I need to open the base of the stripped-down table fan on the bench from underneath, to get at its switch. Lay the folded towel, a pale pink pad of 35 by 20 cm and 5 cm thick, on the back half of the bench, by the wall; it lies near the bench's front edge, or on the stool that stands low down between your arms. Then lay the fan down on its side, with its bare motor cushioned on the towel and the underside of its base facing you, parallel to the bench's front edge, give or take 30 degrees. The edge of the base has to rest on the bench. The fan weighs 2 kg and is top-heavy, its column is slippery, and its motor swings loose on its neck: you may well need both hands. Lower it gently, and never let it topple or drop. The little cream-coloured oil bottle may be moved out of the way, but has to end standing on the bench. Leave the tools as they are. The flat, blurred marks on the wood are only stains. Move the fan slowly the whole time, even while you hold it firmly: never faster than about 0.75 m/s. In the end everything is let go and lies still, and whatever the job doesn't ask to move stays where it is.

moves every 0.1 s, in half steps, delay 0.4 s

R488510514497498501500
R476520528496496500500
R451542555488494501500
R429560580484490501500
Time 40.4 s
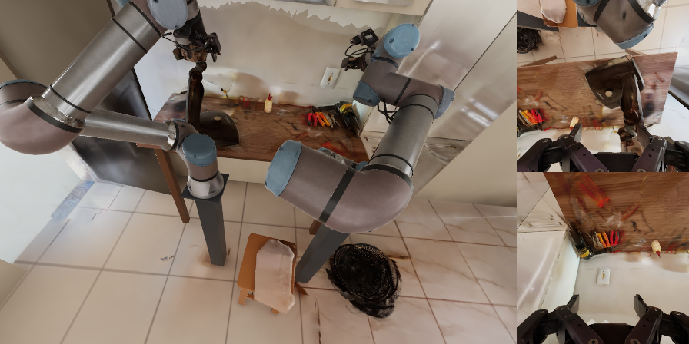C547 R603574464514552584401502516087 L453576460509588546401501517088

R403582607478488500500
R383592628473484499500
R369604641471484499500
R363610649470482498500
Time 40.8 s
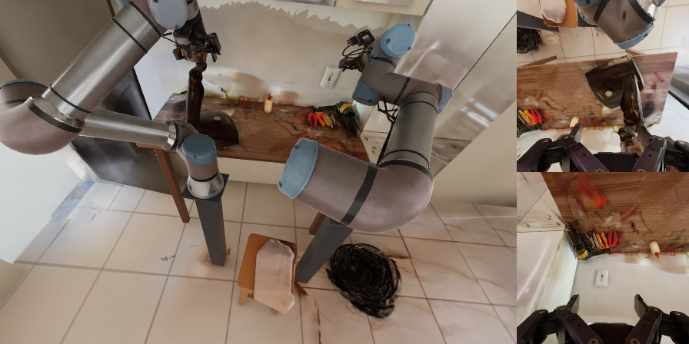C547 R601577467513554583401502514087 L453576460509588546401501517088

R358614654469482499500
R355616654469482499500
R355618654469482499500
R357618655469480499500
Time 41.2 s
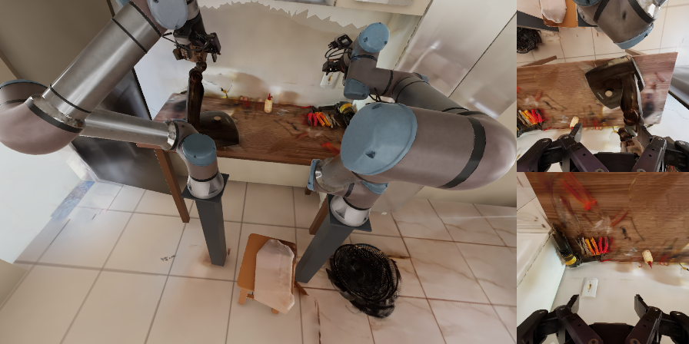C547 R588587481508563577400503508087 L453576460509588546401501517088

R357618655469480499500
R358618654469480499500
R358618654469482499500
R358618654469482499500
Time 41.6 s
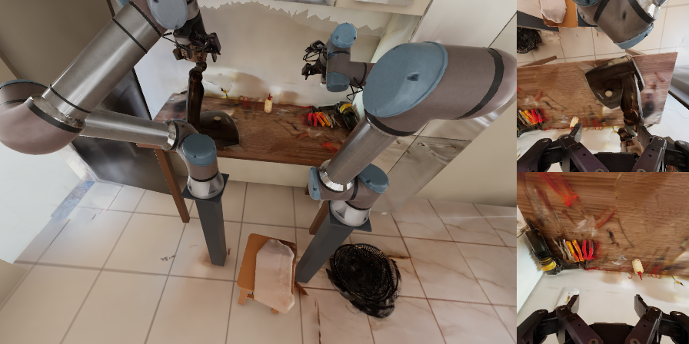C547 R572601500502573569400503500087 L453576460509588546401501517088

R361620653469482499500
R364622652468482501500
R376634645472484501500
R391644639475486500500
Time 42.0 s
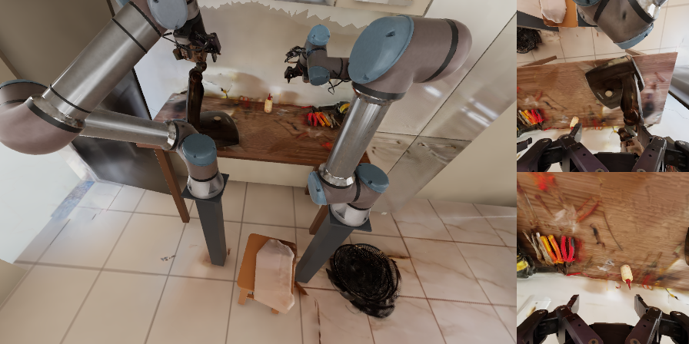C547 R555614518497581559400503491087 L453576460509588546401501517088

R416650621482490500500
R438654605488492501500
R460632581493496501500
R475610561
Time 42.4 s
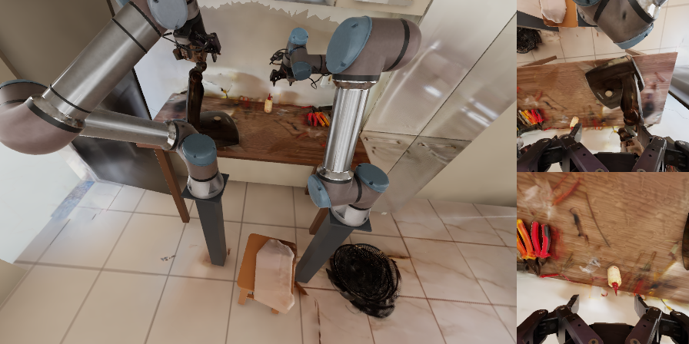C547 R539629536493588548401501484087 L453576460509588546401501517088

R484574539
R491546525
R495524513
R496512507
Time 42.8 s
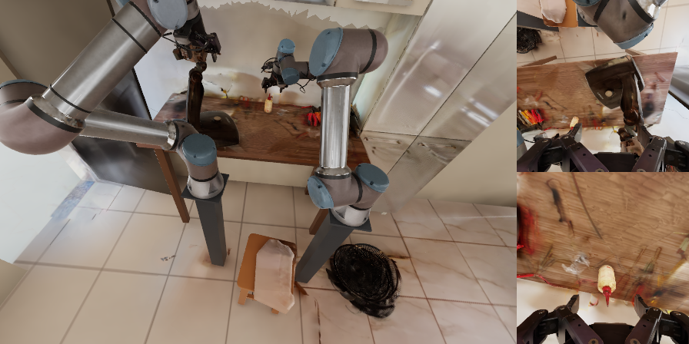C547 R531646549492590542402500480087 L453576460509588546401501517088

R498506504
hold
hold
hold
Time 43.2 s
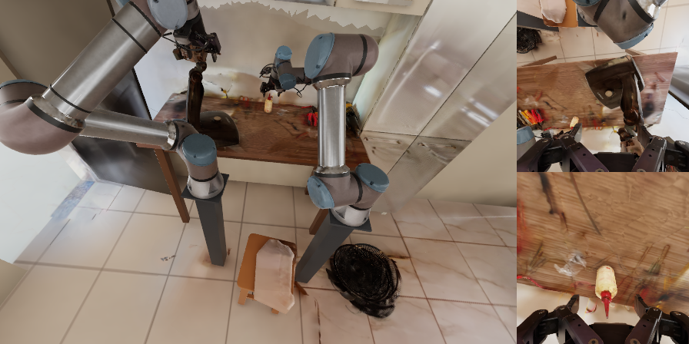C547 R529653553492591541402500480087 L453576460509588546401501517088

hold
hold
R501516507
R501536512
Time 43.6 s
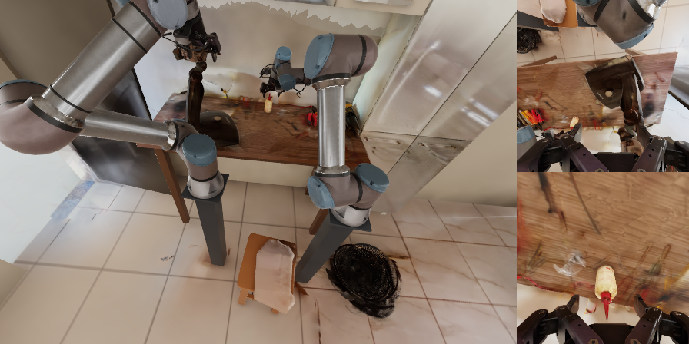C547 R529654553491591541402500480087 L453576460509588546401501517088

R500562522
R498582533
R497584535
R497580535
R499558524501500498460
R501538516501500498460
R500522509501500498460
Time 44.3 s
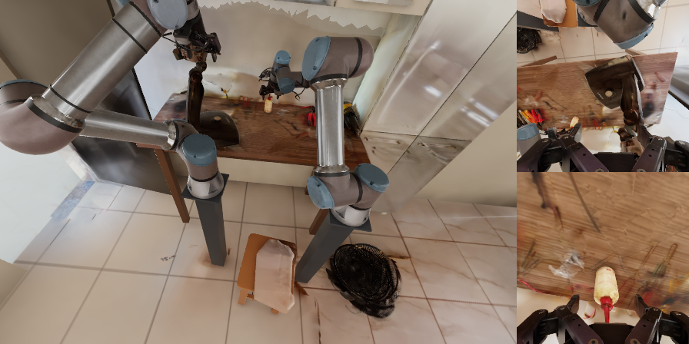C547 R529660556491591541402500480087 L453576460509588546401501517088

R502510505
R501506503500500500460
R500502500500500500461
R501500498500500500473
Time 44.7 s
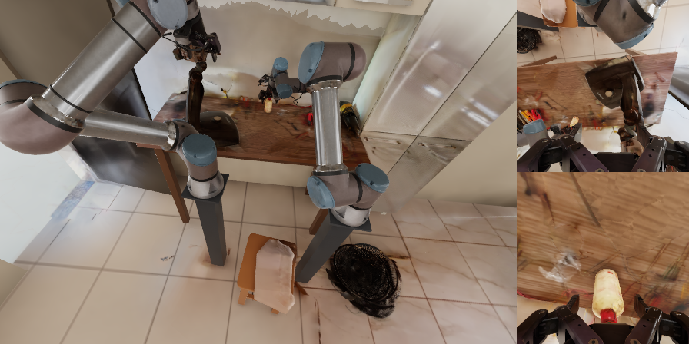C547 R528668559491591542402500480081 L453576460509588546401501517088

R501500498498500499473
R501500498498500499473
hold
hold
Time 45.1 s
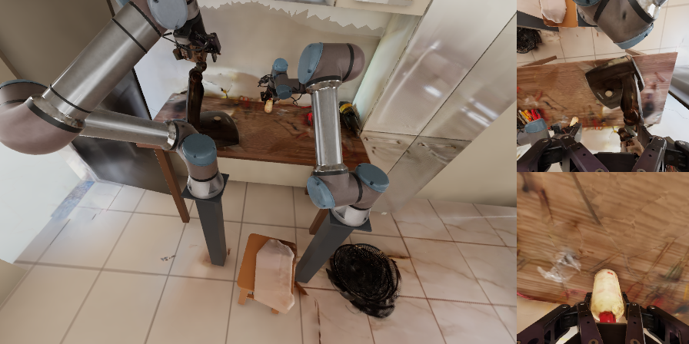C547 R528669560492590542402500480049 L453576460509588546401501517088

hold
hold
hold
hold
hold
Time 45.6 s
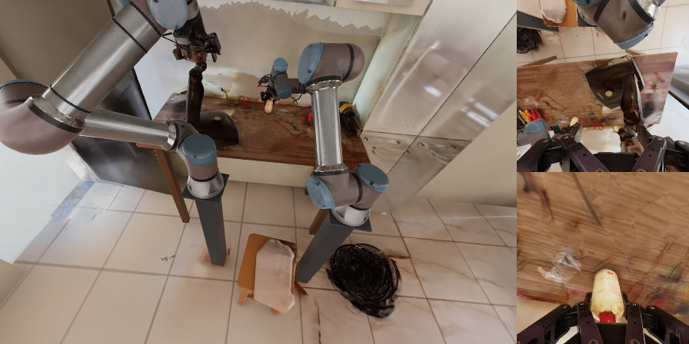C547 R528669559492591541402500480049 L453576460509588546401501517088

hold
R501482498
R502466496
R517444484
R532426474
R571434442
R605450413
R633466389
R651478372
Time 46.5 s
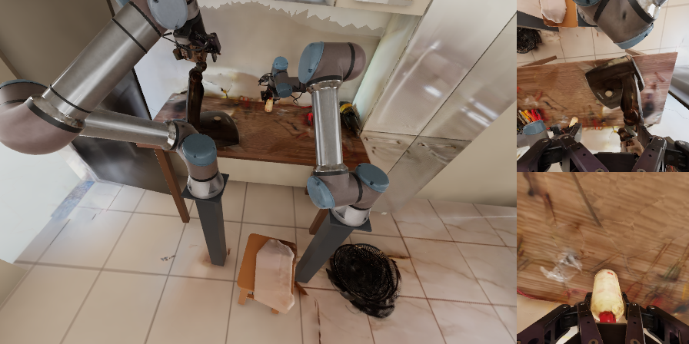C547 R529666559492591541402501480048 L453576460509588546401501517088

R660486363
R665492358
R667494355
R667496355
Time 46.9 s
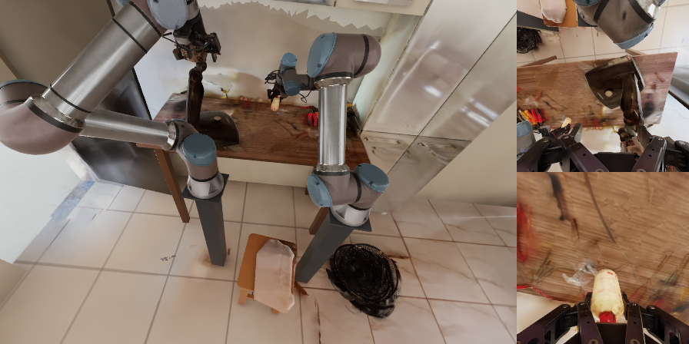C547 R540660550492591541402501480048 L453576460509588546401501517088

R668496353
R668496353
R669496354
R669496354
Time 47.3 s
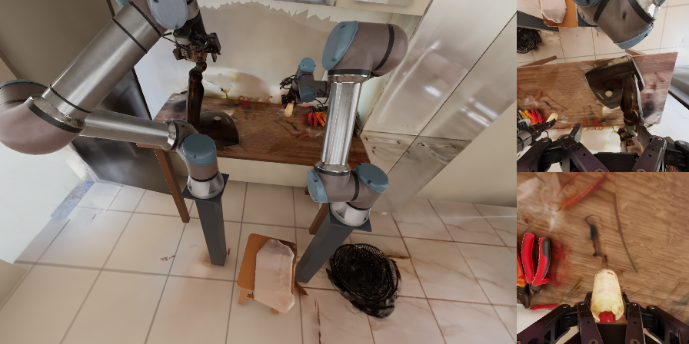C547 R560659533492591541402501480048 L453576460509588546401501517088

R649510371
R629522387
R589542420
R556556450
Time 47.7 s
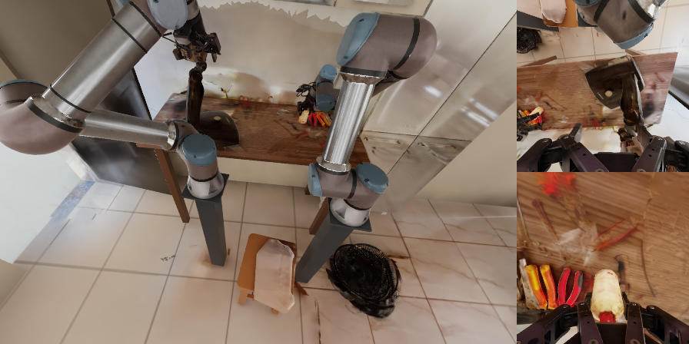C547 R580659516492591541402500480048 L453576460509588546401501517088

R530554473
R514548487
R505534494
R502520496
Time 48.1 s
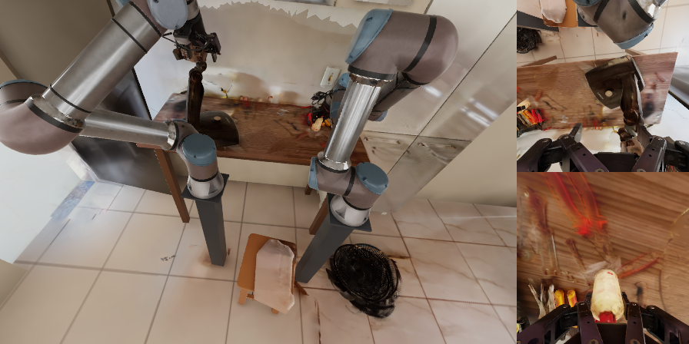C547 R596662502492591541402500480048 L453576460509588546401501517088

R501510498
R500504500
hold
hold
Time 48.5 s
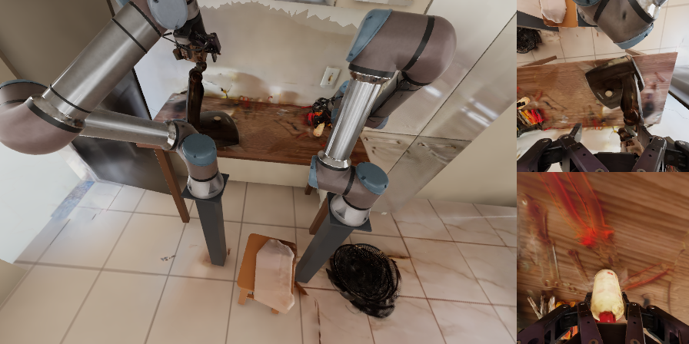C547 R599668500492591541402500480048 L453576460509588546401501517088

hold
hold
R500500500502500501539
R500500500500500500539
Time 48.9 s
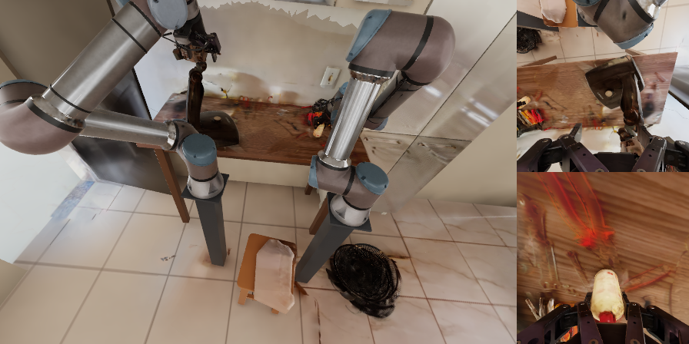C547 R599669500492591541402500480048 L453576460509588546401501517088

R500500500500500500539
R500500500500500500539
R500500500500500500533
R500500500500500500518
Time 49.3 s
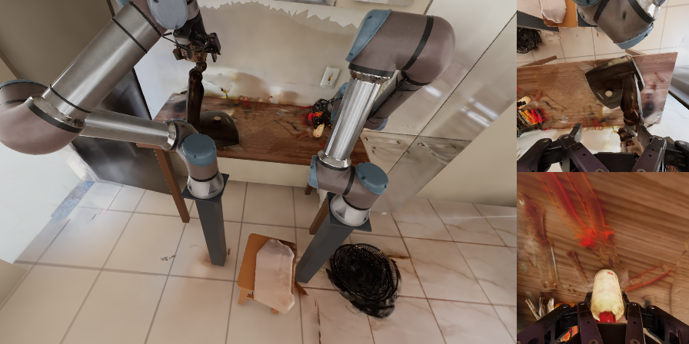C547 R599668500492591541402500480048 L453576460509588546401501517088

hold
hold
hold
hold
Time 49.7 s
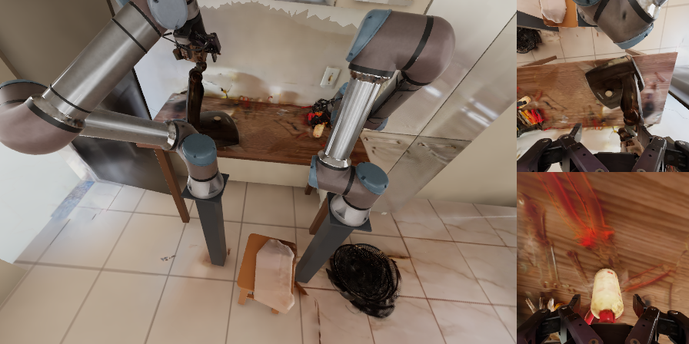C547 R599668500492591542402500480086 L453576460509588546401501517088

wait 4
R502482492
R504466484
R506428467
R509396453
R502372431498492499500
R494358413496486498500
R459376386492462494500
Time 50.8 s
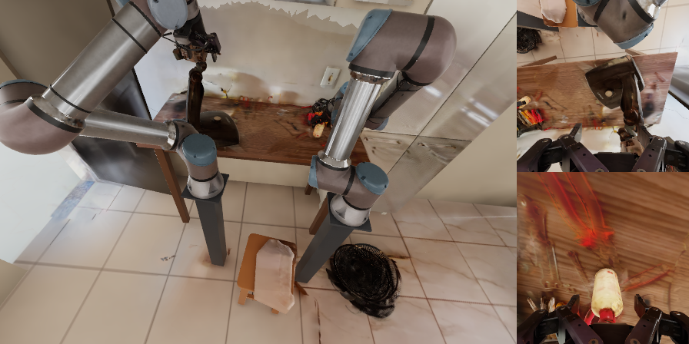C547 R599667499492591542402500480087 L453576460509588546401501517088

R428396363488442489500
R393424342483420484491
R367446328478404482491
R352462318477394479487
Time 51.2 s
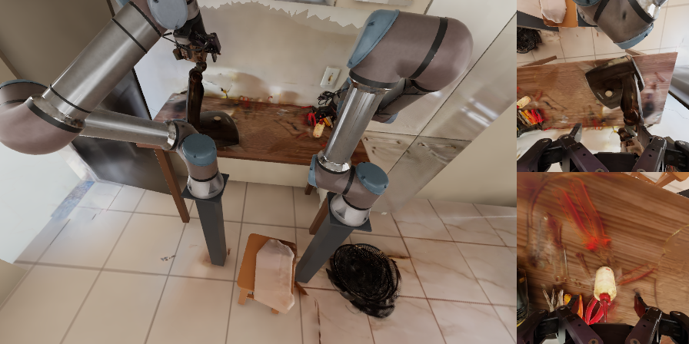C547 R600653492491591541403501478087 L453576460509588546401501517088

R345472313475388478487
R346482308476384476490
R348488307478382477492
R353500303483380477491
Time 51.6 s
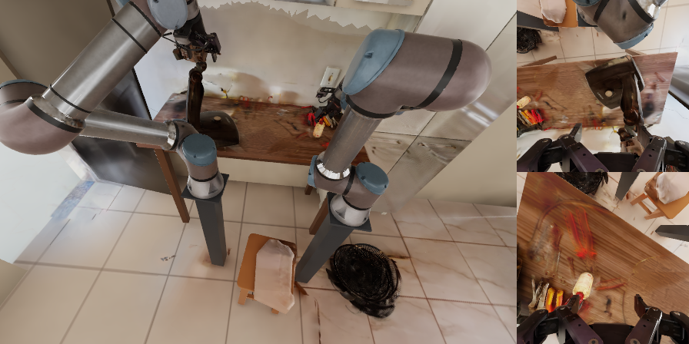C547 R588642474486594531413504450084 L453576460509588546401501517088

R356512300487380477492
R362528294492380477490
R367542290495380479491
R371556285499380481490
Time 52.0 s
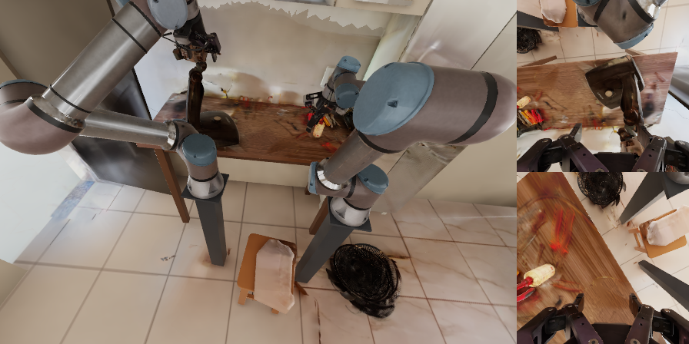C547 R569640452484598514446503416073 L453576460509588546401501517088

R376566284500380482491
R386580287502382483491
R395592291503384486492
R410610297504390488492
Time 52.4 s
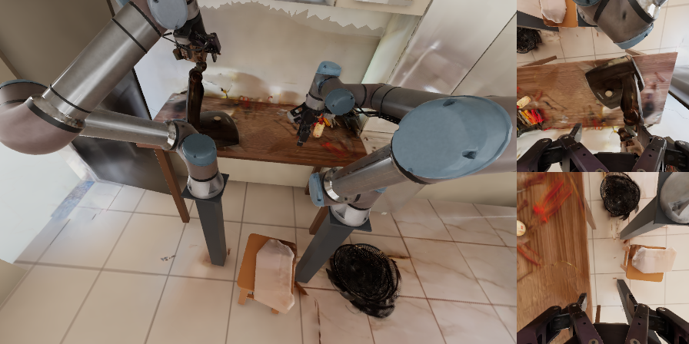C547 R552643428489599503494502400065 L453576460509588546401501517088

R421624302503394490493
R438646309504402493494
R450662316503406495495
R465680321502412496495
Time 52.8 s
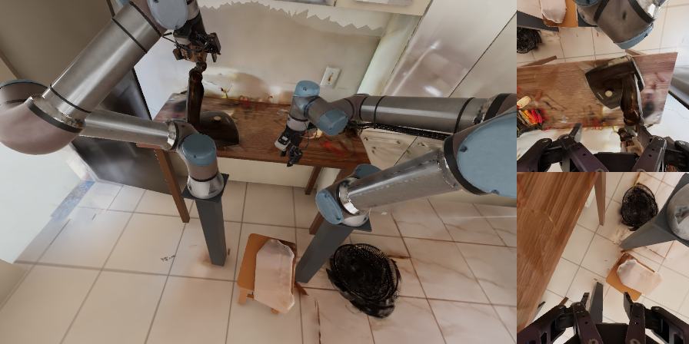C547 R538652402495600499542501409056 L453576460509588546401501517088

R478692328502416496500
R490704339501424498495
R500712349501430498495
R515720363500438500500
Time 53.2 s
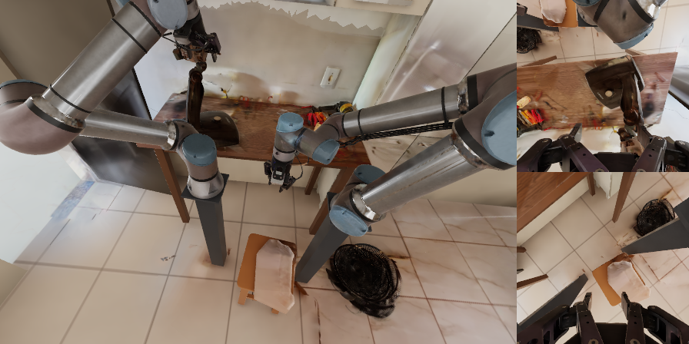C547 R529669380499600499575500434050 L453576460509588546401501517088

R527726376500444500500
R541732393500454500500
R551738407500462500500
R562742422500468500500
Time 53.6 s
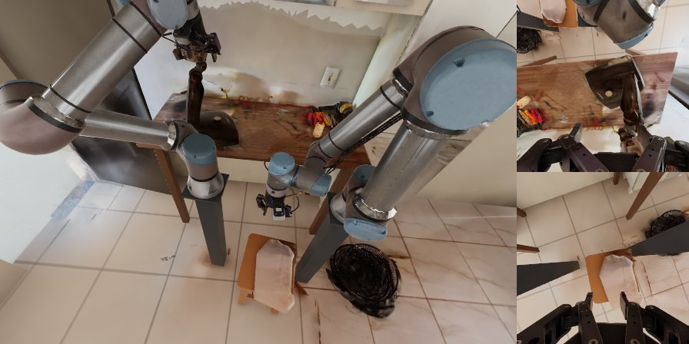C547 R526693360500600500592500462046 L453576460509588546401501517088

R566746431500474500500
R564746443500480500500
R561744453500484500500
R547722466500488500500
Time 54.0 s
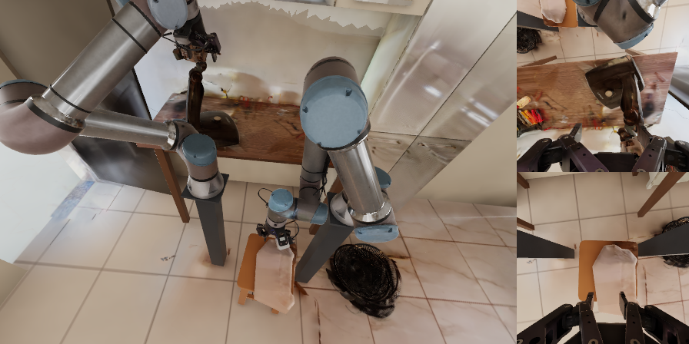C547 R529720347501600500598499481044 L453576460509588546401501517088

R535700476500492500500
R524660485
R514624491
R507582495
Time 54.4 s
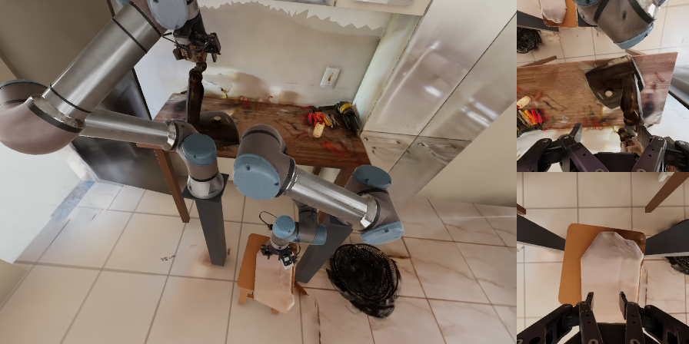C547 R536750340501600500600499491044 L453576460509588546401501517088

R504550497
R501526498
R500514500
R500506500
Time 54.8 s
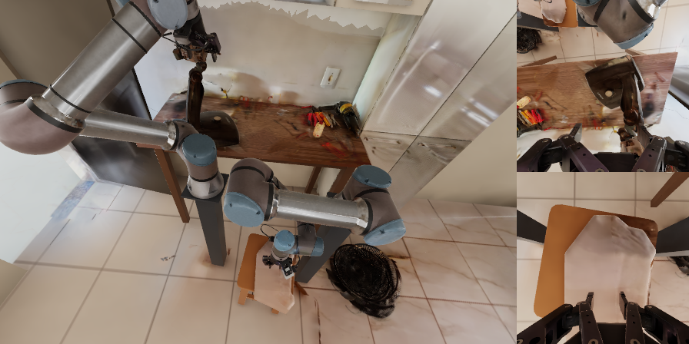C547 R540770337501600500600499493044 L453576460509588546401501517088

hold
hold
hold
hold
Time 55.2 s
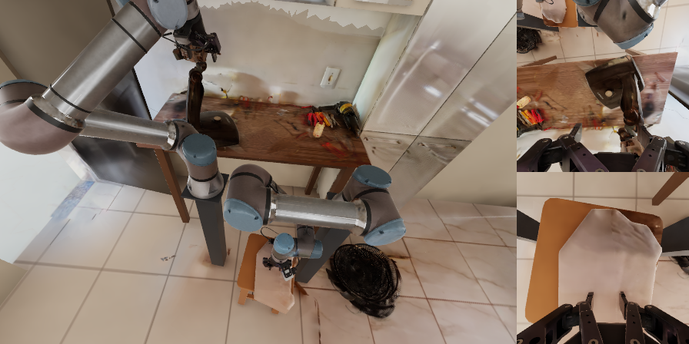C547 R540775337501600500600499494044 L453576460509588546401501517088

hold
R498502499
hold
R498504499
R499506497500502500500
R500508496
R502508496
R502508496
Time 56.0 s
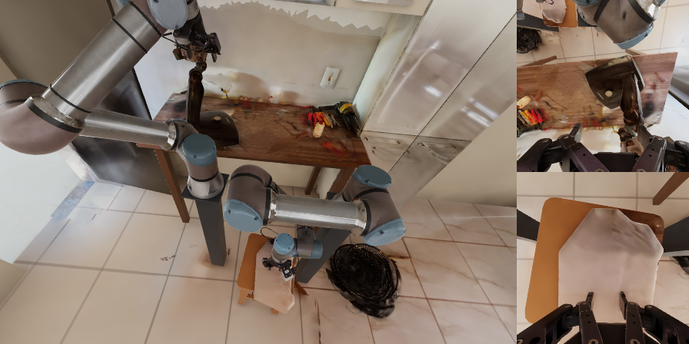C547 R540775337500600500600500494044 L453576460509588546401501517088

R502508496
R501508498500502500500
R499508497
R499508497
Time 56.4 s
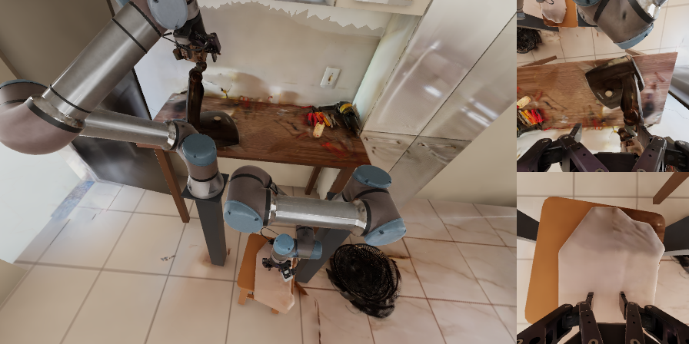C547 R540776337500600500600500493044 L453576460509588546401501517088

R500508496
R500508496
R502508496500502500500
R502508496
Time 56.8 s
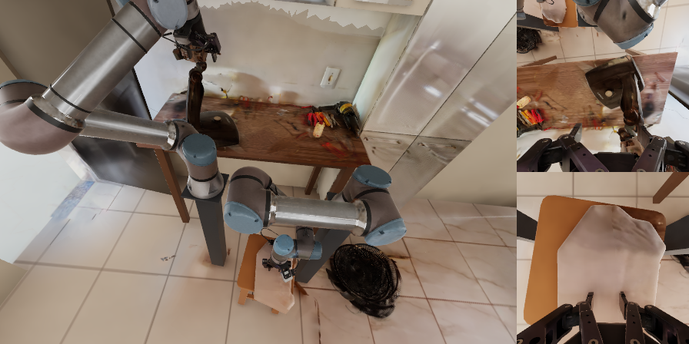C547 R540777337500600500600500492044 L453576460509588546401501517088

R502508496
R501508498
R499508497
R500508500
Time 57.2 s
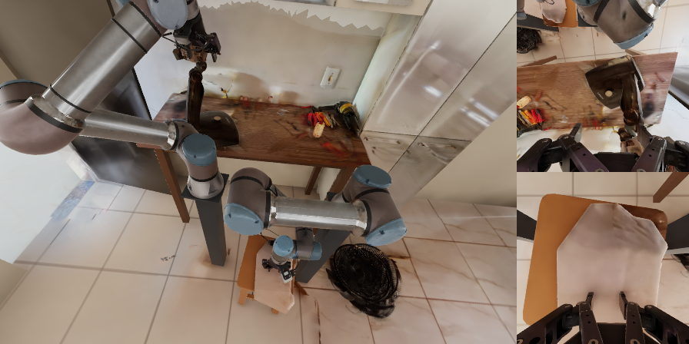C547 R539778336500600500600500492044 L453576460509588546401501517088

R500508500
R501508498
R501508498500502500500
R500500500
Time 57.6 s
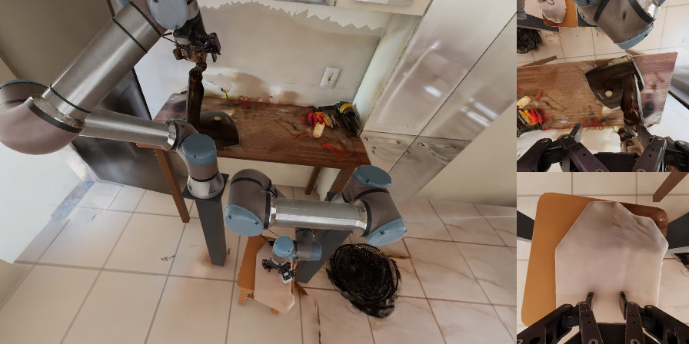C547 R539779336500600500600500491044 L453576460509588546401501517088

R500500500
hold
hold
R500498500500498500460
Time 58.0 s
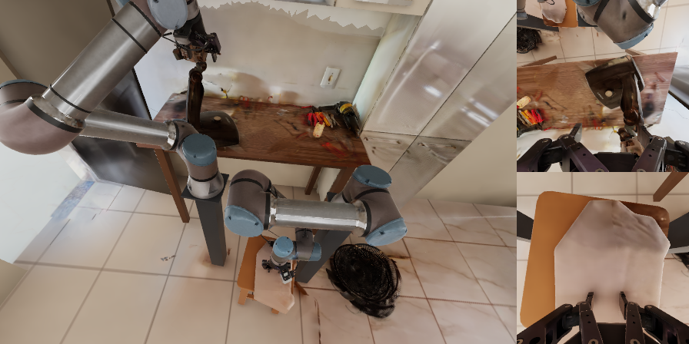C547 R539779336500600500600500491044 L453576460509588546401501517088

R500498500500498500460
R500498500500498500460
hold
R500500500500500500468
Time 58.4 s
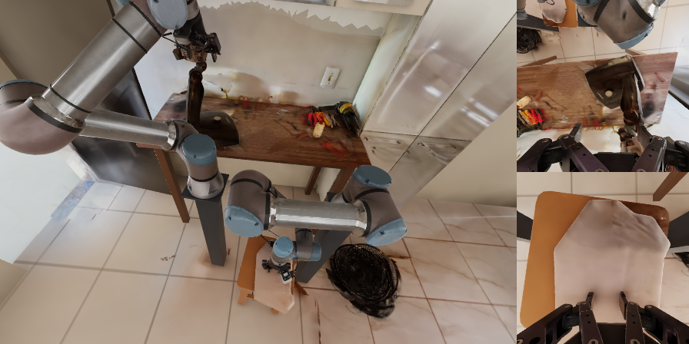C547 R539780336500600500600500491044 L453576460509588546401501517088

R500500500500500500482
R500500500500500500490
R500500500500500500490
R500500500500500500490
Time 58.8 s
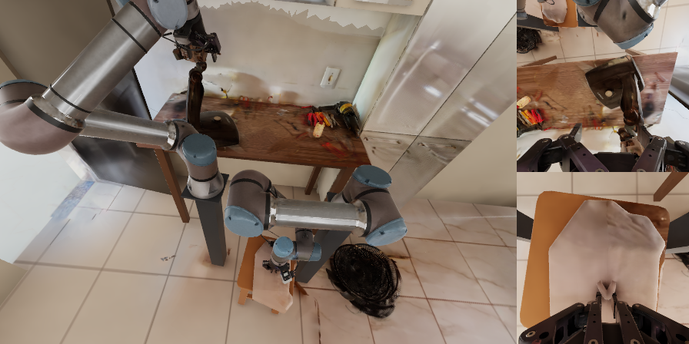C547 R539779336500600500600500491014 L453576460509588546401501517088

hold
hold
hold
hold
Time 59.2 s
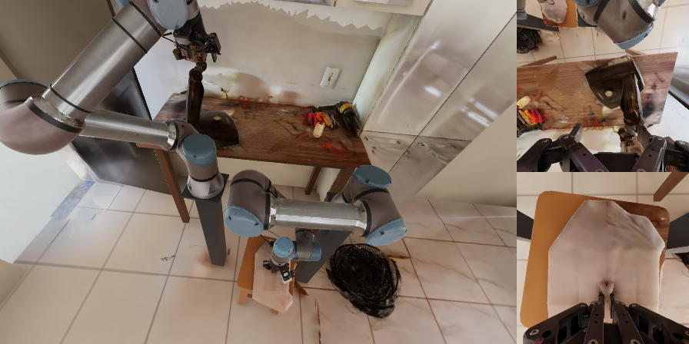C547 R539779336500600500600500491010 L453576460509588546401501517088

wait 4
R497484501
R495468502
R489436503
R486408504
R483382507
R481364506
R478352507
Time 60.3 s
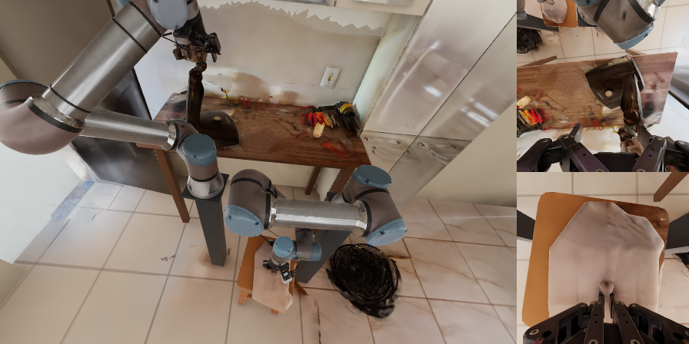C547 R539778336500600500600500491010 L453576460509588546401501517088

R477346508
R477342510
R476338515
R475326521
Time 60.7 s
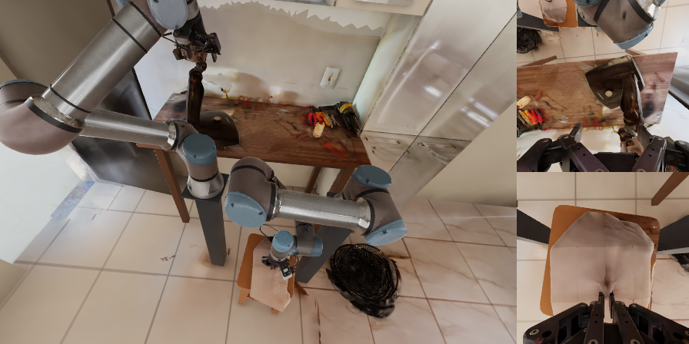C547 R537765337500600500600500491010 L453576460509588546401501517088

R474314527500498500490
R472302535
R471294539
R472288544500496500490
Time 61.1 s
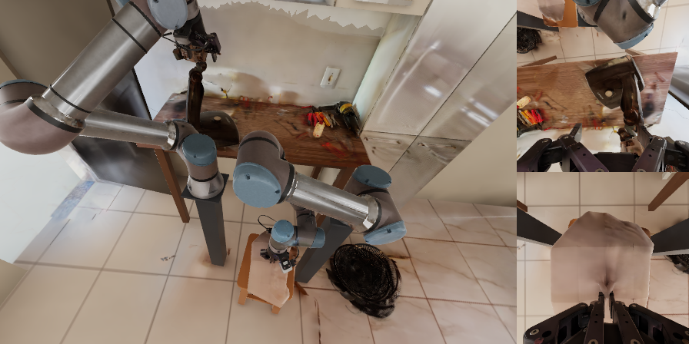C547 R533747338500600500600500491010 L453576460509588546401501517088

R477286549
R481284553
R485284558501500498490
R492284563501502498490
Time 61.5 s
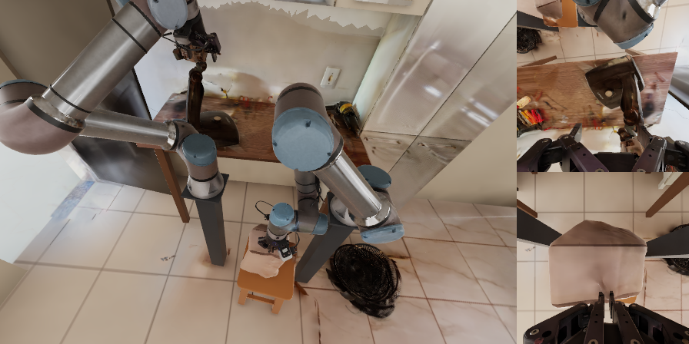C547 R529723342500600500600500492010 L453576460509588546401501517088

R494284567500504500490
R500286572500506500491
R505286577500508500491
R509292586500510500491
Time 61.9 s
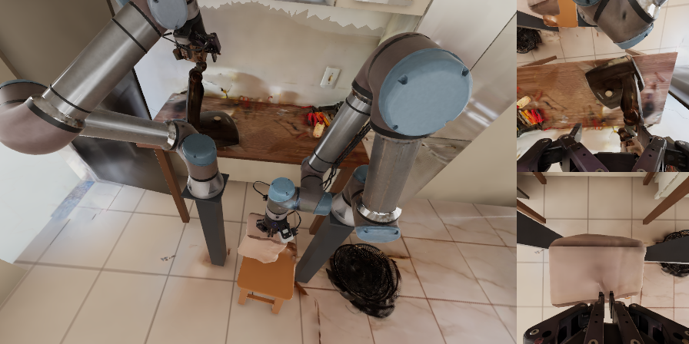C547 R526698348500600500600500493010 L453576460509588546401501517088

R512298592500510500491
R514310607500512500491
R517320618500514500491
R520336635500518500491
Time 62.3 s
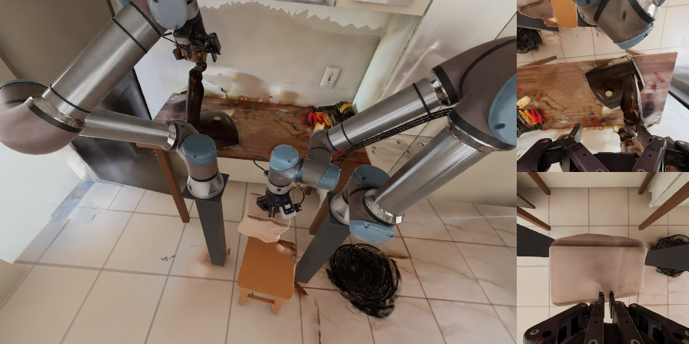C547 R525673356500600500600500491010 L453576460509588546401501517088

R521348649500520500491
R524366657500522500491
R523380663500524500491
R522400652500522500491
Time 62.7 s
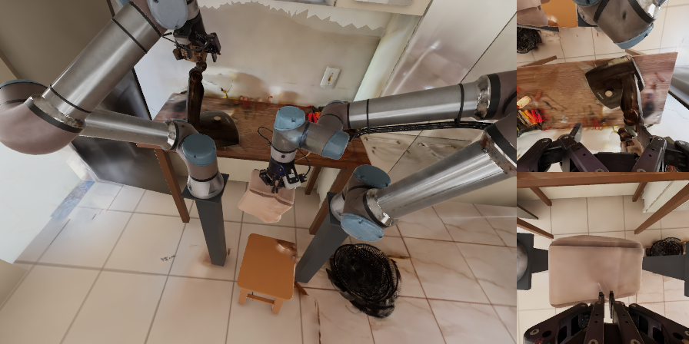C547 R526650369500600500599500486009 L453576460509588546401501517088

R520416637500520500491
R517436610500516500491
R513450586500512500491
R509468557500508500491
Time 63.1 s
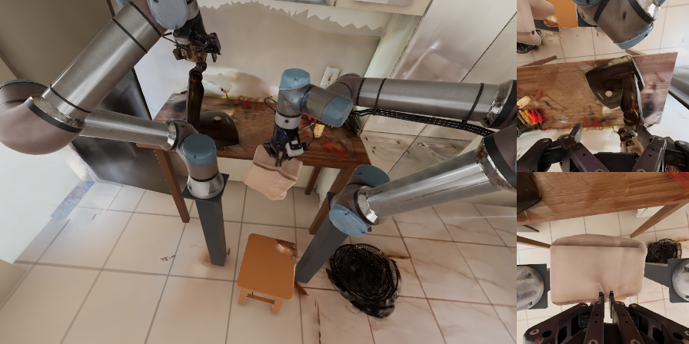C547 R529633387500600500597500477009 L453576460509588546401501517088

R506480535
R503488520
R502494510
R500496504
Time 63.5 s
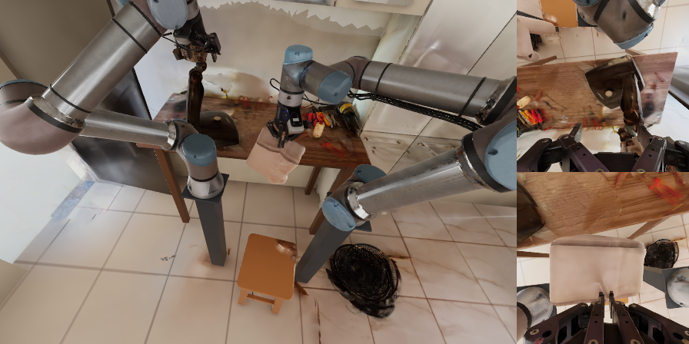C547 R531625401500600500595500470009 L453576460509588546401501517088

hold
hold
hold
hold
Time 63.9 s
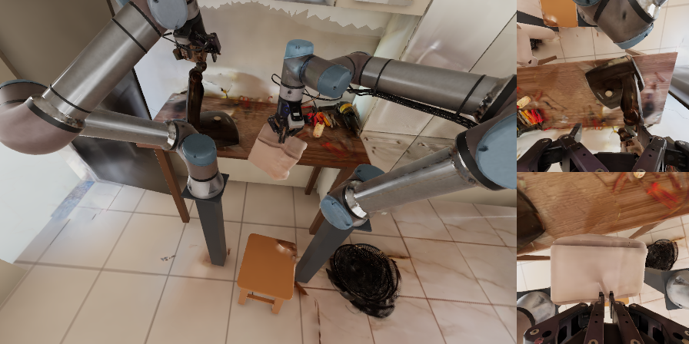C547 R531623404500600500595499469009 L453576460509588546401501517088

hold
hold
hold
hold
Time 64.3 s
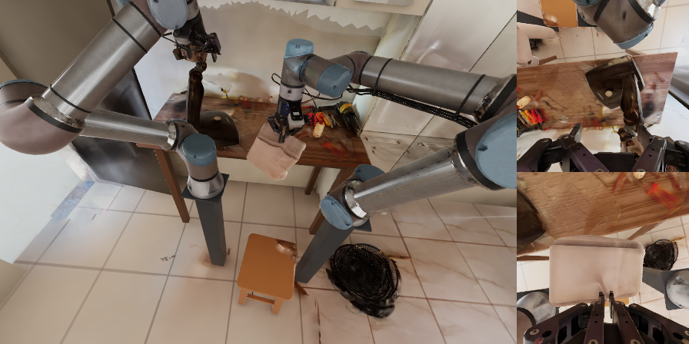C547 R531623405500600500595500469009 L453576460509588546401501517088

hold
hold
hold
hold
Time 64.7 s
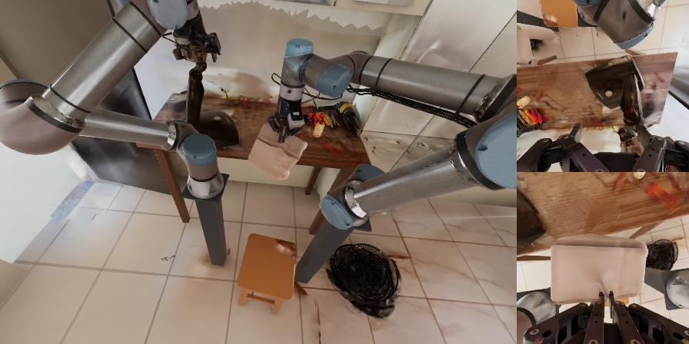C547 R531623405500600500595500469009 L453576460509588546401501517088

hold
hold
hold
hold
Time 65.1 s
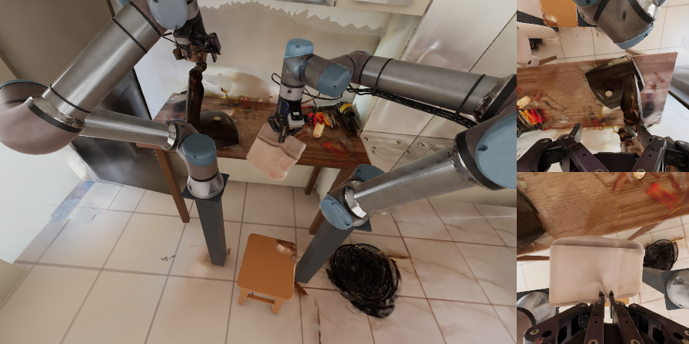C547 R531623405500600500595500469009 L453576460509588546401501517088

hold
hold
hold
hold
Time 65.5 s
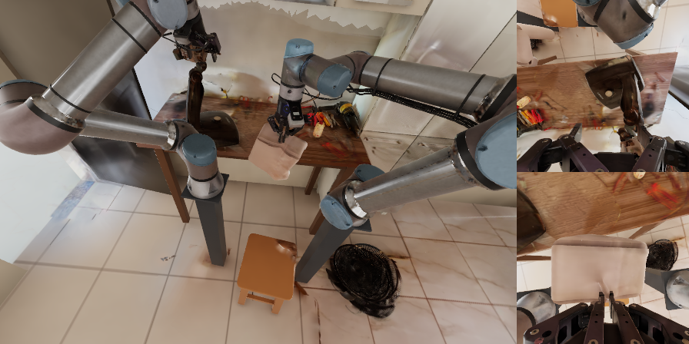C547 R531623404500600500595500469009 L453576460509588546401501517088

hold
hold
hold
hold
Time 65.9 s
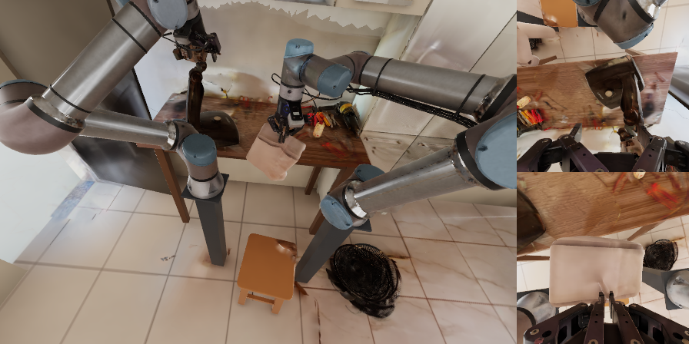C547 R531623404500600500595500469009 L453576460509588546401501517088

hold
hold
hold
hold
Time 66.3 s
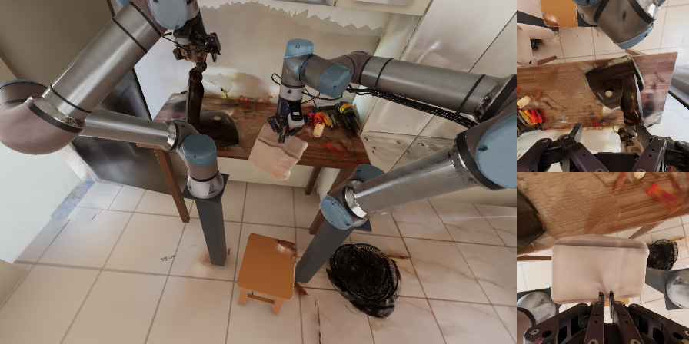C547 R531623404500600500595500469009 L453576460509588546401501517088

hold
hold
hold
hold
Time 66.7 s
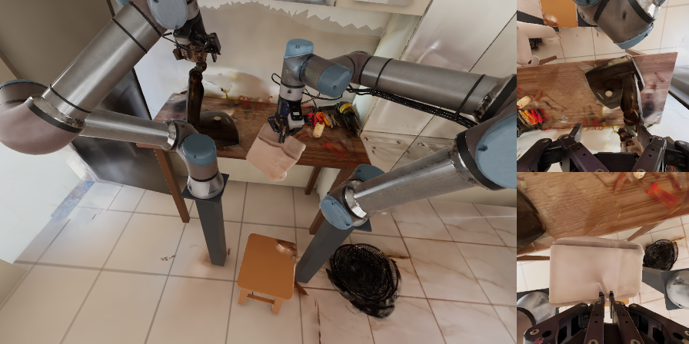C547 R531623404500600500595500469009 L453576460509588546401501517088

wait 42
R498500517500502500491
R496500534500504500491
R490500567500508500491
R484500595502512501491
R477500630502516501491
R474502658502518501491
R476504675500522500491
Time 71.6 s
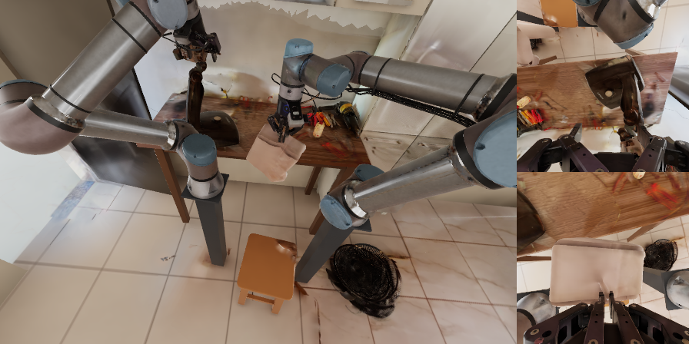C547 R531623406501600499595499468009 L453576460509588546401501517088

R480508684500524500491
R488516686500528500491
R496522683500530500491
R510530675500534500491
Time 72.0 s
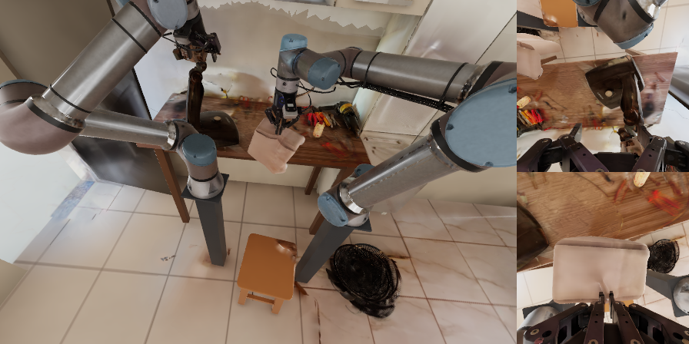C547 R528623420500600500593500462009 L453576460509588546401501517088

R520534664500536500491
R534540651502540501491
R544544640502544501491
R552550633502546501491
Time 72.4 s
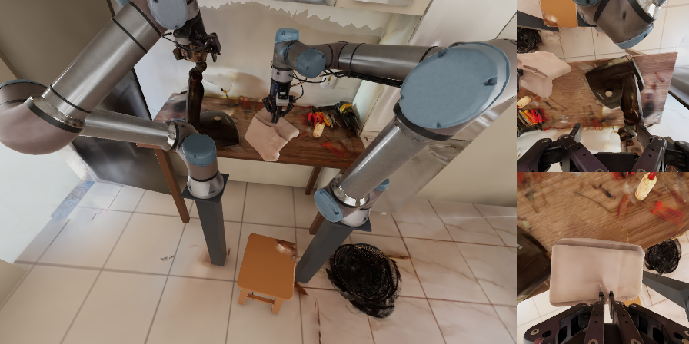C547 R527624441500600499588499452009 L453576460509588546401501517088

R557554627500548500491
R559558624500548500491
R557562623500550500491
R556564622500550500491
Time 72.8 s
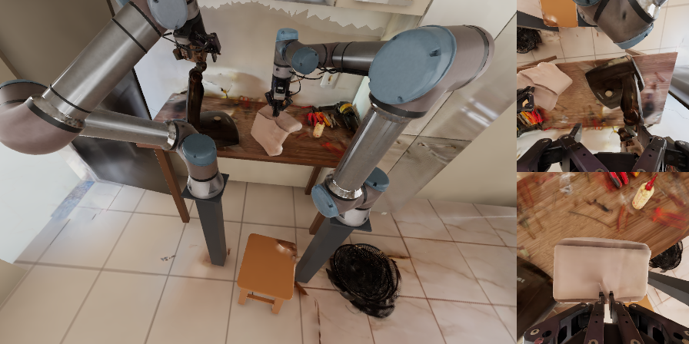C547 R530629460500600500579500439009 L453576460509588546401501517088

R551568622500550500491
R540568621500550500491
R531568622500548500491
R512566624500544500491
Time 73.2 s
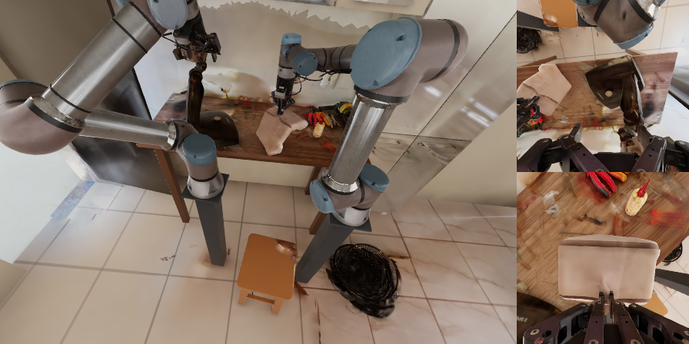C547 R536636475500600500565500424009 L453576460509588546401501517088

R496564624500542500491
R479562627502540501491
R469562628502538501491
R462560629502538501491
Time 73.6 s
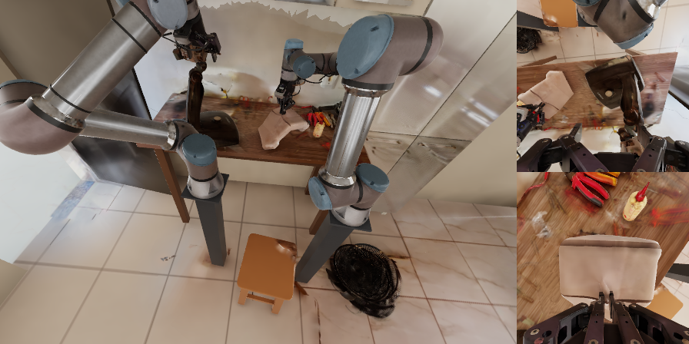C547 R542644489500600499549499413009 L453576460509588546401501517088

R456558631500536500491
R453556629500536500491
R452554631500538500491
R453554629500538500491
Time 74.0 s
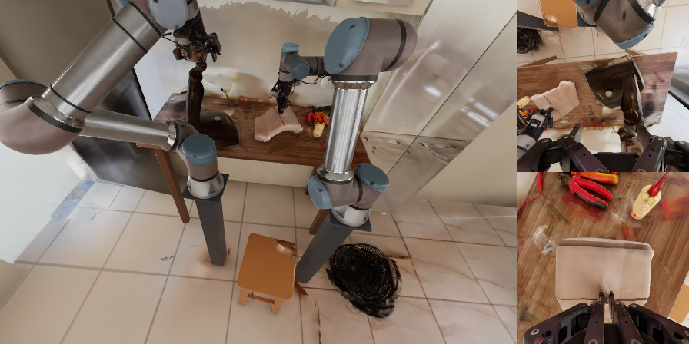C547 R540651504500600500533500406009 L453576460509588546401501517088

R453552629500540500491
R454550627500542500491
R457548624500542500491
R461546622500542500491
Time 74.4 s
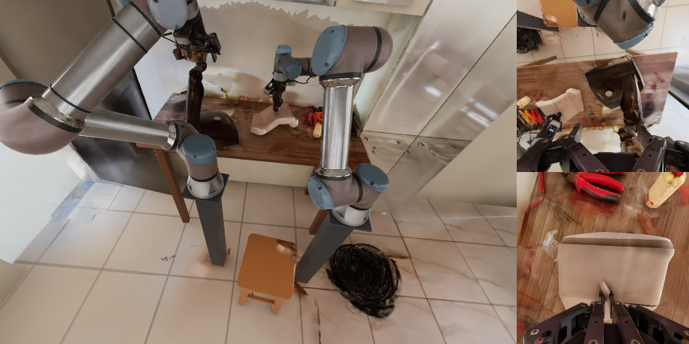C547 R535657520500600500518500402009 L453576460509588546401501517088

R464544619500542500491
R470540609500536500491
R474536597500528500491
R480532582500520500491
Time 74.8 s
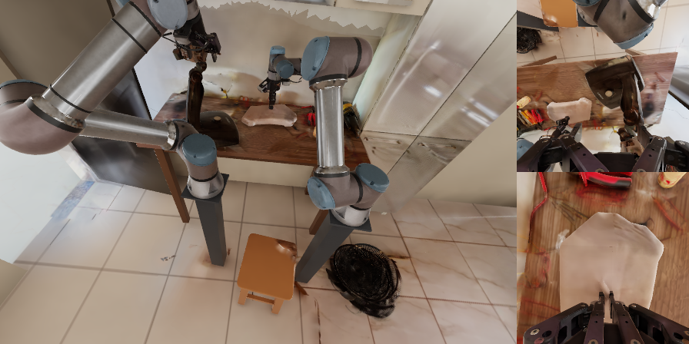C547 R529663535500600500501500400009 L453576460509588546401501517088

R484526569500512500491
R488520548500506500491
R493514530
R496508516
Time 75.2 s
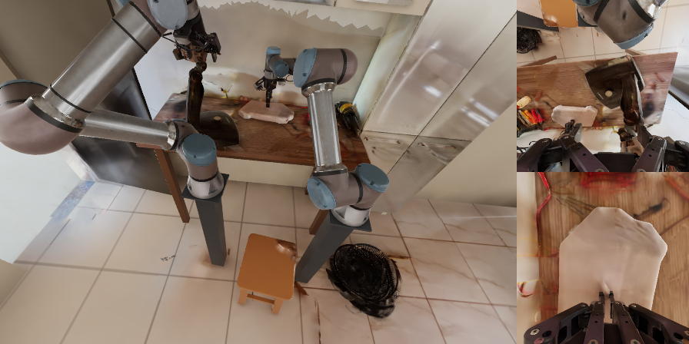C547 R526668549500600500486500401009 L453576460509588546401501517088

R498506508
R501504503
hold
hold
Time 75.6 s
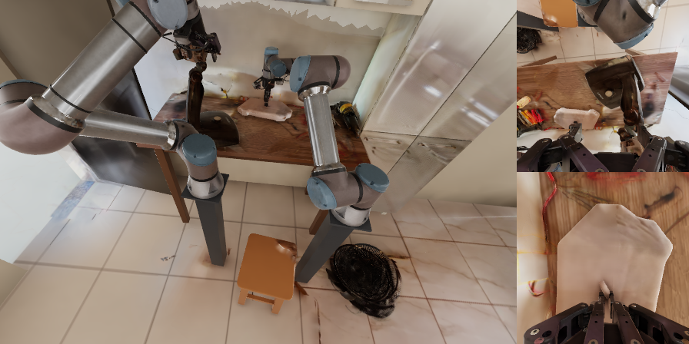C547 R524670555500600500482500402009 L453576460509588546401501517088

hold
hold
hold
hold
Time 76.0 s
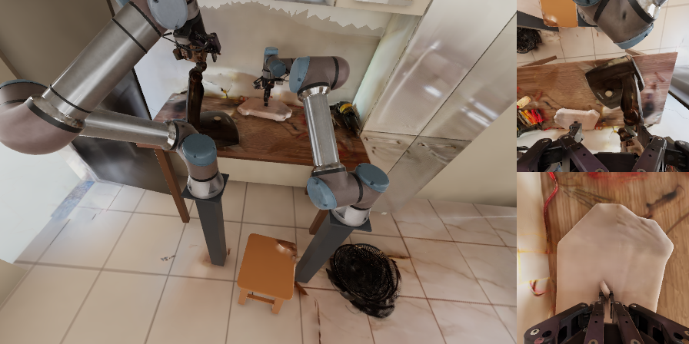C547 R524670556500600500482500402009 L453576460509588546401501517088

hold
hold
hold
hold
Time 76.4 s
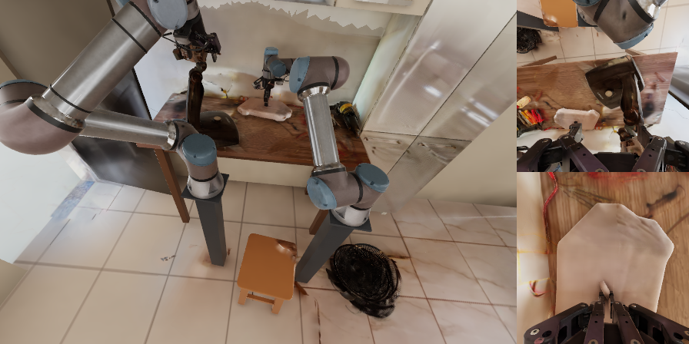C547 R524671556500600500482500402009 L453576460509588546401501517088

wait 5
R499498502500500500539 L489486494
R499498502500500500539 L477474488
R499480502500500500539 L463456480
R499460502500500500539 L452444475
R497426492501498498530 L444434473
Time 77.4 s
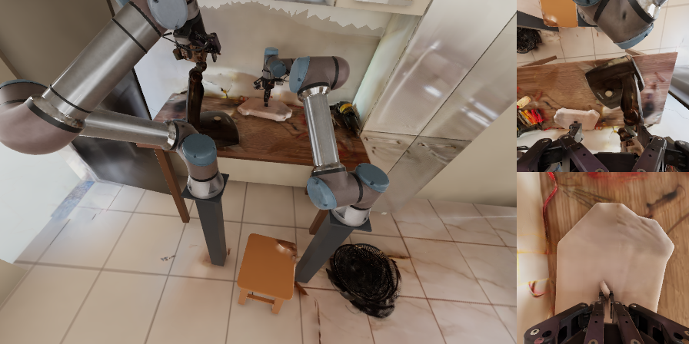C547 R524671556500600500482500402009 L453576460509588546401501517088

R497394485505494498515 L439430470
R488368446516478490510 L437426469
R480354408528462485509 L438426467
R473350362541444478517 L438424467
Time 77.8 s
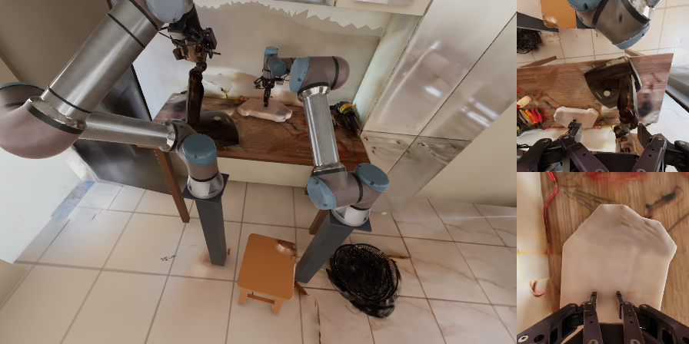C547 R524669556500600500482500402040 L449572458509588546401501517088

R465350330550430474517 L438424467
R458354309553422472519 L437424469
R450358298557416469517 L437424469
R434368294560414468517 L442430472
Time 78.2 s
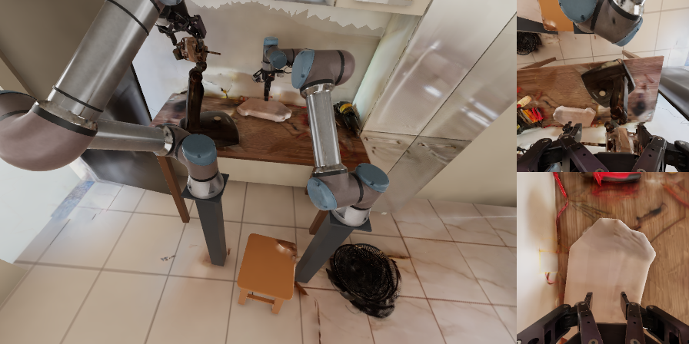C547 R523655551503600505490506401051 L442563454509588546401501517088

R423374294560414468515 L448438475
R402386295560414468510 L464456483
R387396298560414468508 L476472490
R370406301560416468505 L487484495
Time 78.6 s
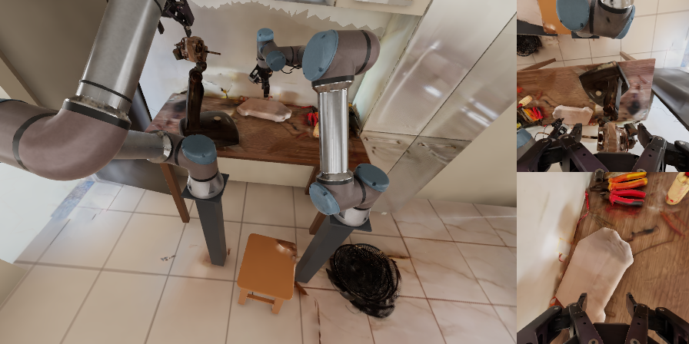C547 R518638530509596528522526406068 L434554450509588546401501517088

R355412304560416468500 L495492497
R347418306561416469505 L498496499
R338420309561416469500
R337424337559418470505
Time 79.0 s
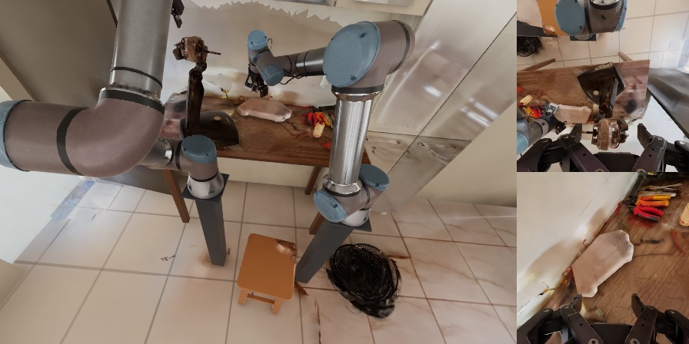C547 R506624505506584554557541429081 L429548447509588546401501517088

R336428364556420471500
R336432407553424472500
R335440445551426472500
R332442480551428472500
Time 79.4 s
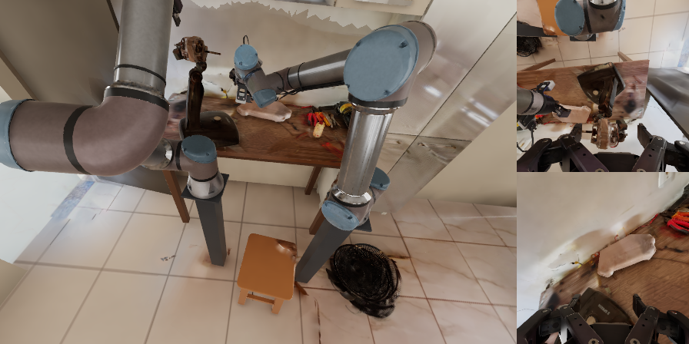C547 R488614483493568573582545465084 L429548447509588546401501517088

R328442505550428474500
R346458527545438479500
R365472542540446480500
R396488547531458485500
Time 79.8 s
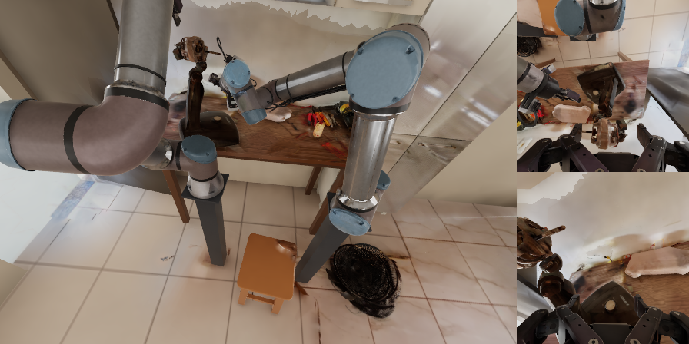C547 R468606470475553581592538504087 L429548447509588546401501517088

R424502550523470490500
R452504540515480492500
R472506528509488496500
R484504517505494498500
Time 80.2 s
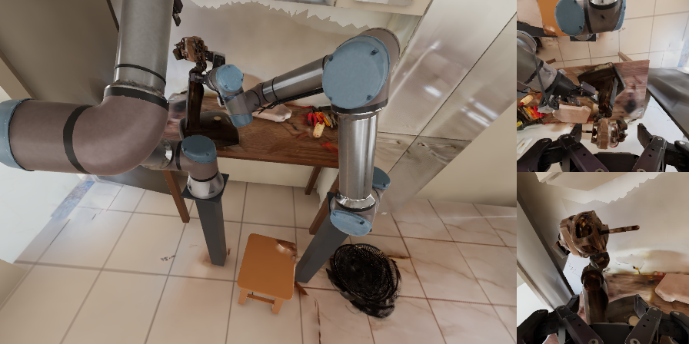C547 R450600472457541580590526535087 L429548447509588546401501517088

R494502508
R495500504
hold
hold
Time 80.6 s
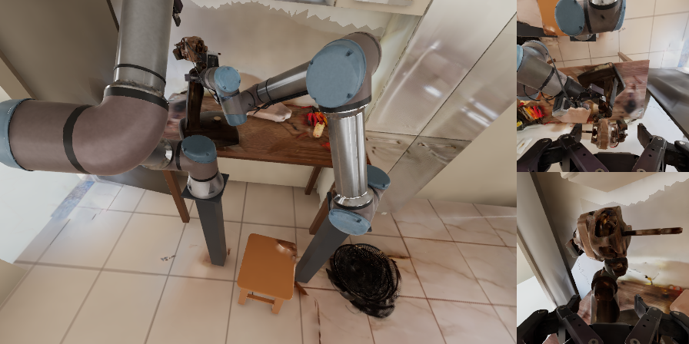C547 R442601477451537579587520545087 L429548447509588546401501517088

hold
hold
hold
hold
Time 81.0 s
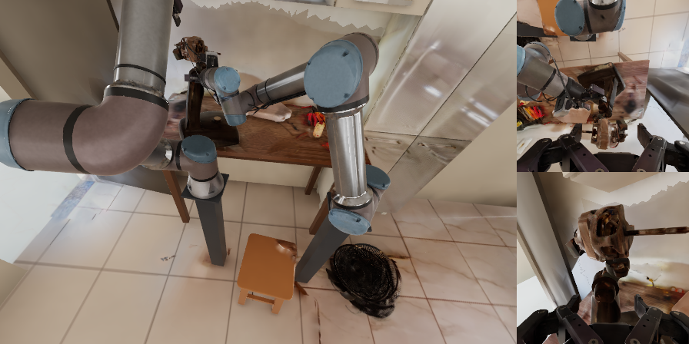C547 R442601478450536579587519546087 L429548447509588546401501517088

R493508510507504504500
R484514521514508507500
R472522537524514515500
R461528548531516519500
R459528557533514519500
R458526562531512519500
R464522560528508515500
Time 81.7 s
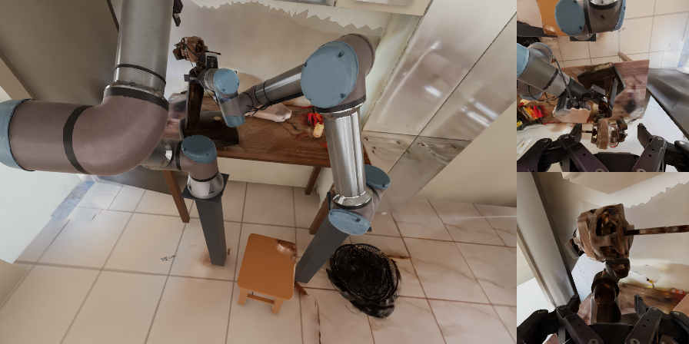C547 R441602479451533580587519546087 L429548447509588546401501517088

R467518559523504512500
R477512544516502508460
R484508530511500506460
R492504516505500503460
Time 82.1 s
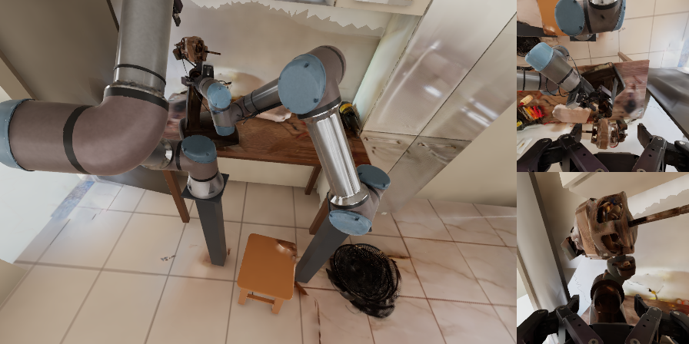C547 R436605486453519586588520543087 L429548447509588546401501517088

R496502507
R498502504502500501460
R499500502502500501460
R498500499500500500460
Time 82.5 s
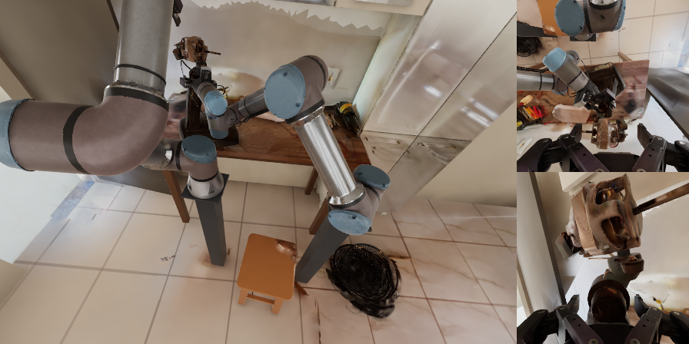C547 R433606491454510588588520543081 L429548447509588546401501517088

R498502499500500500460
R500502500500500500460
hold
hold
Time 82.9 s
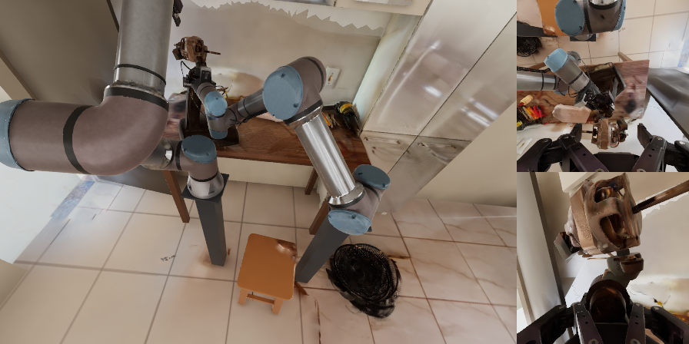C547 R432606492454509588588520544057 L429548447509588546401501517088

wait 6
R501496498
R501492498
R501486498
R501480498
R501468498
R501458498
R501460498
R501462498
R501468498
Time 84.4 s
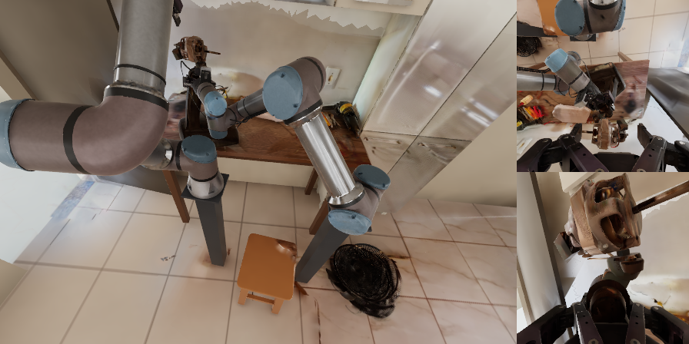C547 R432606492454509588588520544056 L429548447509588546401501517088

R501474498
R501478498
R501478498
R501480498
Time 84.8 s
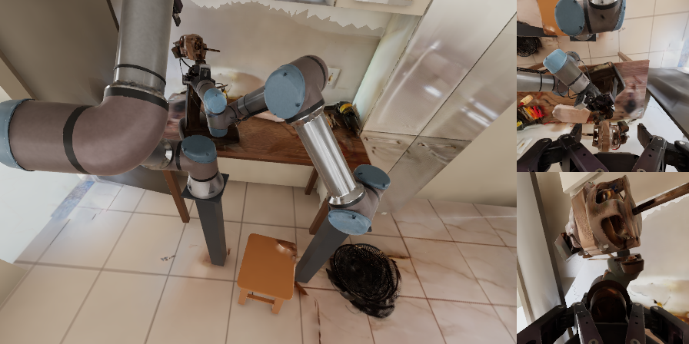C547 R432604492454510588588520544056 L429548447509588546401501517088

R501486498
R501492498
hold
hold
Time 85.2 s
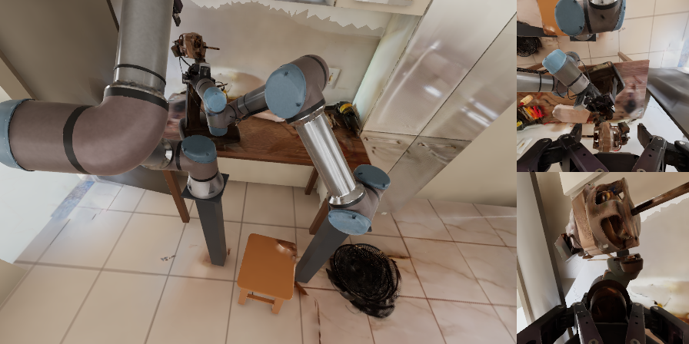C547 R432602492454510588588520544056 L429548447509588546401501517088

hold
hold
hold
R514500499498504499490
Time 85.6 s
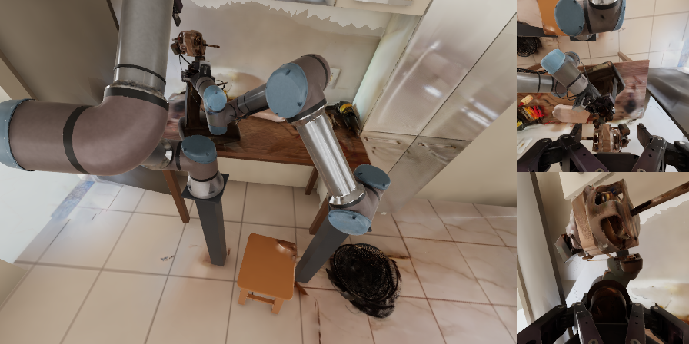C547 R432601492454509588588520544056 L429548447509588546401501517088

R528496499496506500490
R556486496492512498490
R578478494489518499490
R607470493485524499490
R631466492482530500490
R648466490479534498490
R659468489477536497490
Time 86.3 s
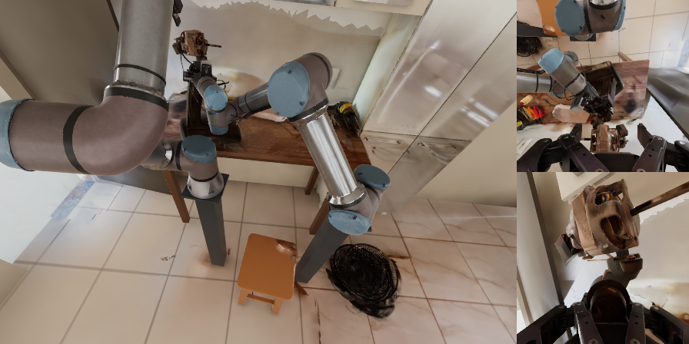C547 R435600492456510589589521541056 L429548447509588546401501517088

R669472487475538496490
R672476487475538496490
R672482487473538495490
R672486487474538493490
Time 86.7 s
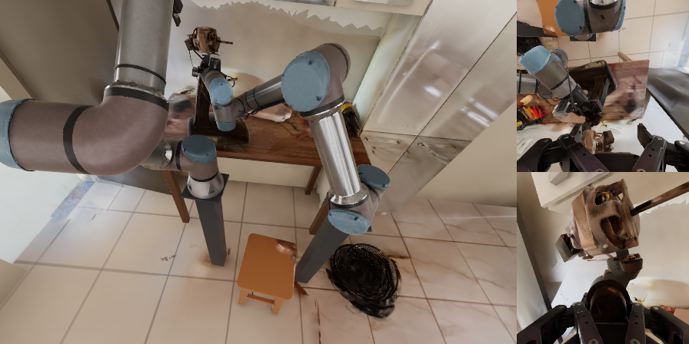C547 R449596491466516593593523530056 L429548447509588546401501517088

R666492485472536492490
R659496486473534491490
R652500485473534491490
R648504485472532490490
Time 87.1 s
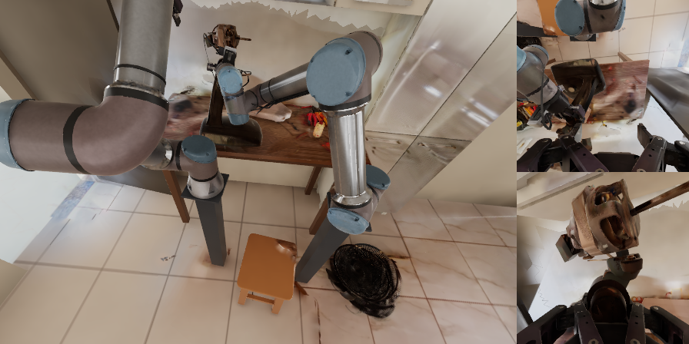C547 R469592489481526595596524512056 L429548447509588546401501517088

R648508485472532490490
R646510484469530490490
R644516483465530489490
R642520484464530488490
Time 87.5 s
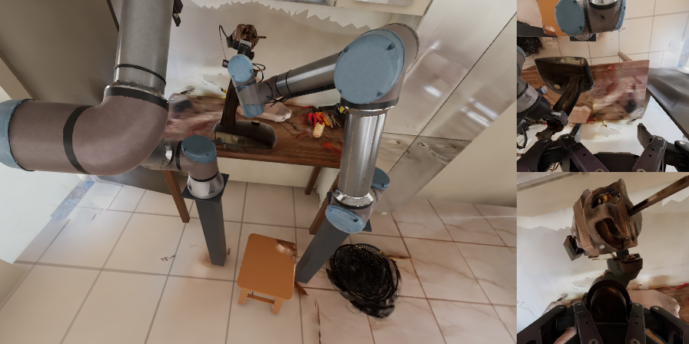C547 R488591488496537593598522496056 L429548447509588546401501517088

R625530491458526489490
R608538500454522489490
R579542526452514493490
R553540550450510496490
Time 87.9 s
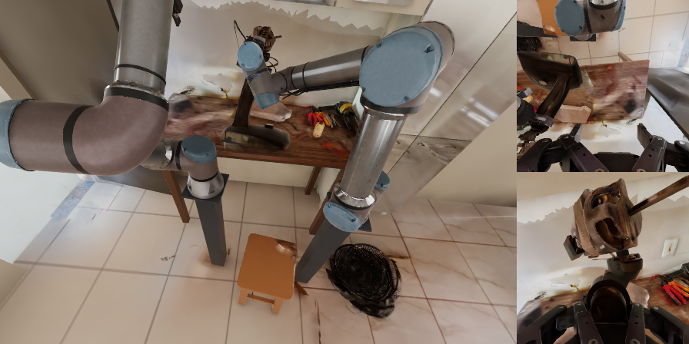C547 R505591486509548587597517481056 L429548447509588546401501517088

R534536577453506500490
R521536593454502501490
R517538606456502502490
R513538613459500501490
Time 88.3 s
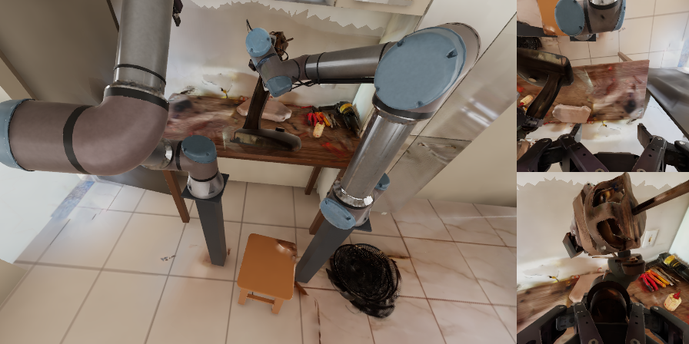C547 R518595486518562576595508470056 L429548447509588546401501517088

R512542615463500501490
R511546612466500500490
R510556605468500501490
R508568597468500501490
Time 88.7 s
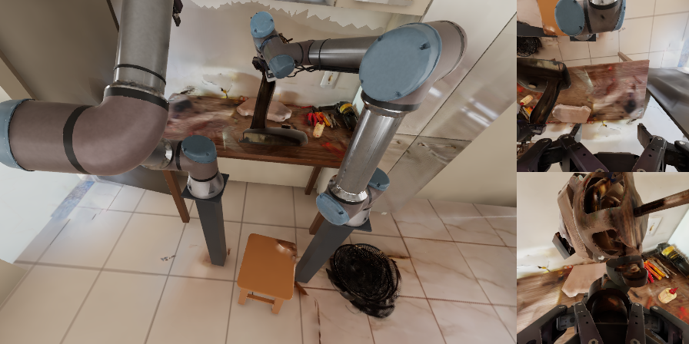C547 R521599496519576563595503468055 L429548447509588546401501517088

R506584587463500501490
R505600577461500502490
R504616565454500501490
R500500500500500500490
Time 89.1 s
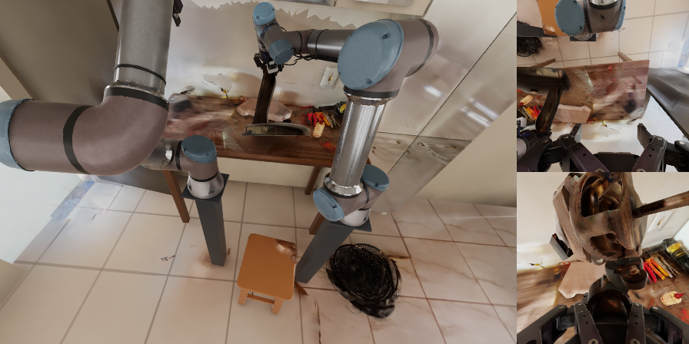C547 R522602510519583552595499467055 L429548447509588546401501517088

hold
R499484486
R497474489507500499490
R499474493
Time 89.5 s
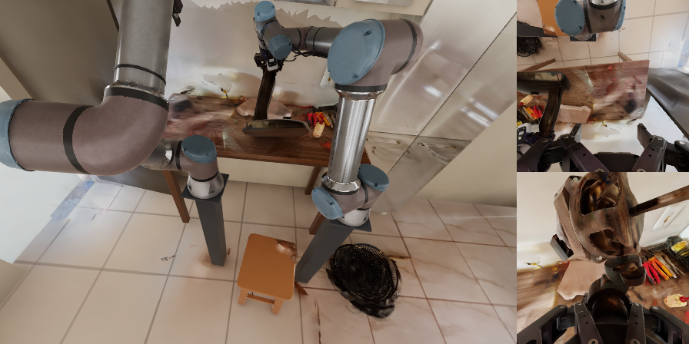C547 R522606518518587547595498467055 L429548447509588546401501517088

R500470491
R501470489
R504478488
R503484490
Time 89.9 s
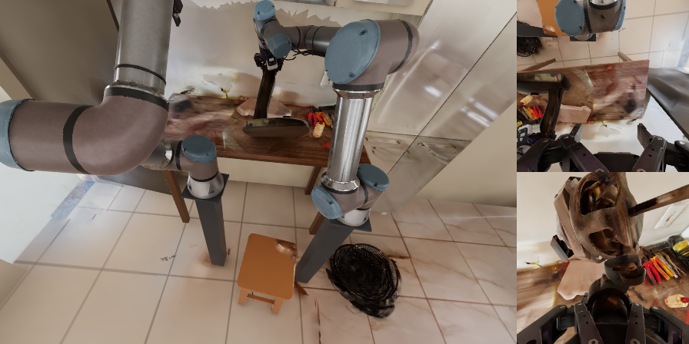C547 R522605518518587547595498468055 L429548447509588546401501517088

R503488495
R502494496
R501498498
R501498498
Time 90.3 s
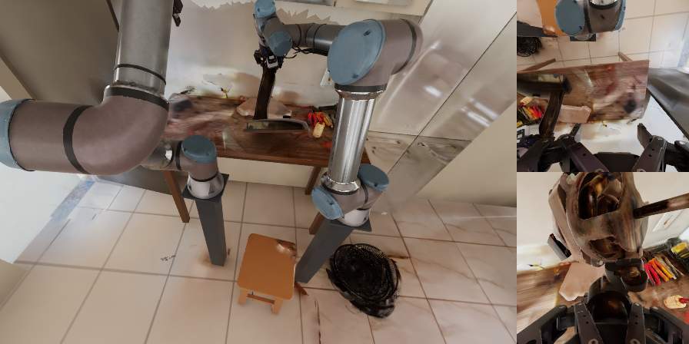C547 R522602517518586548595499468055 L429548447509588546401501517088

hold
hold
hold
hold
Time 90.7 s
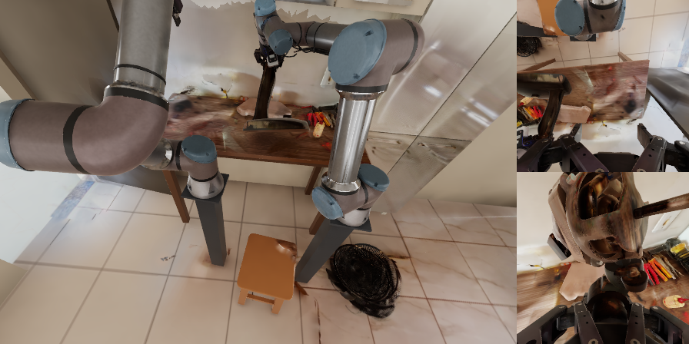C547 R522601517518586548595499468055 L429548447509588546401501517088

hold
hold
R500498487
R501494473
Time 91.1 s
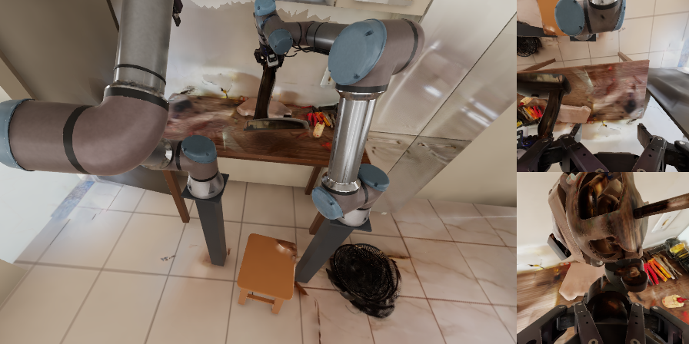C547 R522601516518586548595498468055 L429548447509588546401501517088

R501490446
R502490424
R499492402
R497496385
R495500373
R493502367
R493506367
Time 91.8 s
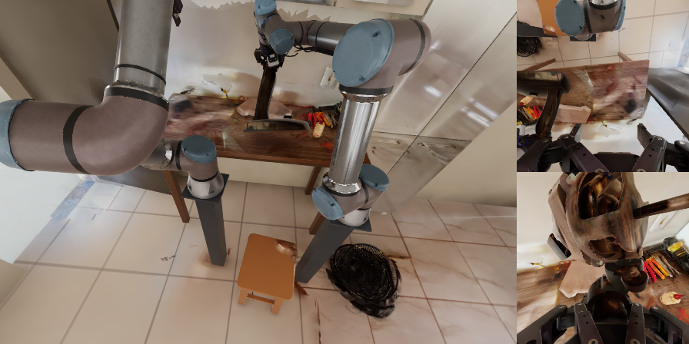C547 R522599511518586548595499468055 L429548447509588546401501517088

R494508370
R494514382
R496518392
R496520412
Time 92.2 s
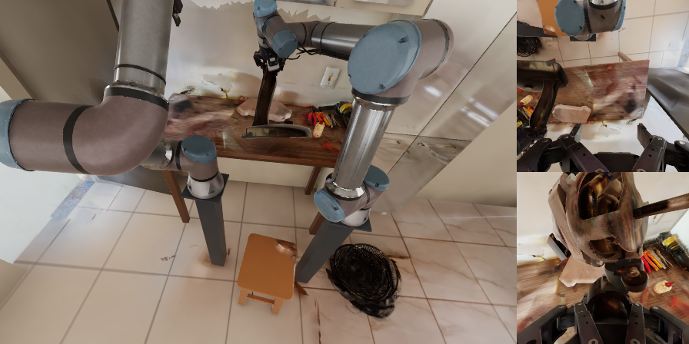C547 R521598497518586548595499468055 L429548447509588546401501517088

R499520429
R500520466
R503520499
R503522538
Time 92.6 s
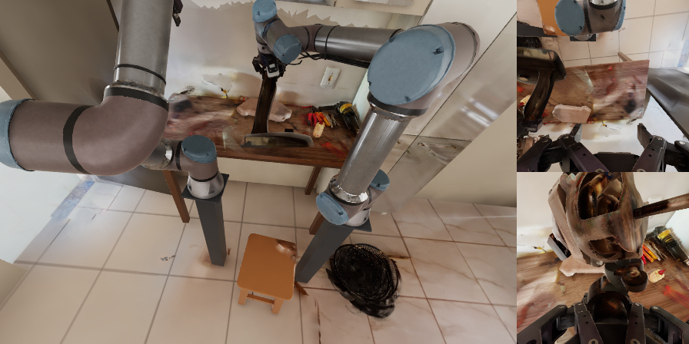C547 R521599483518586548595499468055 L429548447509588546401501517088

R504522565
R506528587
R505526598
R507528603
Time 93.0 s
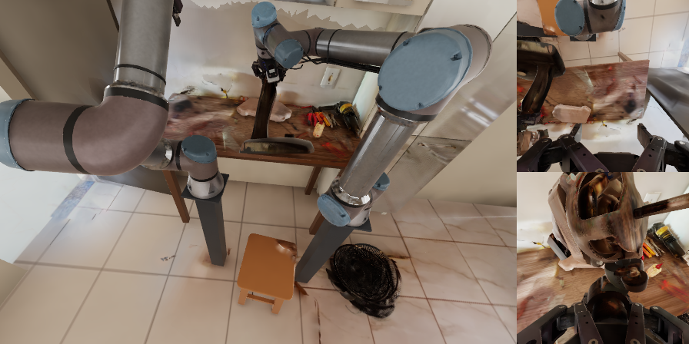C547 R520601477518586548595499468055 L429548447509588546401501517088

R506532605
R506536605
R505538607
R503544606496498500490
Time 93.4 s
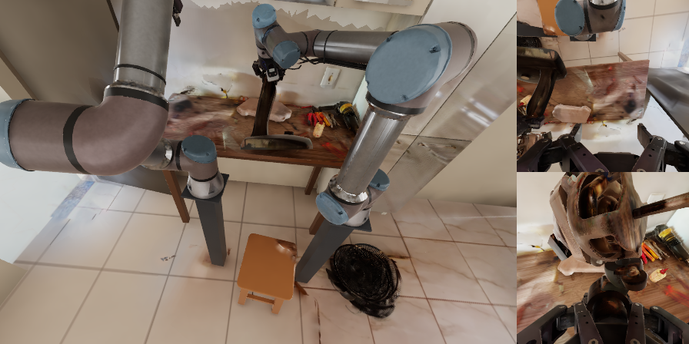C547 R521603486518586548595499467055 L429548447509588546401501517088

R502548607491498500490
R501552606487498500490
R499556606482496500490
R499562601475496500490
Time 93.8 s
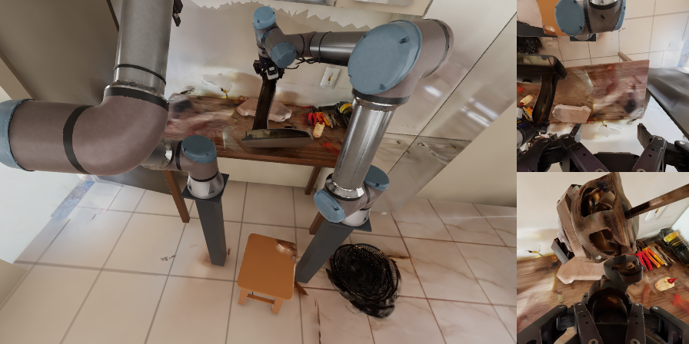C547 R522606498518586548595498468055 L429548447509588546401501517088

R498568598470496500490
R497578591465496502490
R496584584461496502490
R496594572456496502490
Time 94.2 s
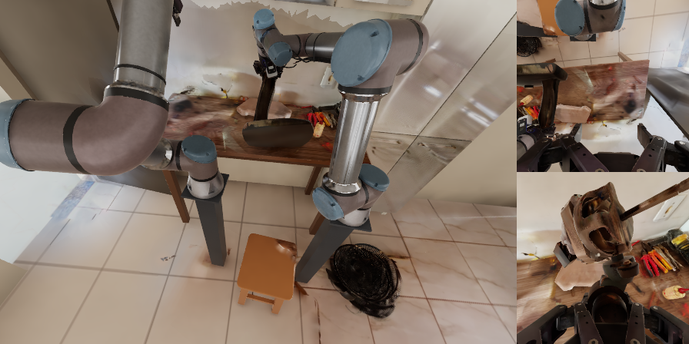C547 R522612511518588545595497469055 L429548447509588546401501517088

R494602563453498503490
R496606550452498502490
R496606541452498502490
R497592532459498501490
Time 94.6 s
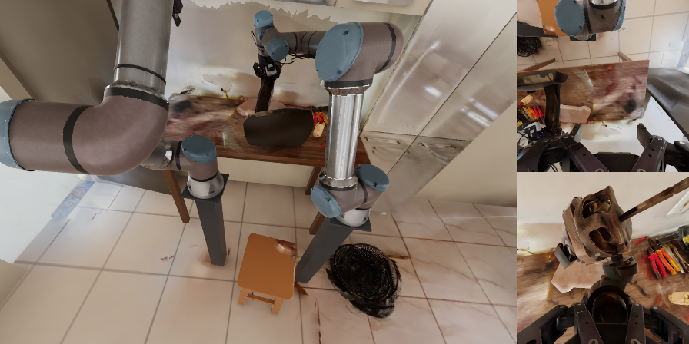C547 R522620522517593533595493471055 L429548447509588546401501517088

R499580524465498502490
R499556515475498500490
R500538509484500501490
R500524504491500500490
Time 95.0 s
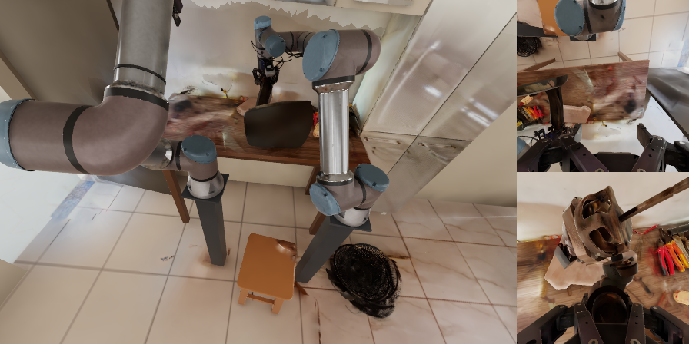C547 R521631529516598515596488474055 L429548447509588546401501517088

R500516500
R500512500
R501510498
R501508498
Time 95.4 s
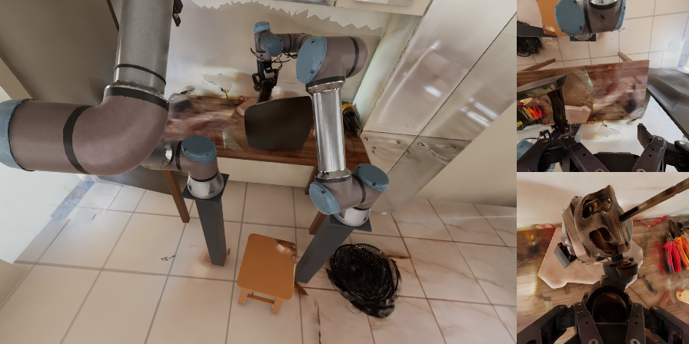C547 R521638532516599504596486476055 L429548447509588546401501517088

R501506498
hold
hold
hold
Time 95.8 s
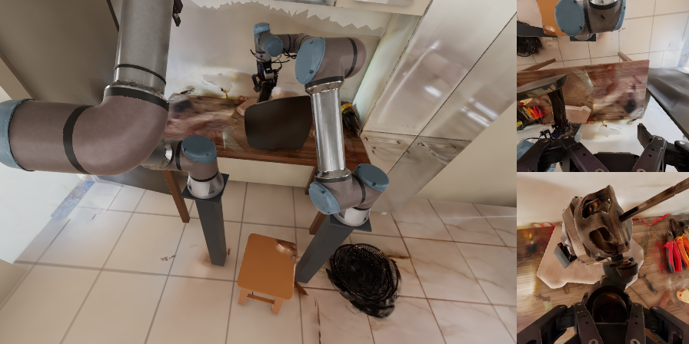C547 R521639532516599503596485476055 L429548447509588546401501517088

hold
hold
hold
hold
hold
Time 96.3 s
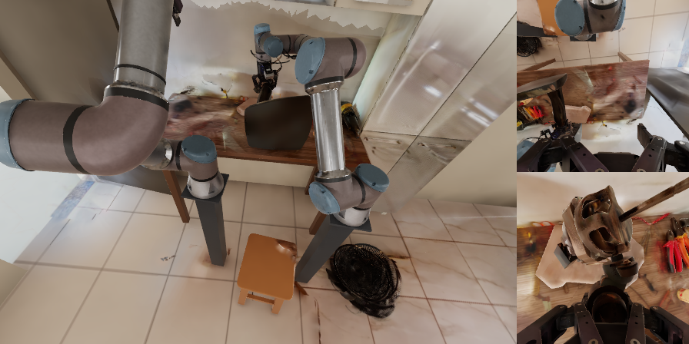C547 R521640532516599502596485476055 L429548447509588546401501517088

hold
R499498502
R499500502498500499490
R499502502
R499504502
R499508502496500500490
R499510502
R500512500
R500512500
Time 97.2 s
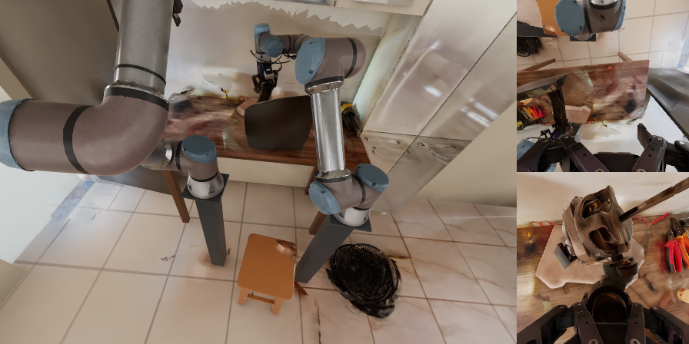C547 R521640532516599502596485476055 L429548447509588546401501517088

R502512501495500502490
R502512501
R502512501
R499510502
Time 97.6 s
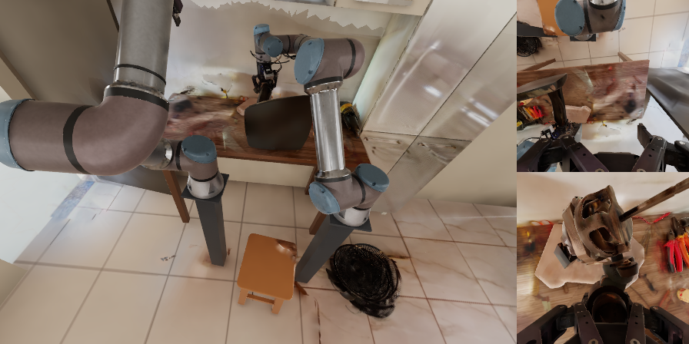C547 R521640532516599501596485476055 L429548447509588546401501517088

R499512502496500500490
R499512502
R499512502
R500512500496500500490
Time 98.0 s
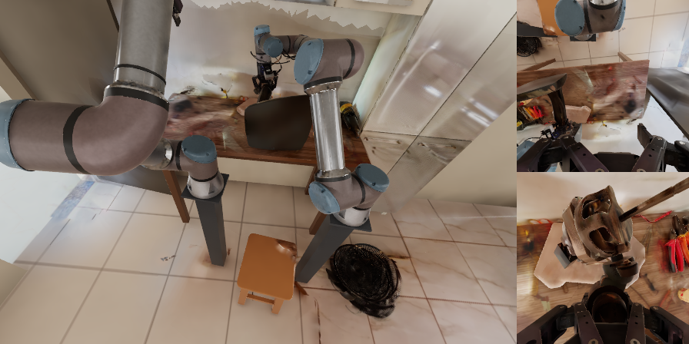C547 R521641532516599500596485476055 L429548447509588546401501517088

R500512500
R500512500496500500490
R502510501
R502510501496500500490
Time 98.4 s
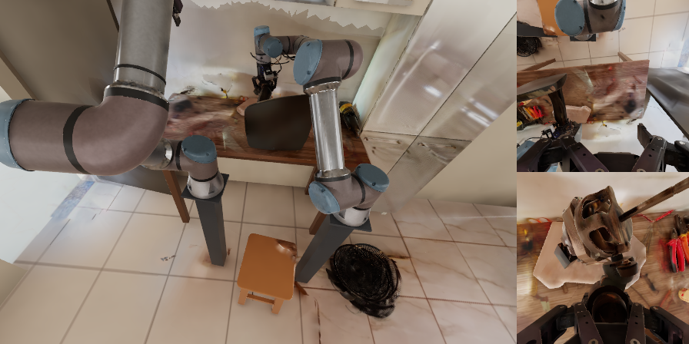C547 R521642532516599499596485476055 L429548447509588546401501517088

R502510501495500502490
R502512501
R502512501495500502490
R502512501
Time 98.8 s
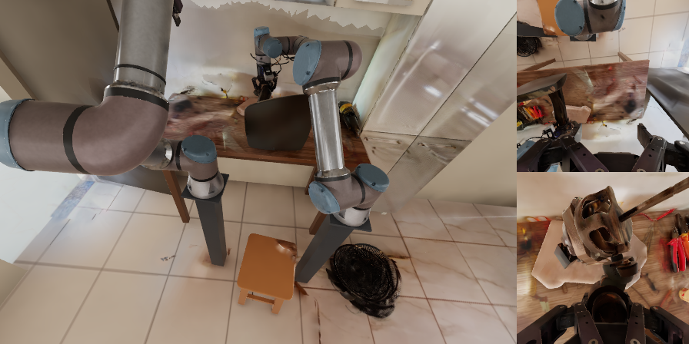C547 R521643532516599498596484477055 L429548447509588546401501517088

R500512500496502500490
R500510500
R500510500496502500490
R502510501
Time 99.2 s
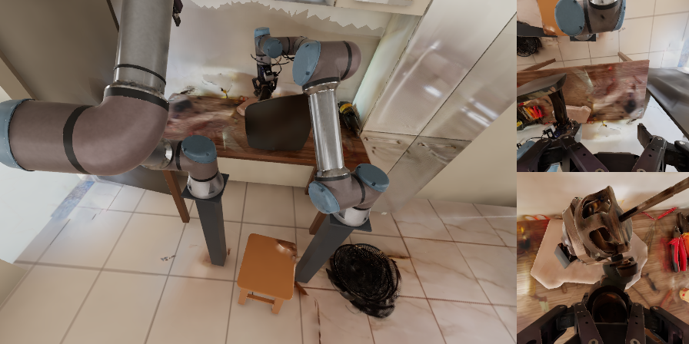C547 R521644533515599496596484477055 L429548447509588546401501517088

R502510501496500500490
R502512501
R502512501496500500490
R502512501
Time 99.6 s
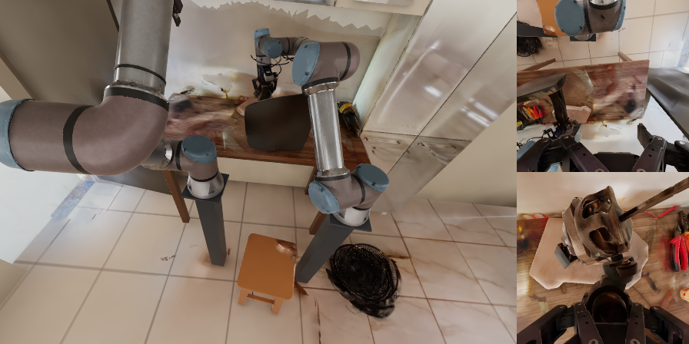C547 R521645533515599495596484477055 L429548447509588546401501517088

R502510501496500500490
R502510501
R502510501496502500490
R502510501
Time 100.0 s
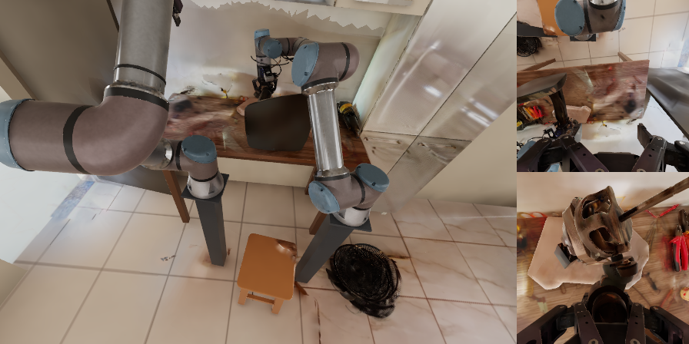C547 R521646533515599494596484477055 L429548447509588546401501517088

R502512501496502500490
R503512499
R503512499495502502490
R503510499
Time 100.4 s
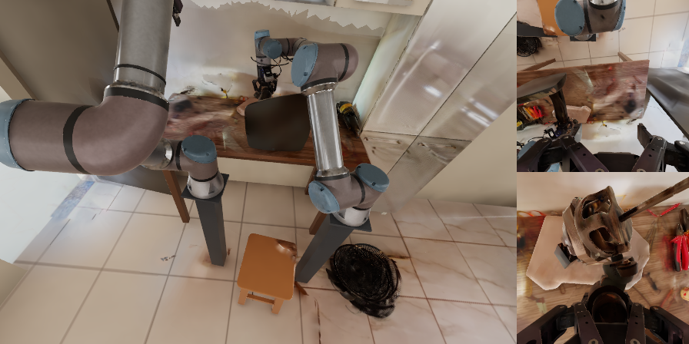C547 R521647533515599493596483477055 L429548447509588546401501517088

R504510500
R504510502496500500490
R504510502
R502510501496500500490
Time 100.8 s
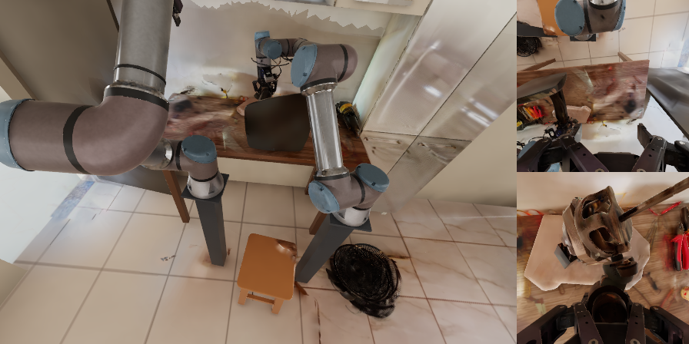C547 R522648533515598491596483476055 L429548447509588546401501517088

R504510500
R504510500496502500490
R504510500
R503510499
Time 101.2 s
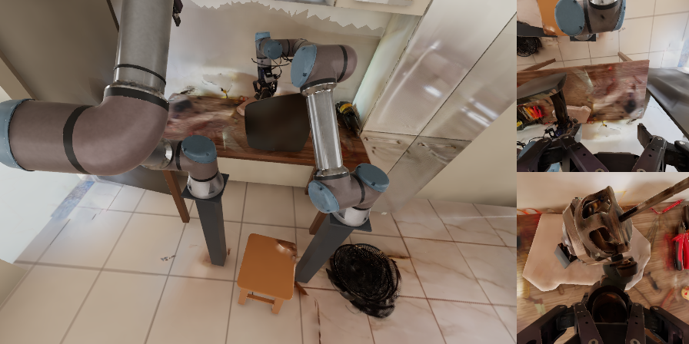C547 R522649533515598490596483476055 L429548447509588546401501517088

R503510499496502500490
R503510499
R504512500
R504512500496502500490
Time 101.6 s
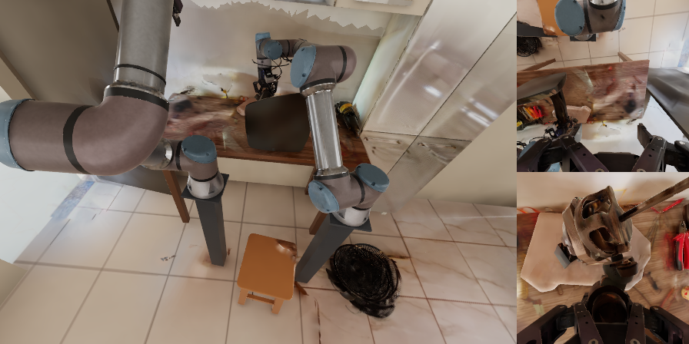C547 R523649534515598489596483476055 L429548447509588546401501517088

R504512500
R504510500
R504510500496502500490
R504510500
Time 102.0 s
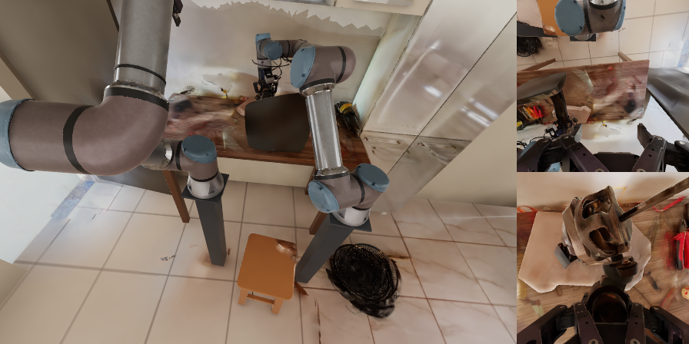C547 R523650534515598488595482476055 L429548447509588546401501517088

R504510500495502502490
R504510500
R504510500
R503510499496502500490
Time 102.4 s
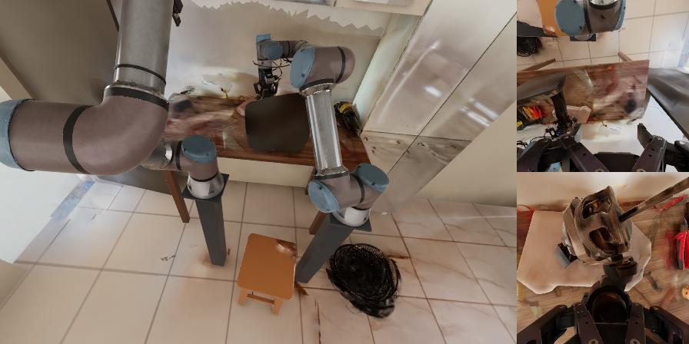C547 R523651534515598486595482476055 L429548447509588546401501517088

R503510499
R503512499
R504512500496502500490
R504512500
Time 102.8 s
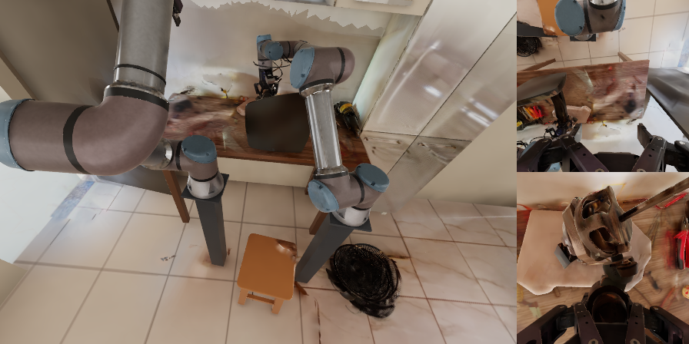C547 R524652534515598485595482475055 L429548447509588546401501517088

R505512498
R505512498496502500490
R505512498
R505512498495502502490
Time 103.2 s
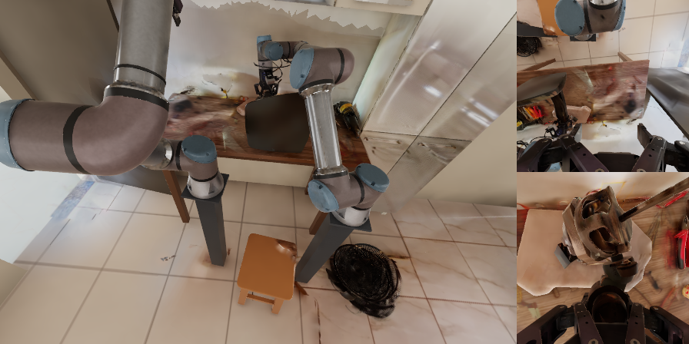C547 R524653534515598484595482475055 L429548447509588546401501517088

R505512498495502502490
R505514498495502502490
R503514499496502500490
R503514499
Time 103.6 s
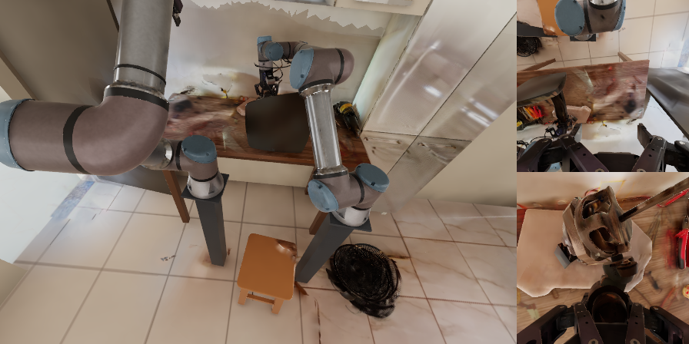C547 R525653534515598483595481475055 L429548447509588546401501517088

R503514499494502499490
R504514497494502499490
R504516497494502499490
R504516497495502502490
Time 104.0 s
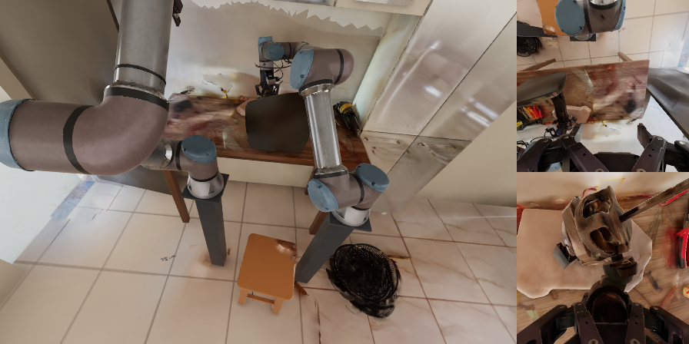C547 R525654534514597482595482474055 L429548447509588546401501517088

R502516496
R502516496495502502490
R502518496495502502490
R500518496493502501490
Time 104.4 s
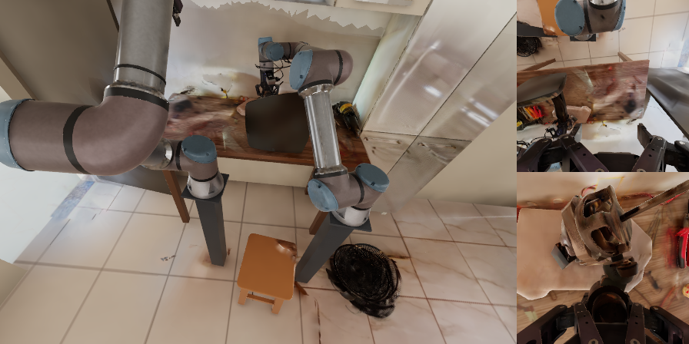C547 R526655535514597481595481474055 L429548447509588546401501517088

R500518496493502501490
R500518496494500499490
R500516496
R502516496496500500490
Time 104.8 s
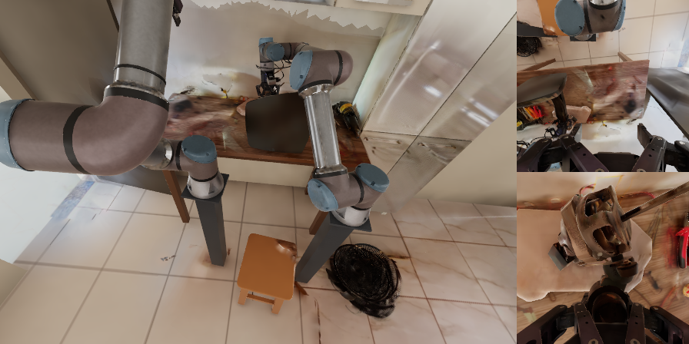C547 R526655535514597480594481473055 L429548447509588546401501517088

R502516496
R502516496495500502490
R502516496495502502490
R502516496493502501490
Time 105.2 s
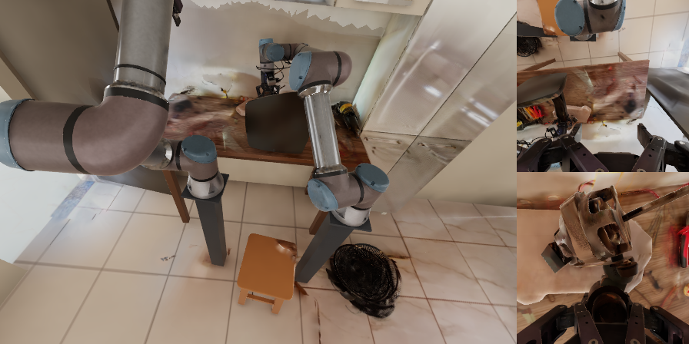C547 R526657535514597478594481473055 L429548447509588546401501517088

R501514498493502501490
R499514497
R499514497
R499514497
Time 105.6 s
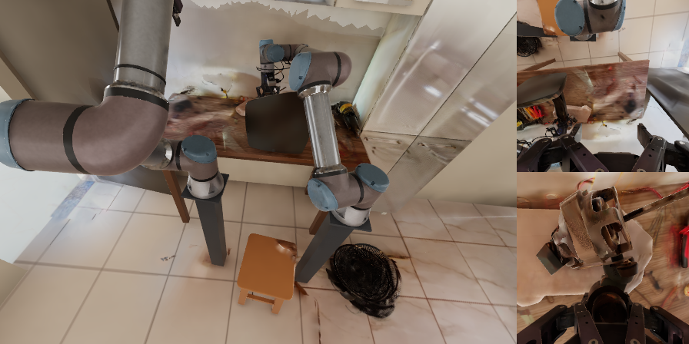C547 R527658535513596477594480473055 L429548447509588546401501517088

R499514497
R501516498496500500490
R501516498
R501516498495500502490
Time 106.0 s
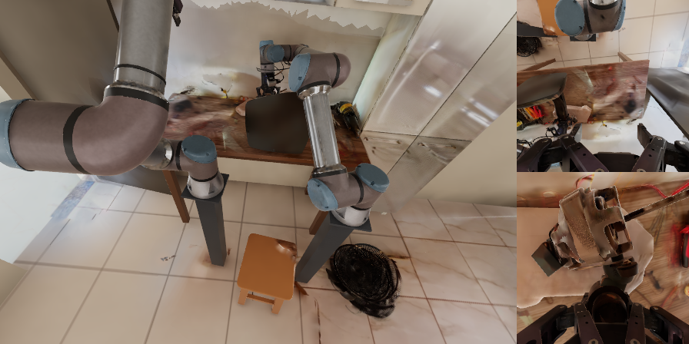C547 R527659535513596475594480473055 L429548447509588546401501517088

R502514496
R500514496495500502490
R500514496
R499514497494500499490
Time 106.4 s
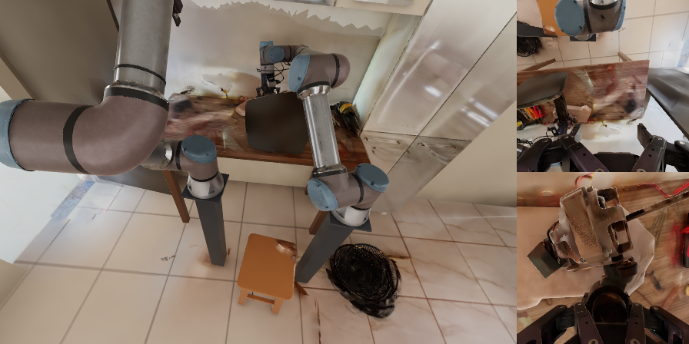C547 R527660535513596475594480473055 L429548447509588546401501517088

R499514497
R501514498
R501514498496500500490
R501514498
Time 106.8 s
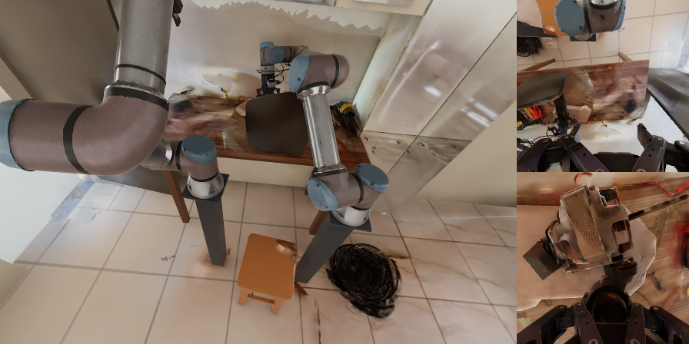C547 R527661535513596474594480473055 L429548447509588546401501517088

R501514498495502502490
R501516498
R500516496
R500514496
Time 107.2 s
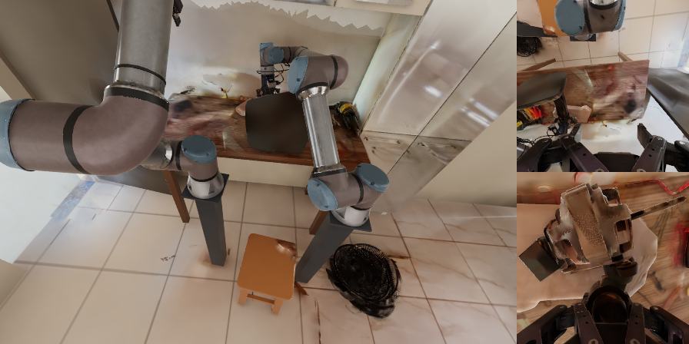C547 R527661535513595472594479473055 L429548447509588546401501517088

R500512496
R498512495
R498512495
R497510496
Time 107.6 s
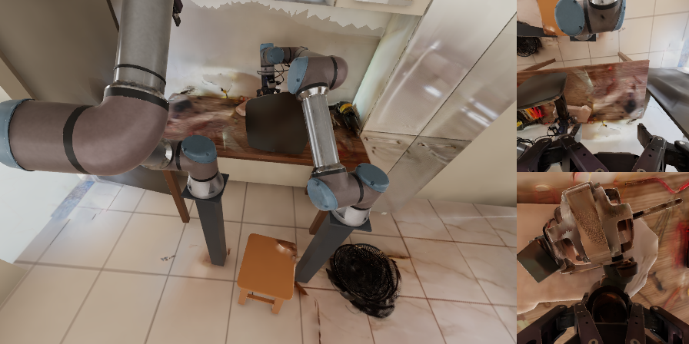C547 R528662535513595471594479473055 L429548447509588546401501517088

R497510496
R497508496
R497508496
R498506495
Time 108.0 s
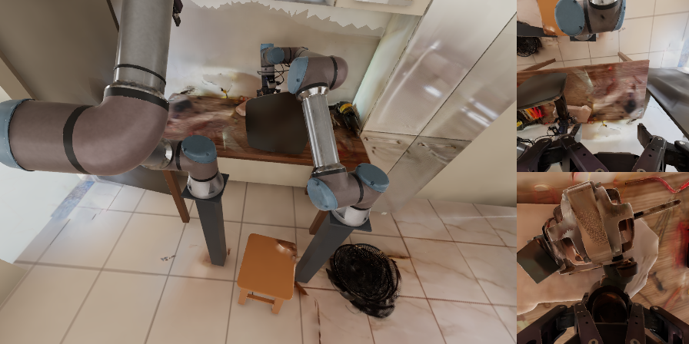C547 R528662536512595471594480473055 L429548447509588546401501517088

R498506495
R498506495498500499532
R498506495498500499532
R498506495498500499532
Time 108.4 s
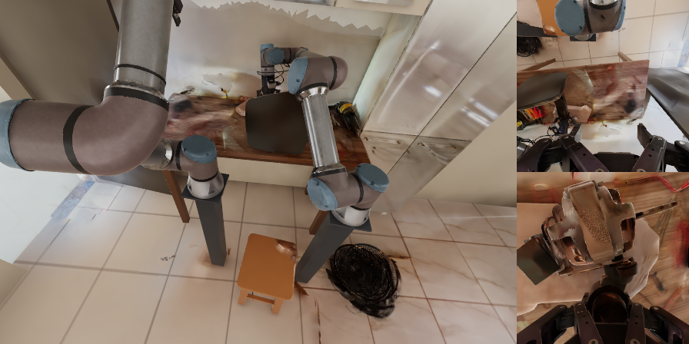C547 R528663536512595471594480473055 L429548447509588546401501517088

R498506495498500499532
R499506497497500501529
R502506496497500501513
R501504498
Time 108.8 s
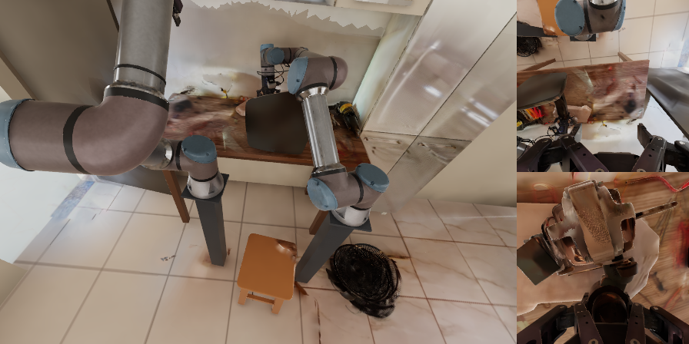C547 R528663535512595471594480473057 L429548447509588546401501517088

hold
hold
hold
hold
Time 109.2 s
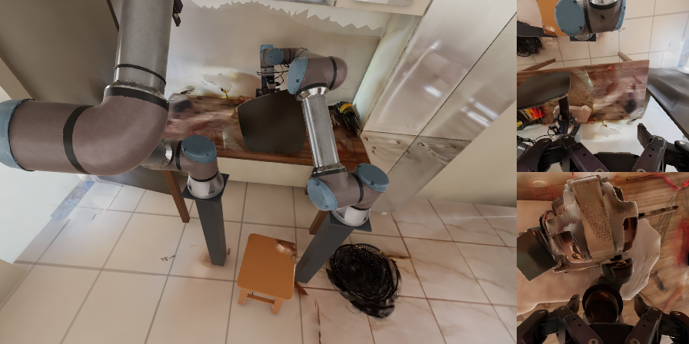C547 R527664535512595470594479473087 L429548447509588546401501517088

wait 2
R497482505
R494464511
R491430522
R487404529
R491388522
R495382513
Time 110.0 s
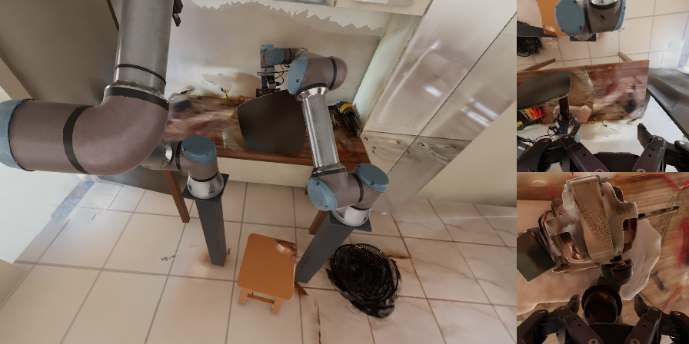C547 R527663535512595470594480473087 L429548447509588546401501517088

R515396481
R531412453
R548426426
R559434409
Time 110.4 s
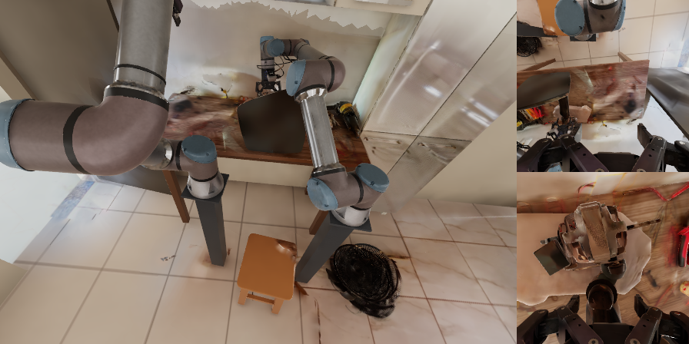C547 R526653538512595470594480473087 L429548447509588546401501517088

R555450412
R548462421
R534474443
R521484464
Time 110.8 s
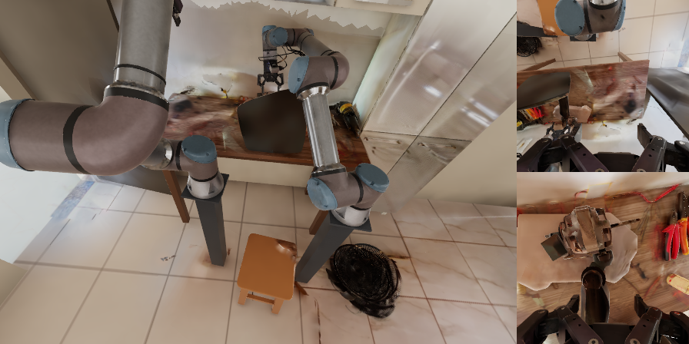C547 R529642534512595470594480473087 L429548447509588546401501517088

R513492480
R506496489
R503498495
hold
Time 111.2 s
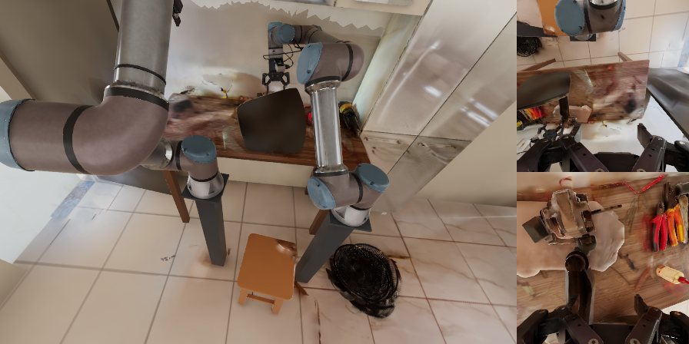C547 R535637525512595470594480473087 L429548447509588546401501517088

hold
hold
R498500504
R498500504
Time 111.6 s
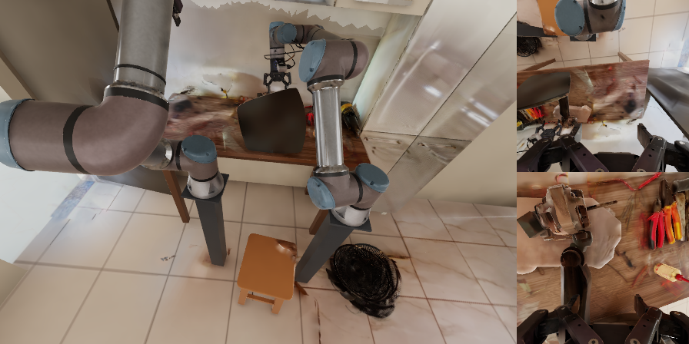C547 R536636523512595470594480473087 L429548447509588546401501517088

hold
hold
hold
hold
hold
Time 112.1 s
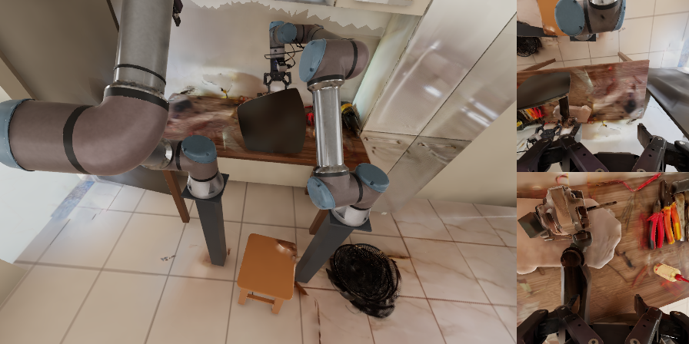C547 R536636523512595470594480473087 L429548447509588546401501517088

hold
hold
hold
hold
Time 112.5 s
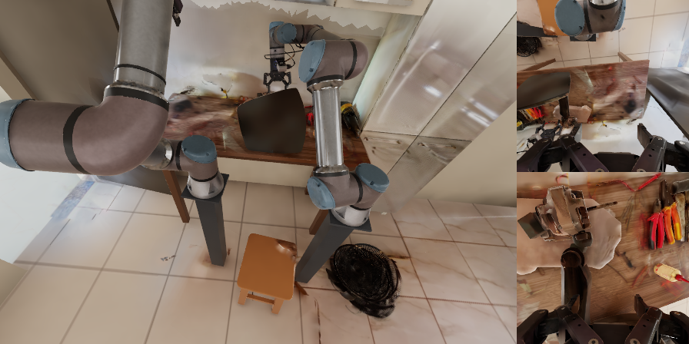C547 R536636523512595470594480473087 L429548447509588546401501517088

hold
hold
hold
hold
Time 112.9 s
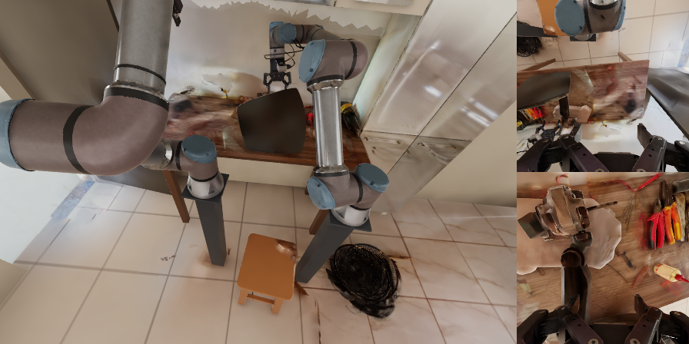C547 R536636523512595470594480473087 L429548447509588546401501517088

hold
hold
hold
hold
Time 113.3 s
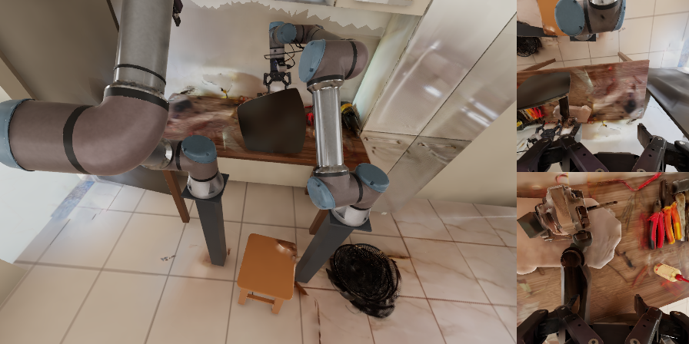C547 R536636523512595470594480473087 L429548447509588546401501517088

done
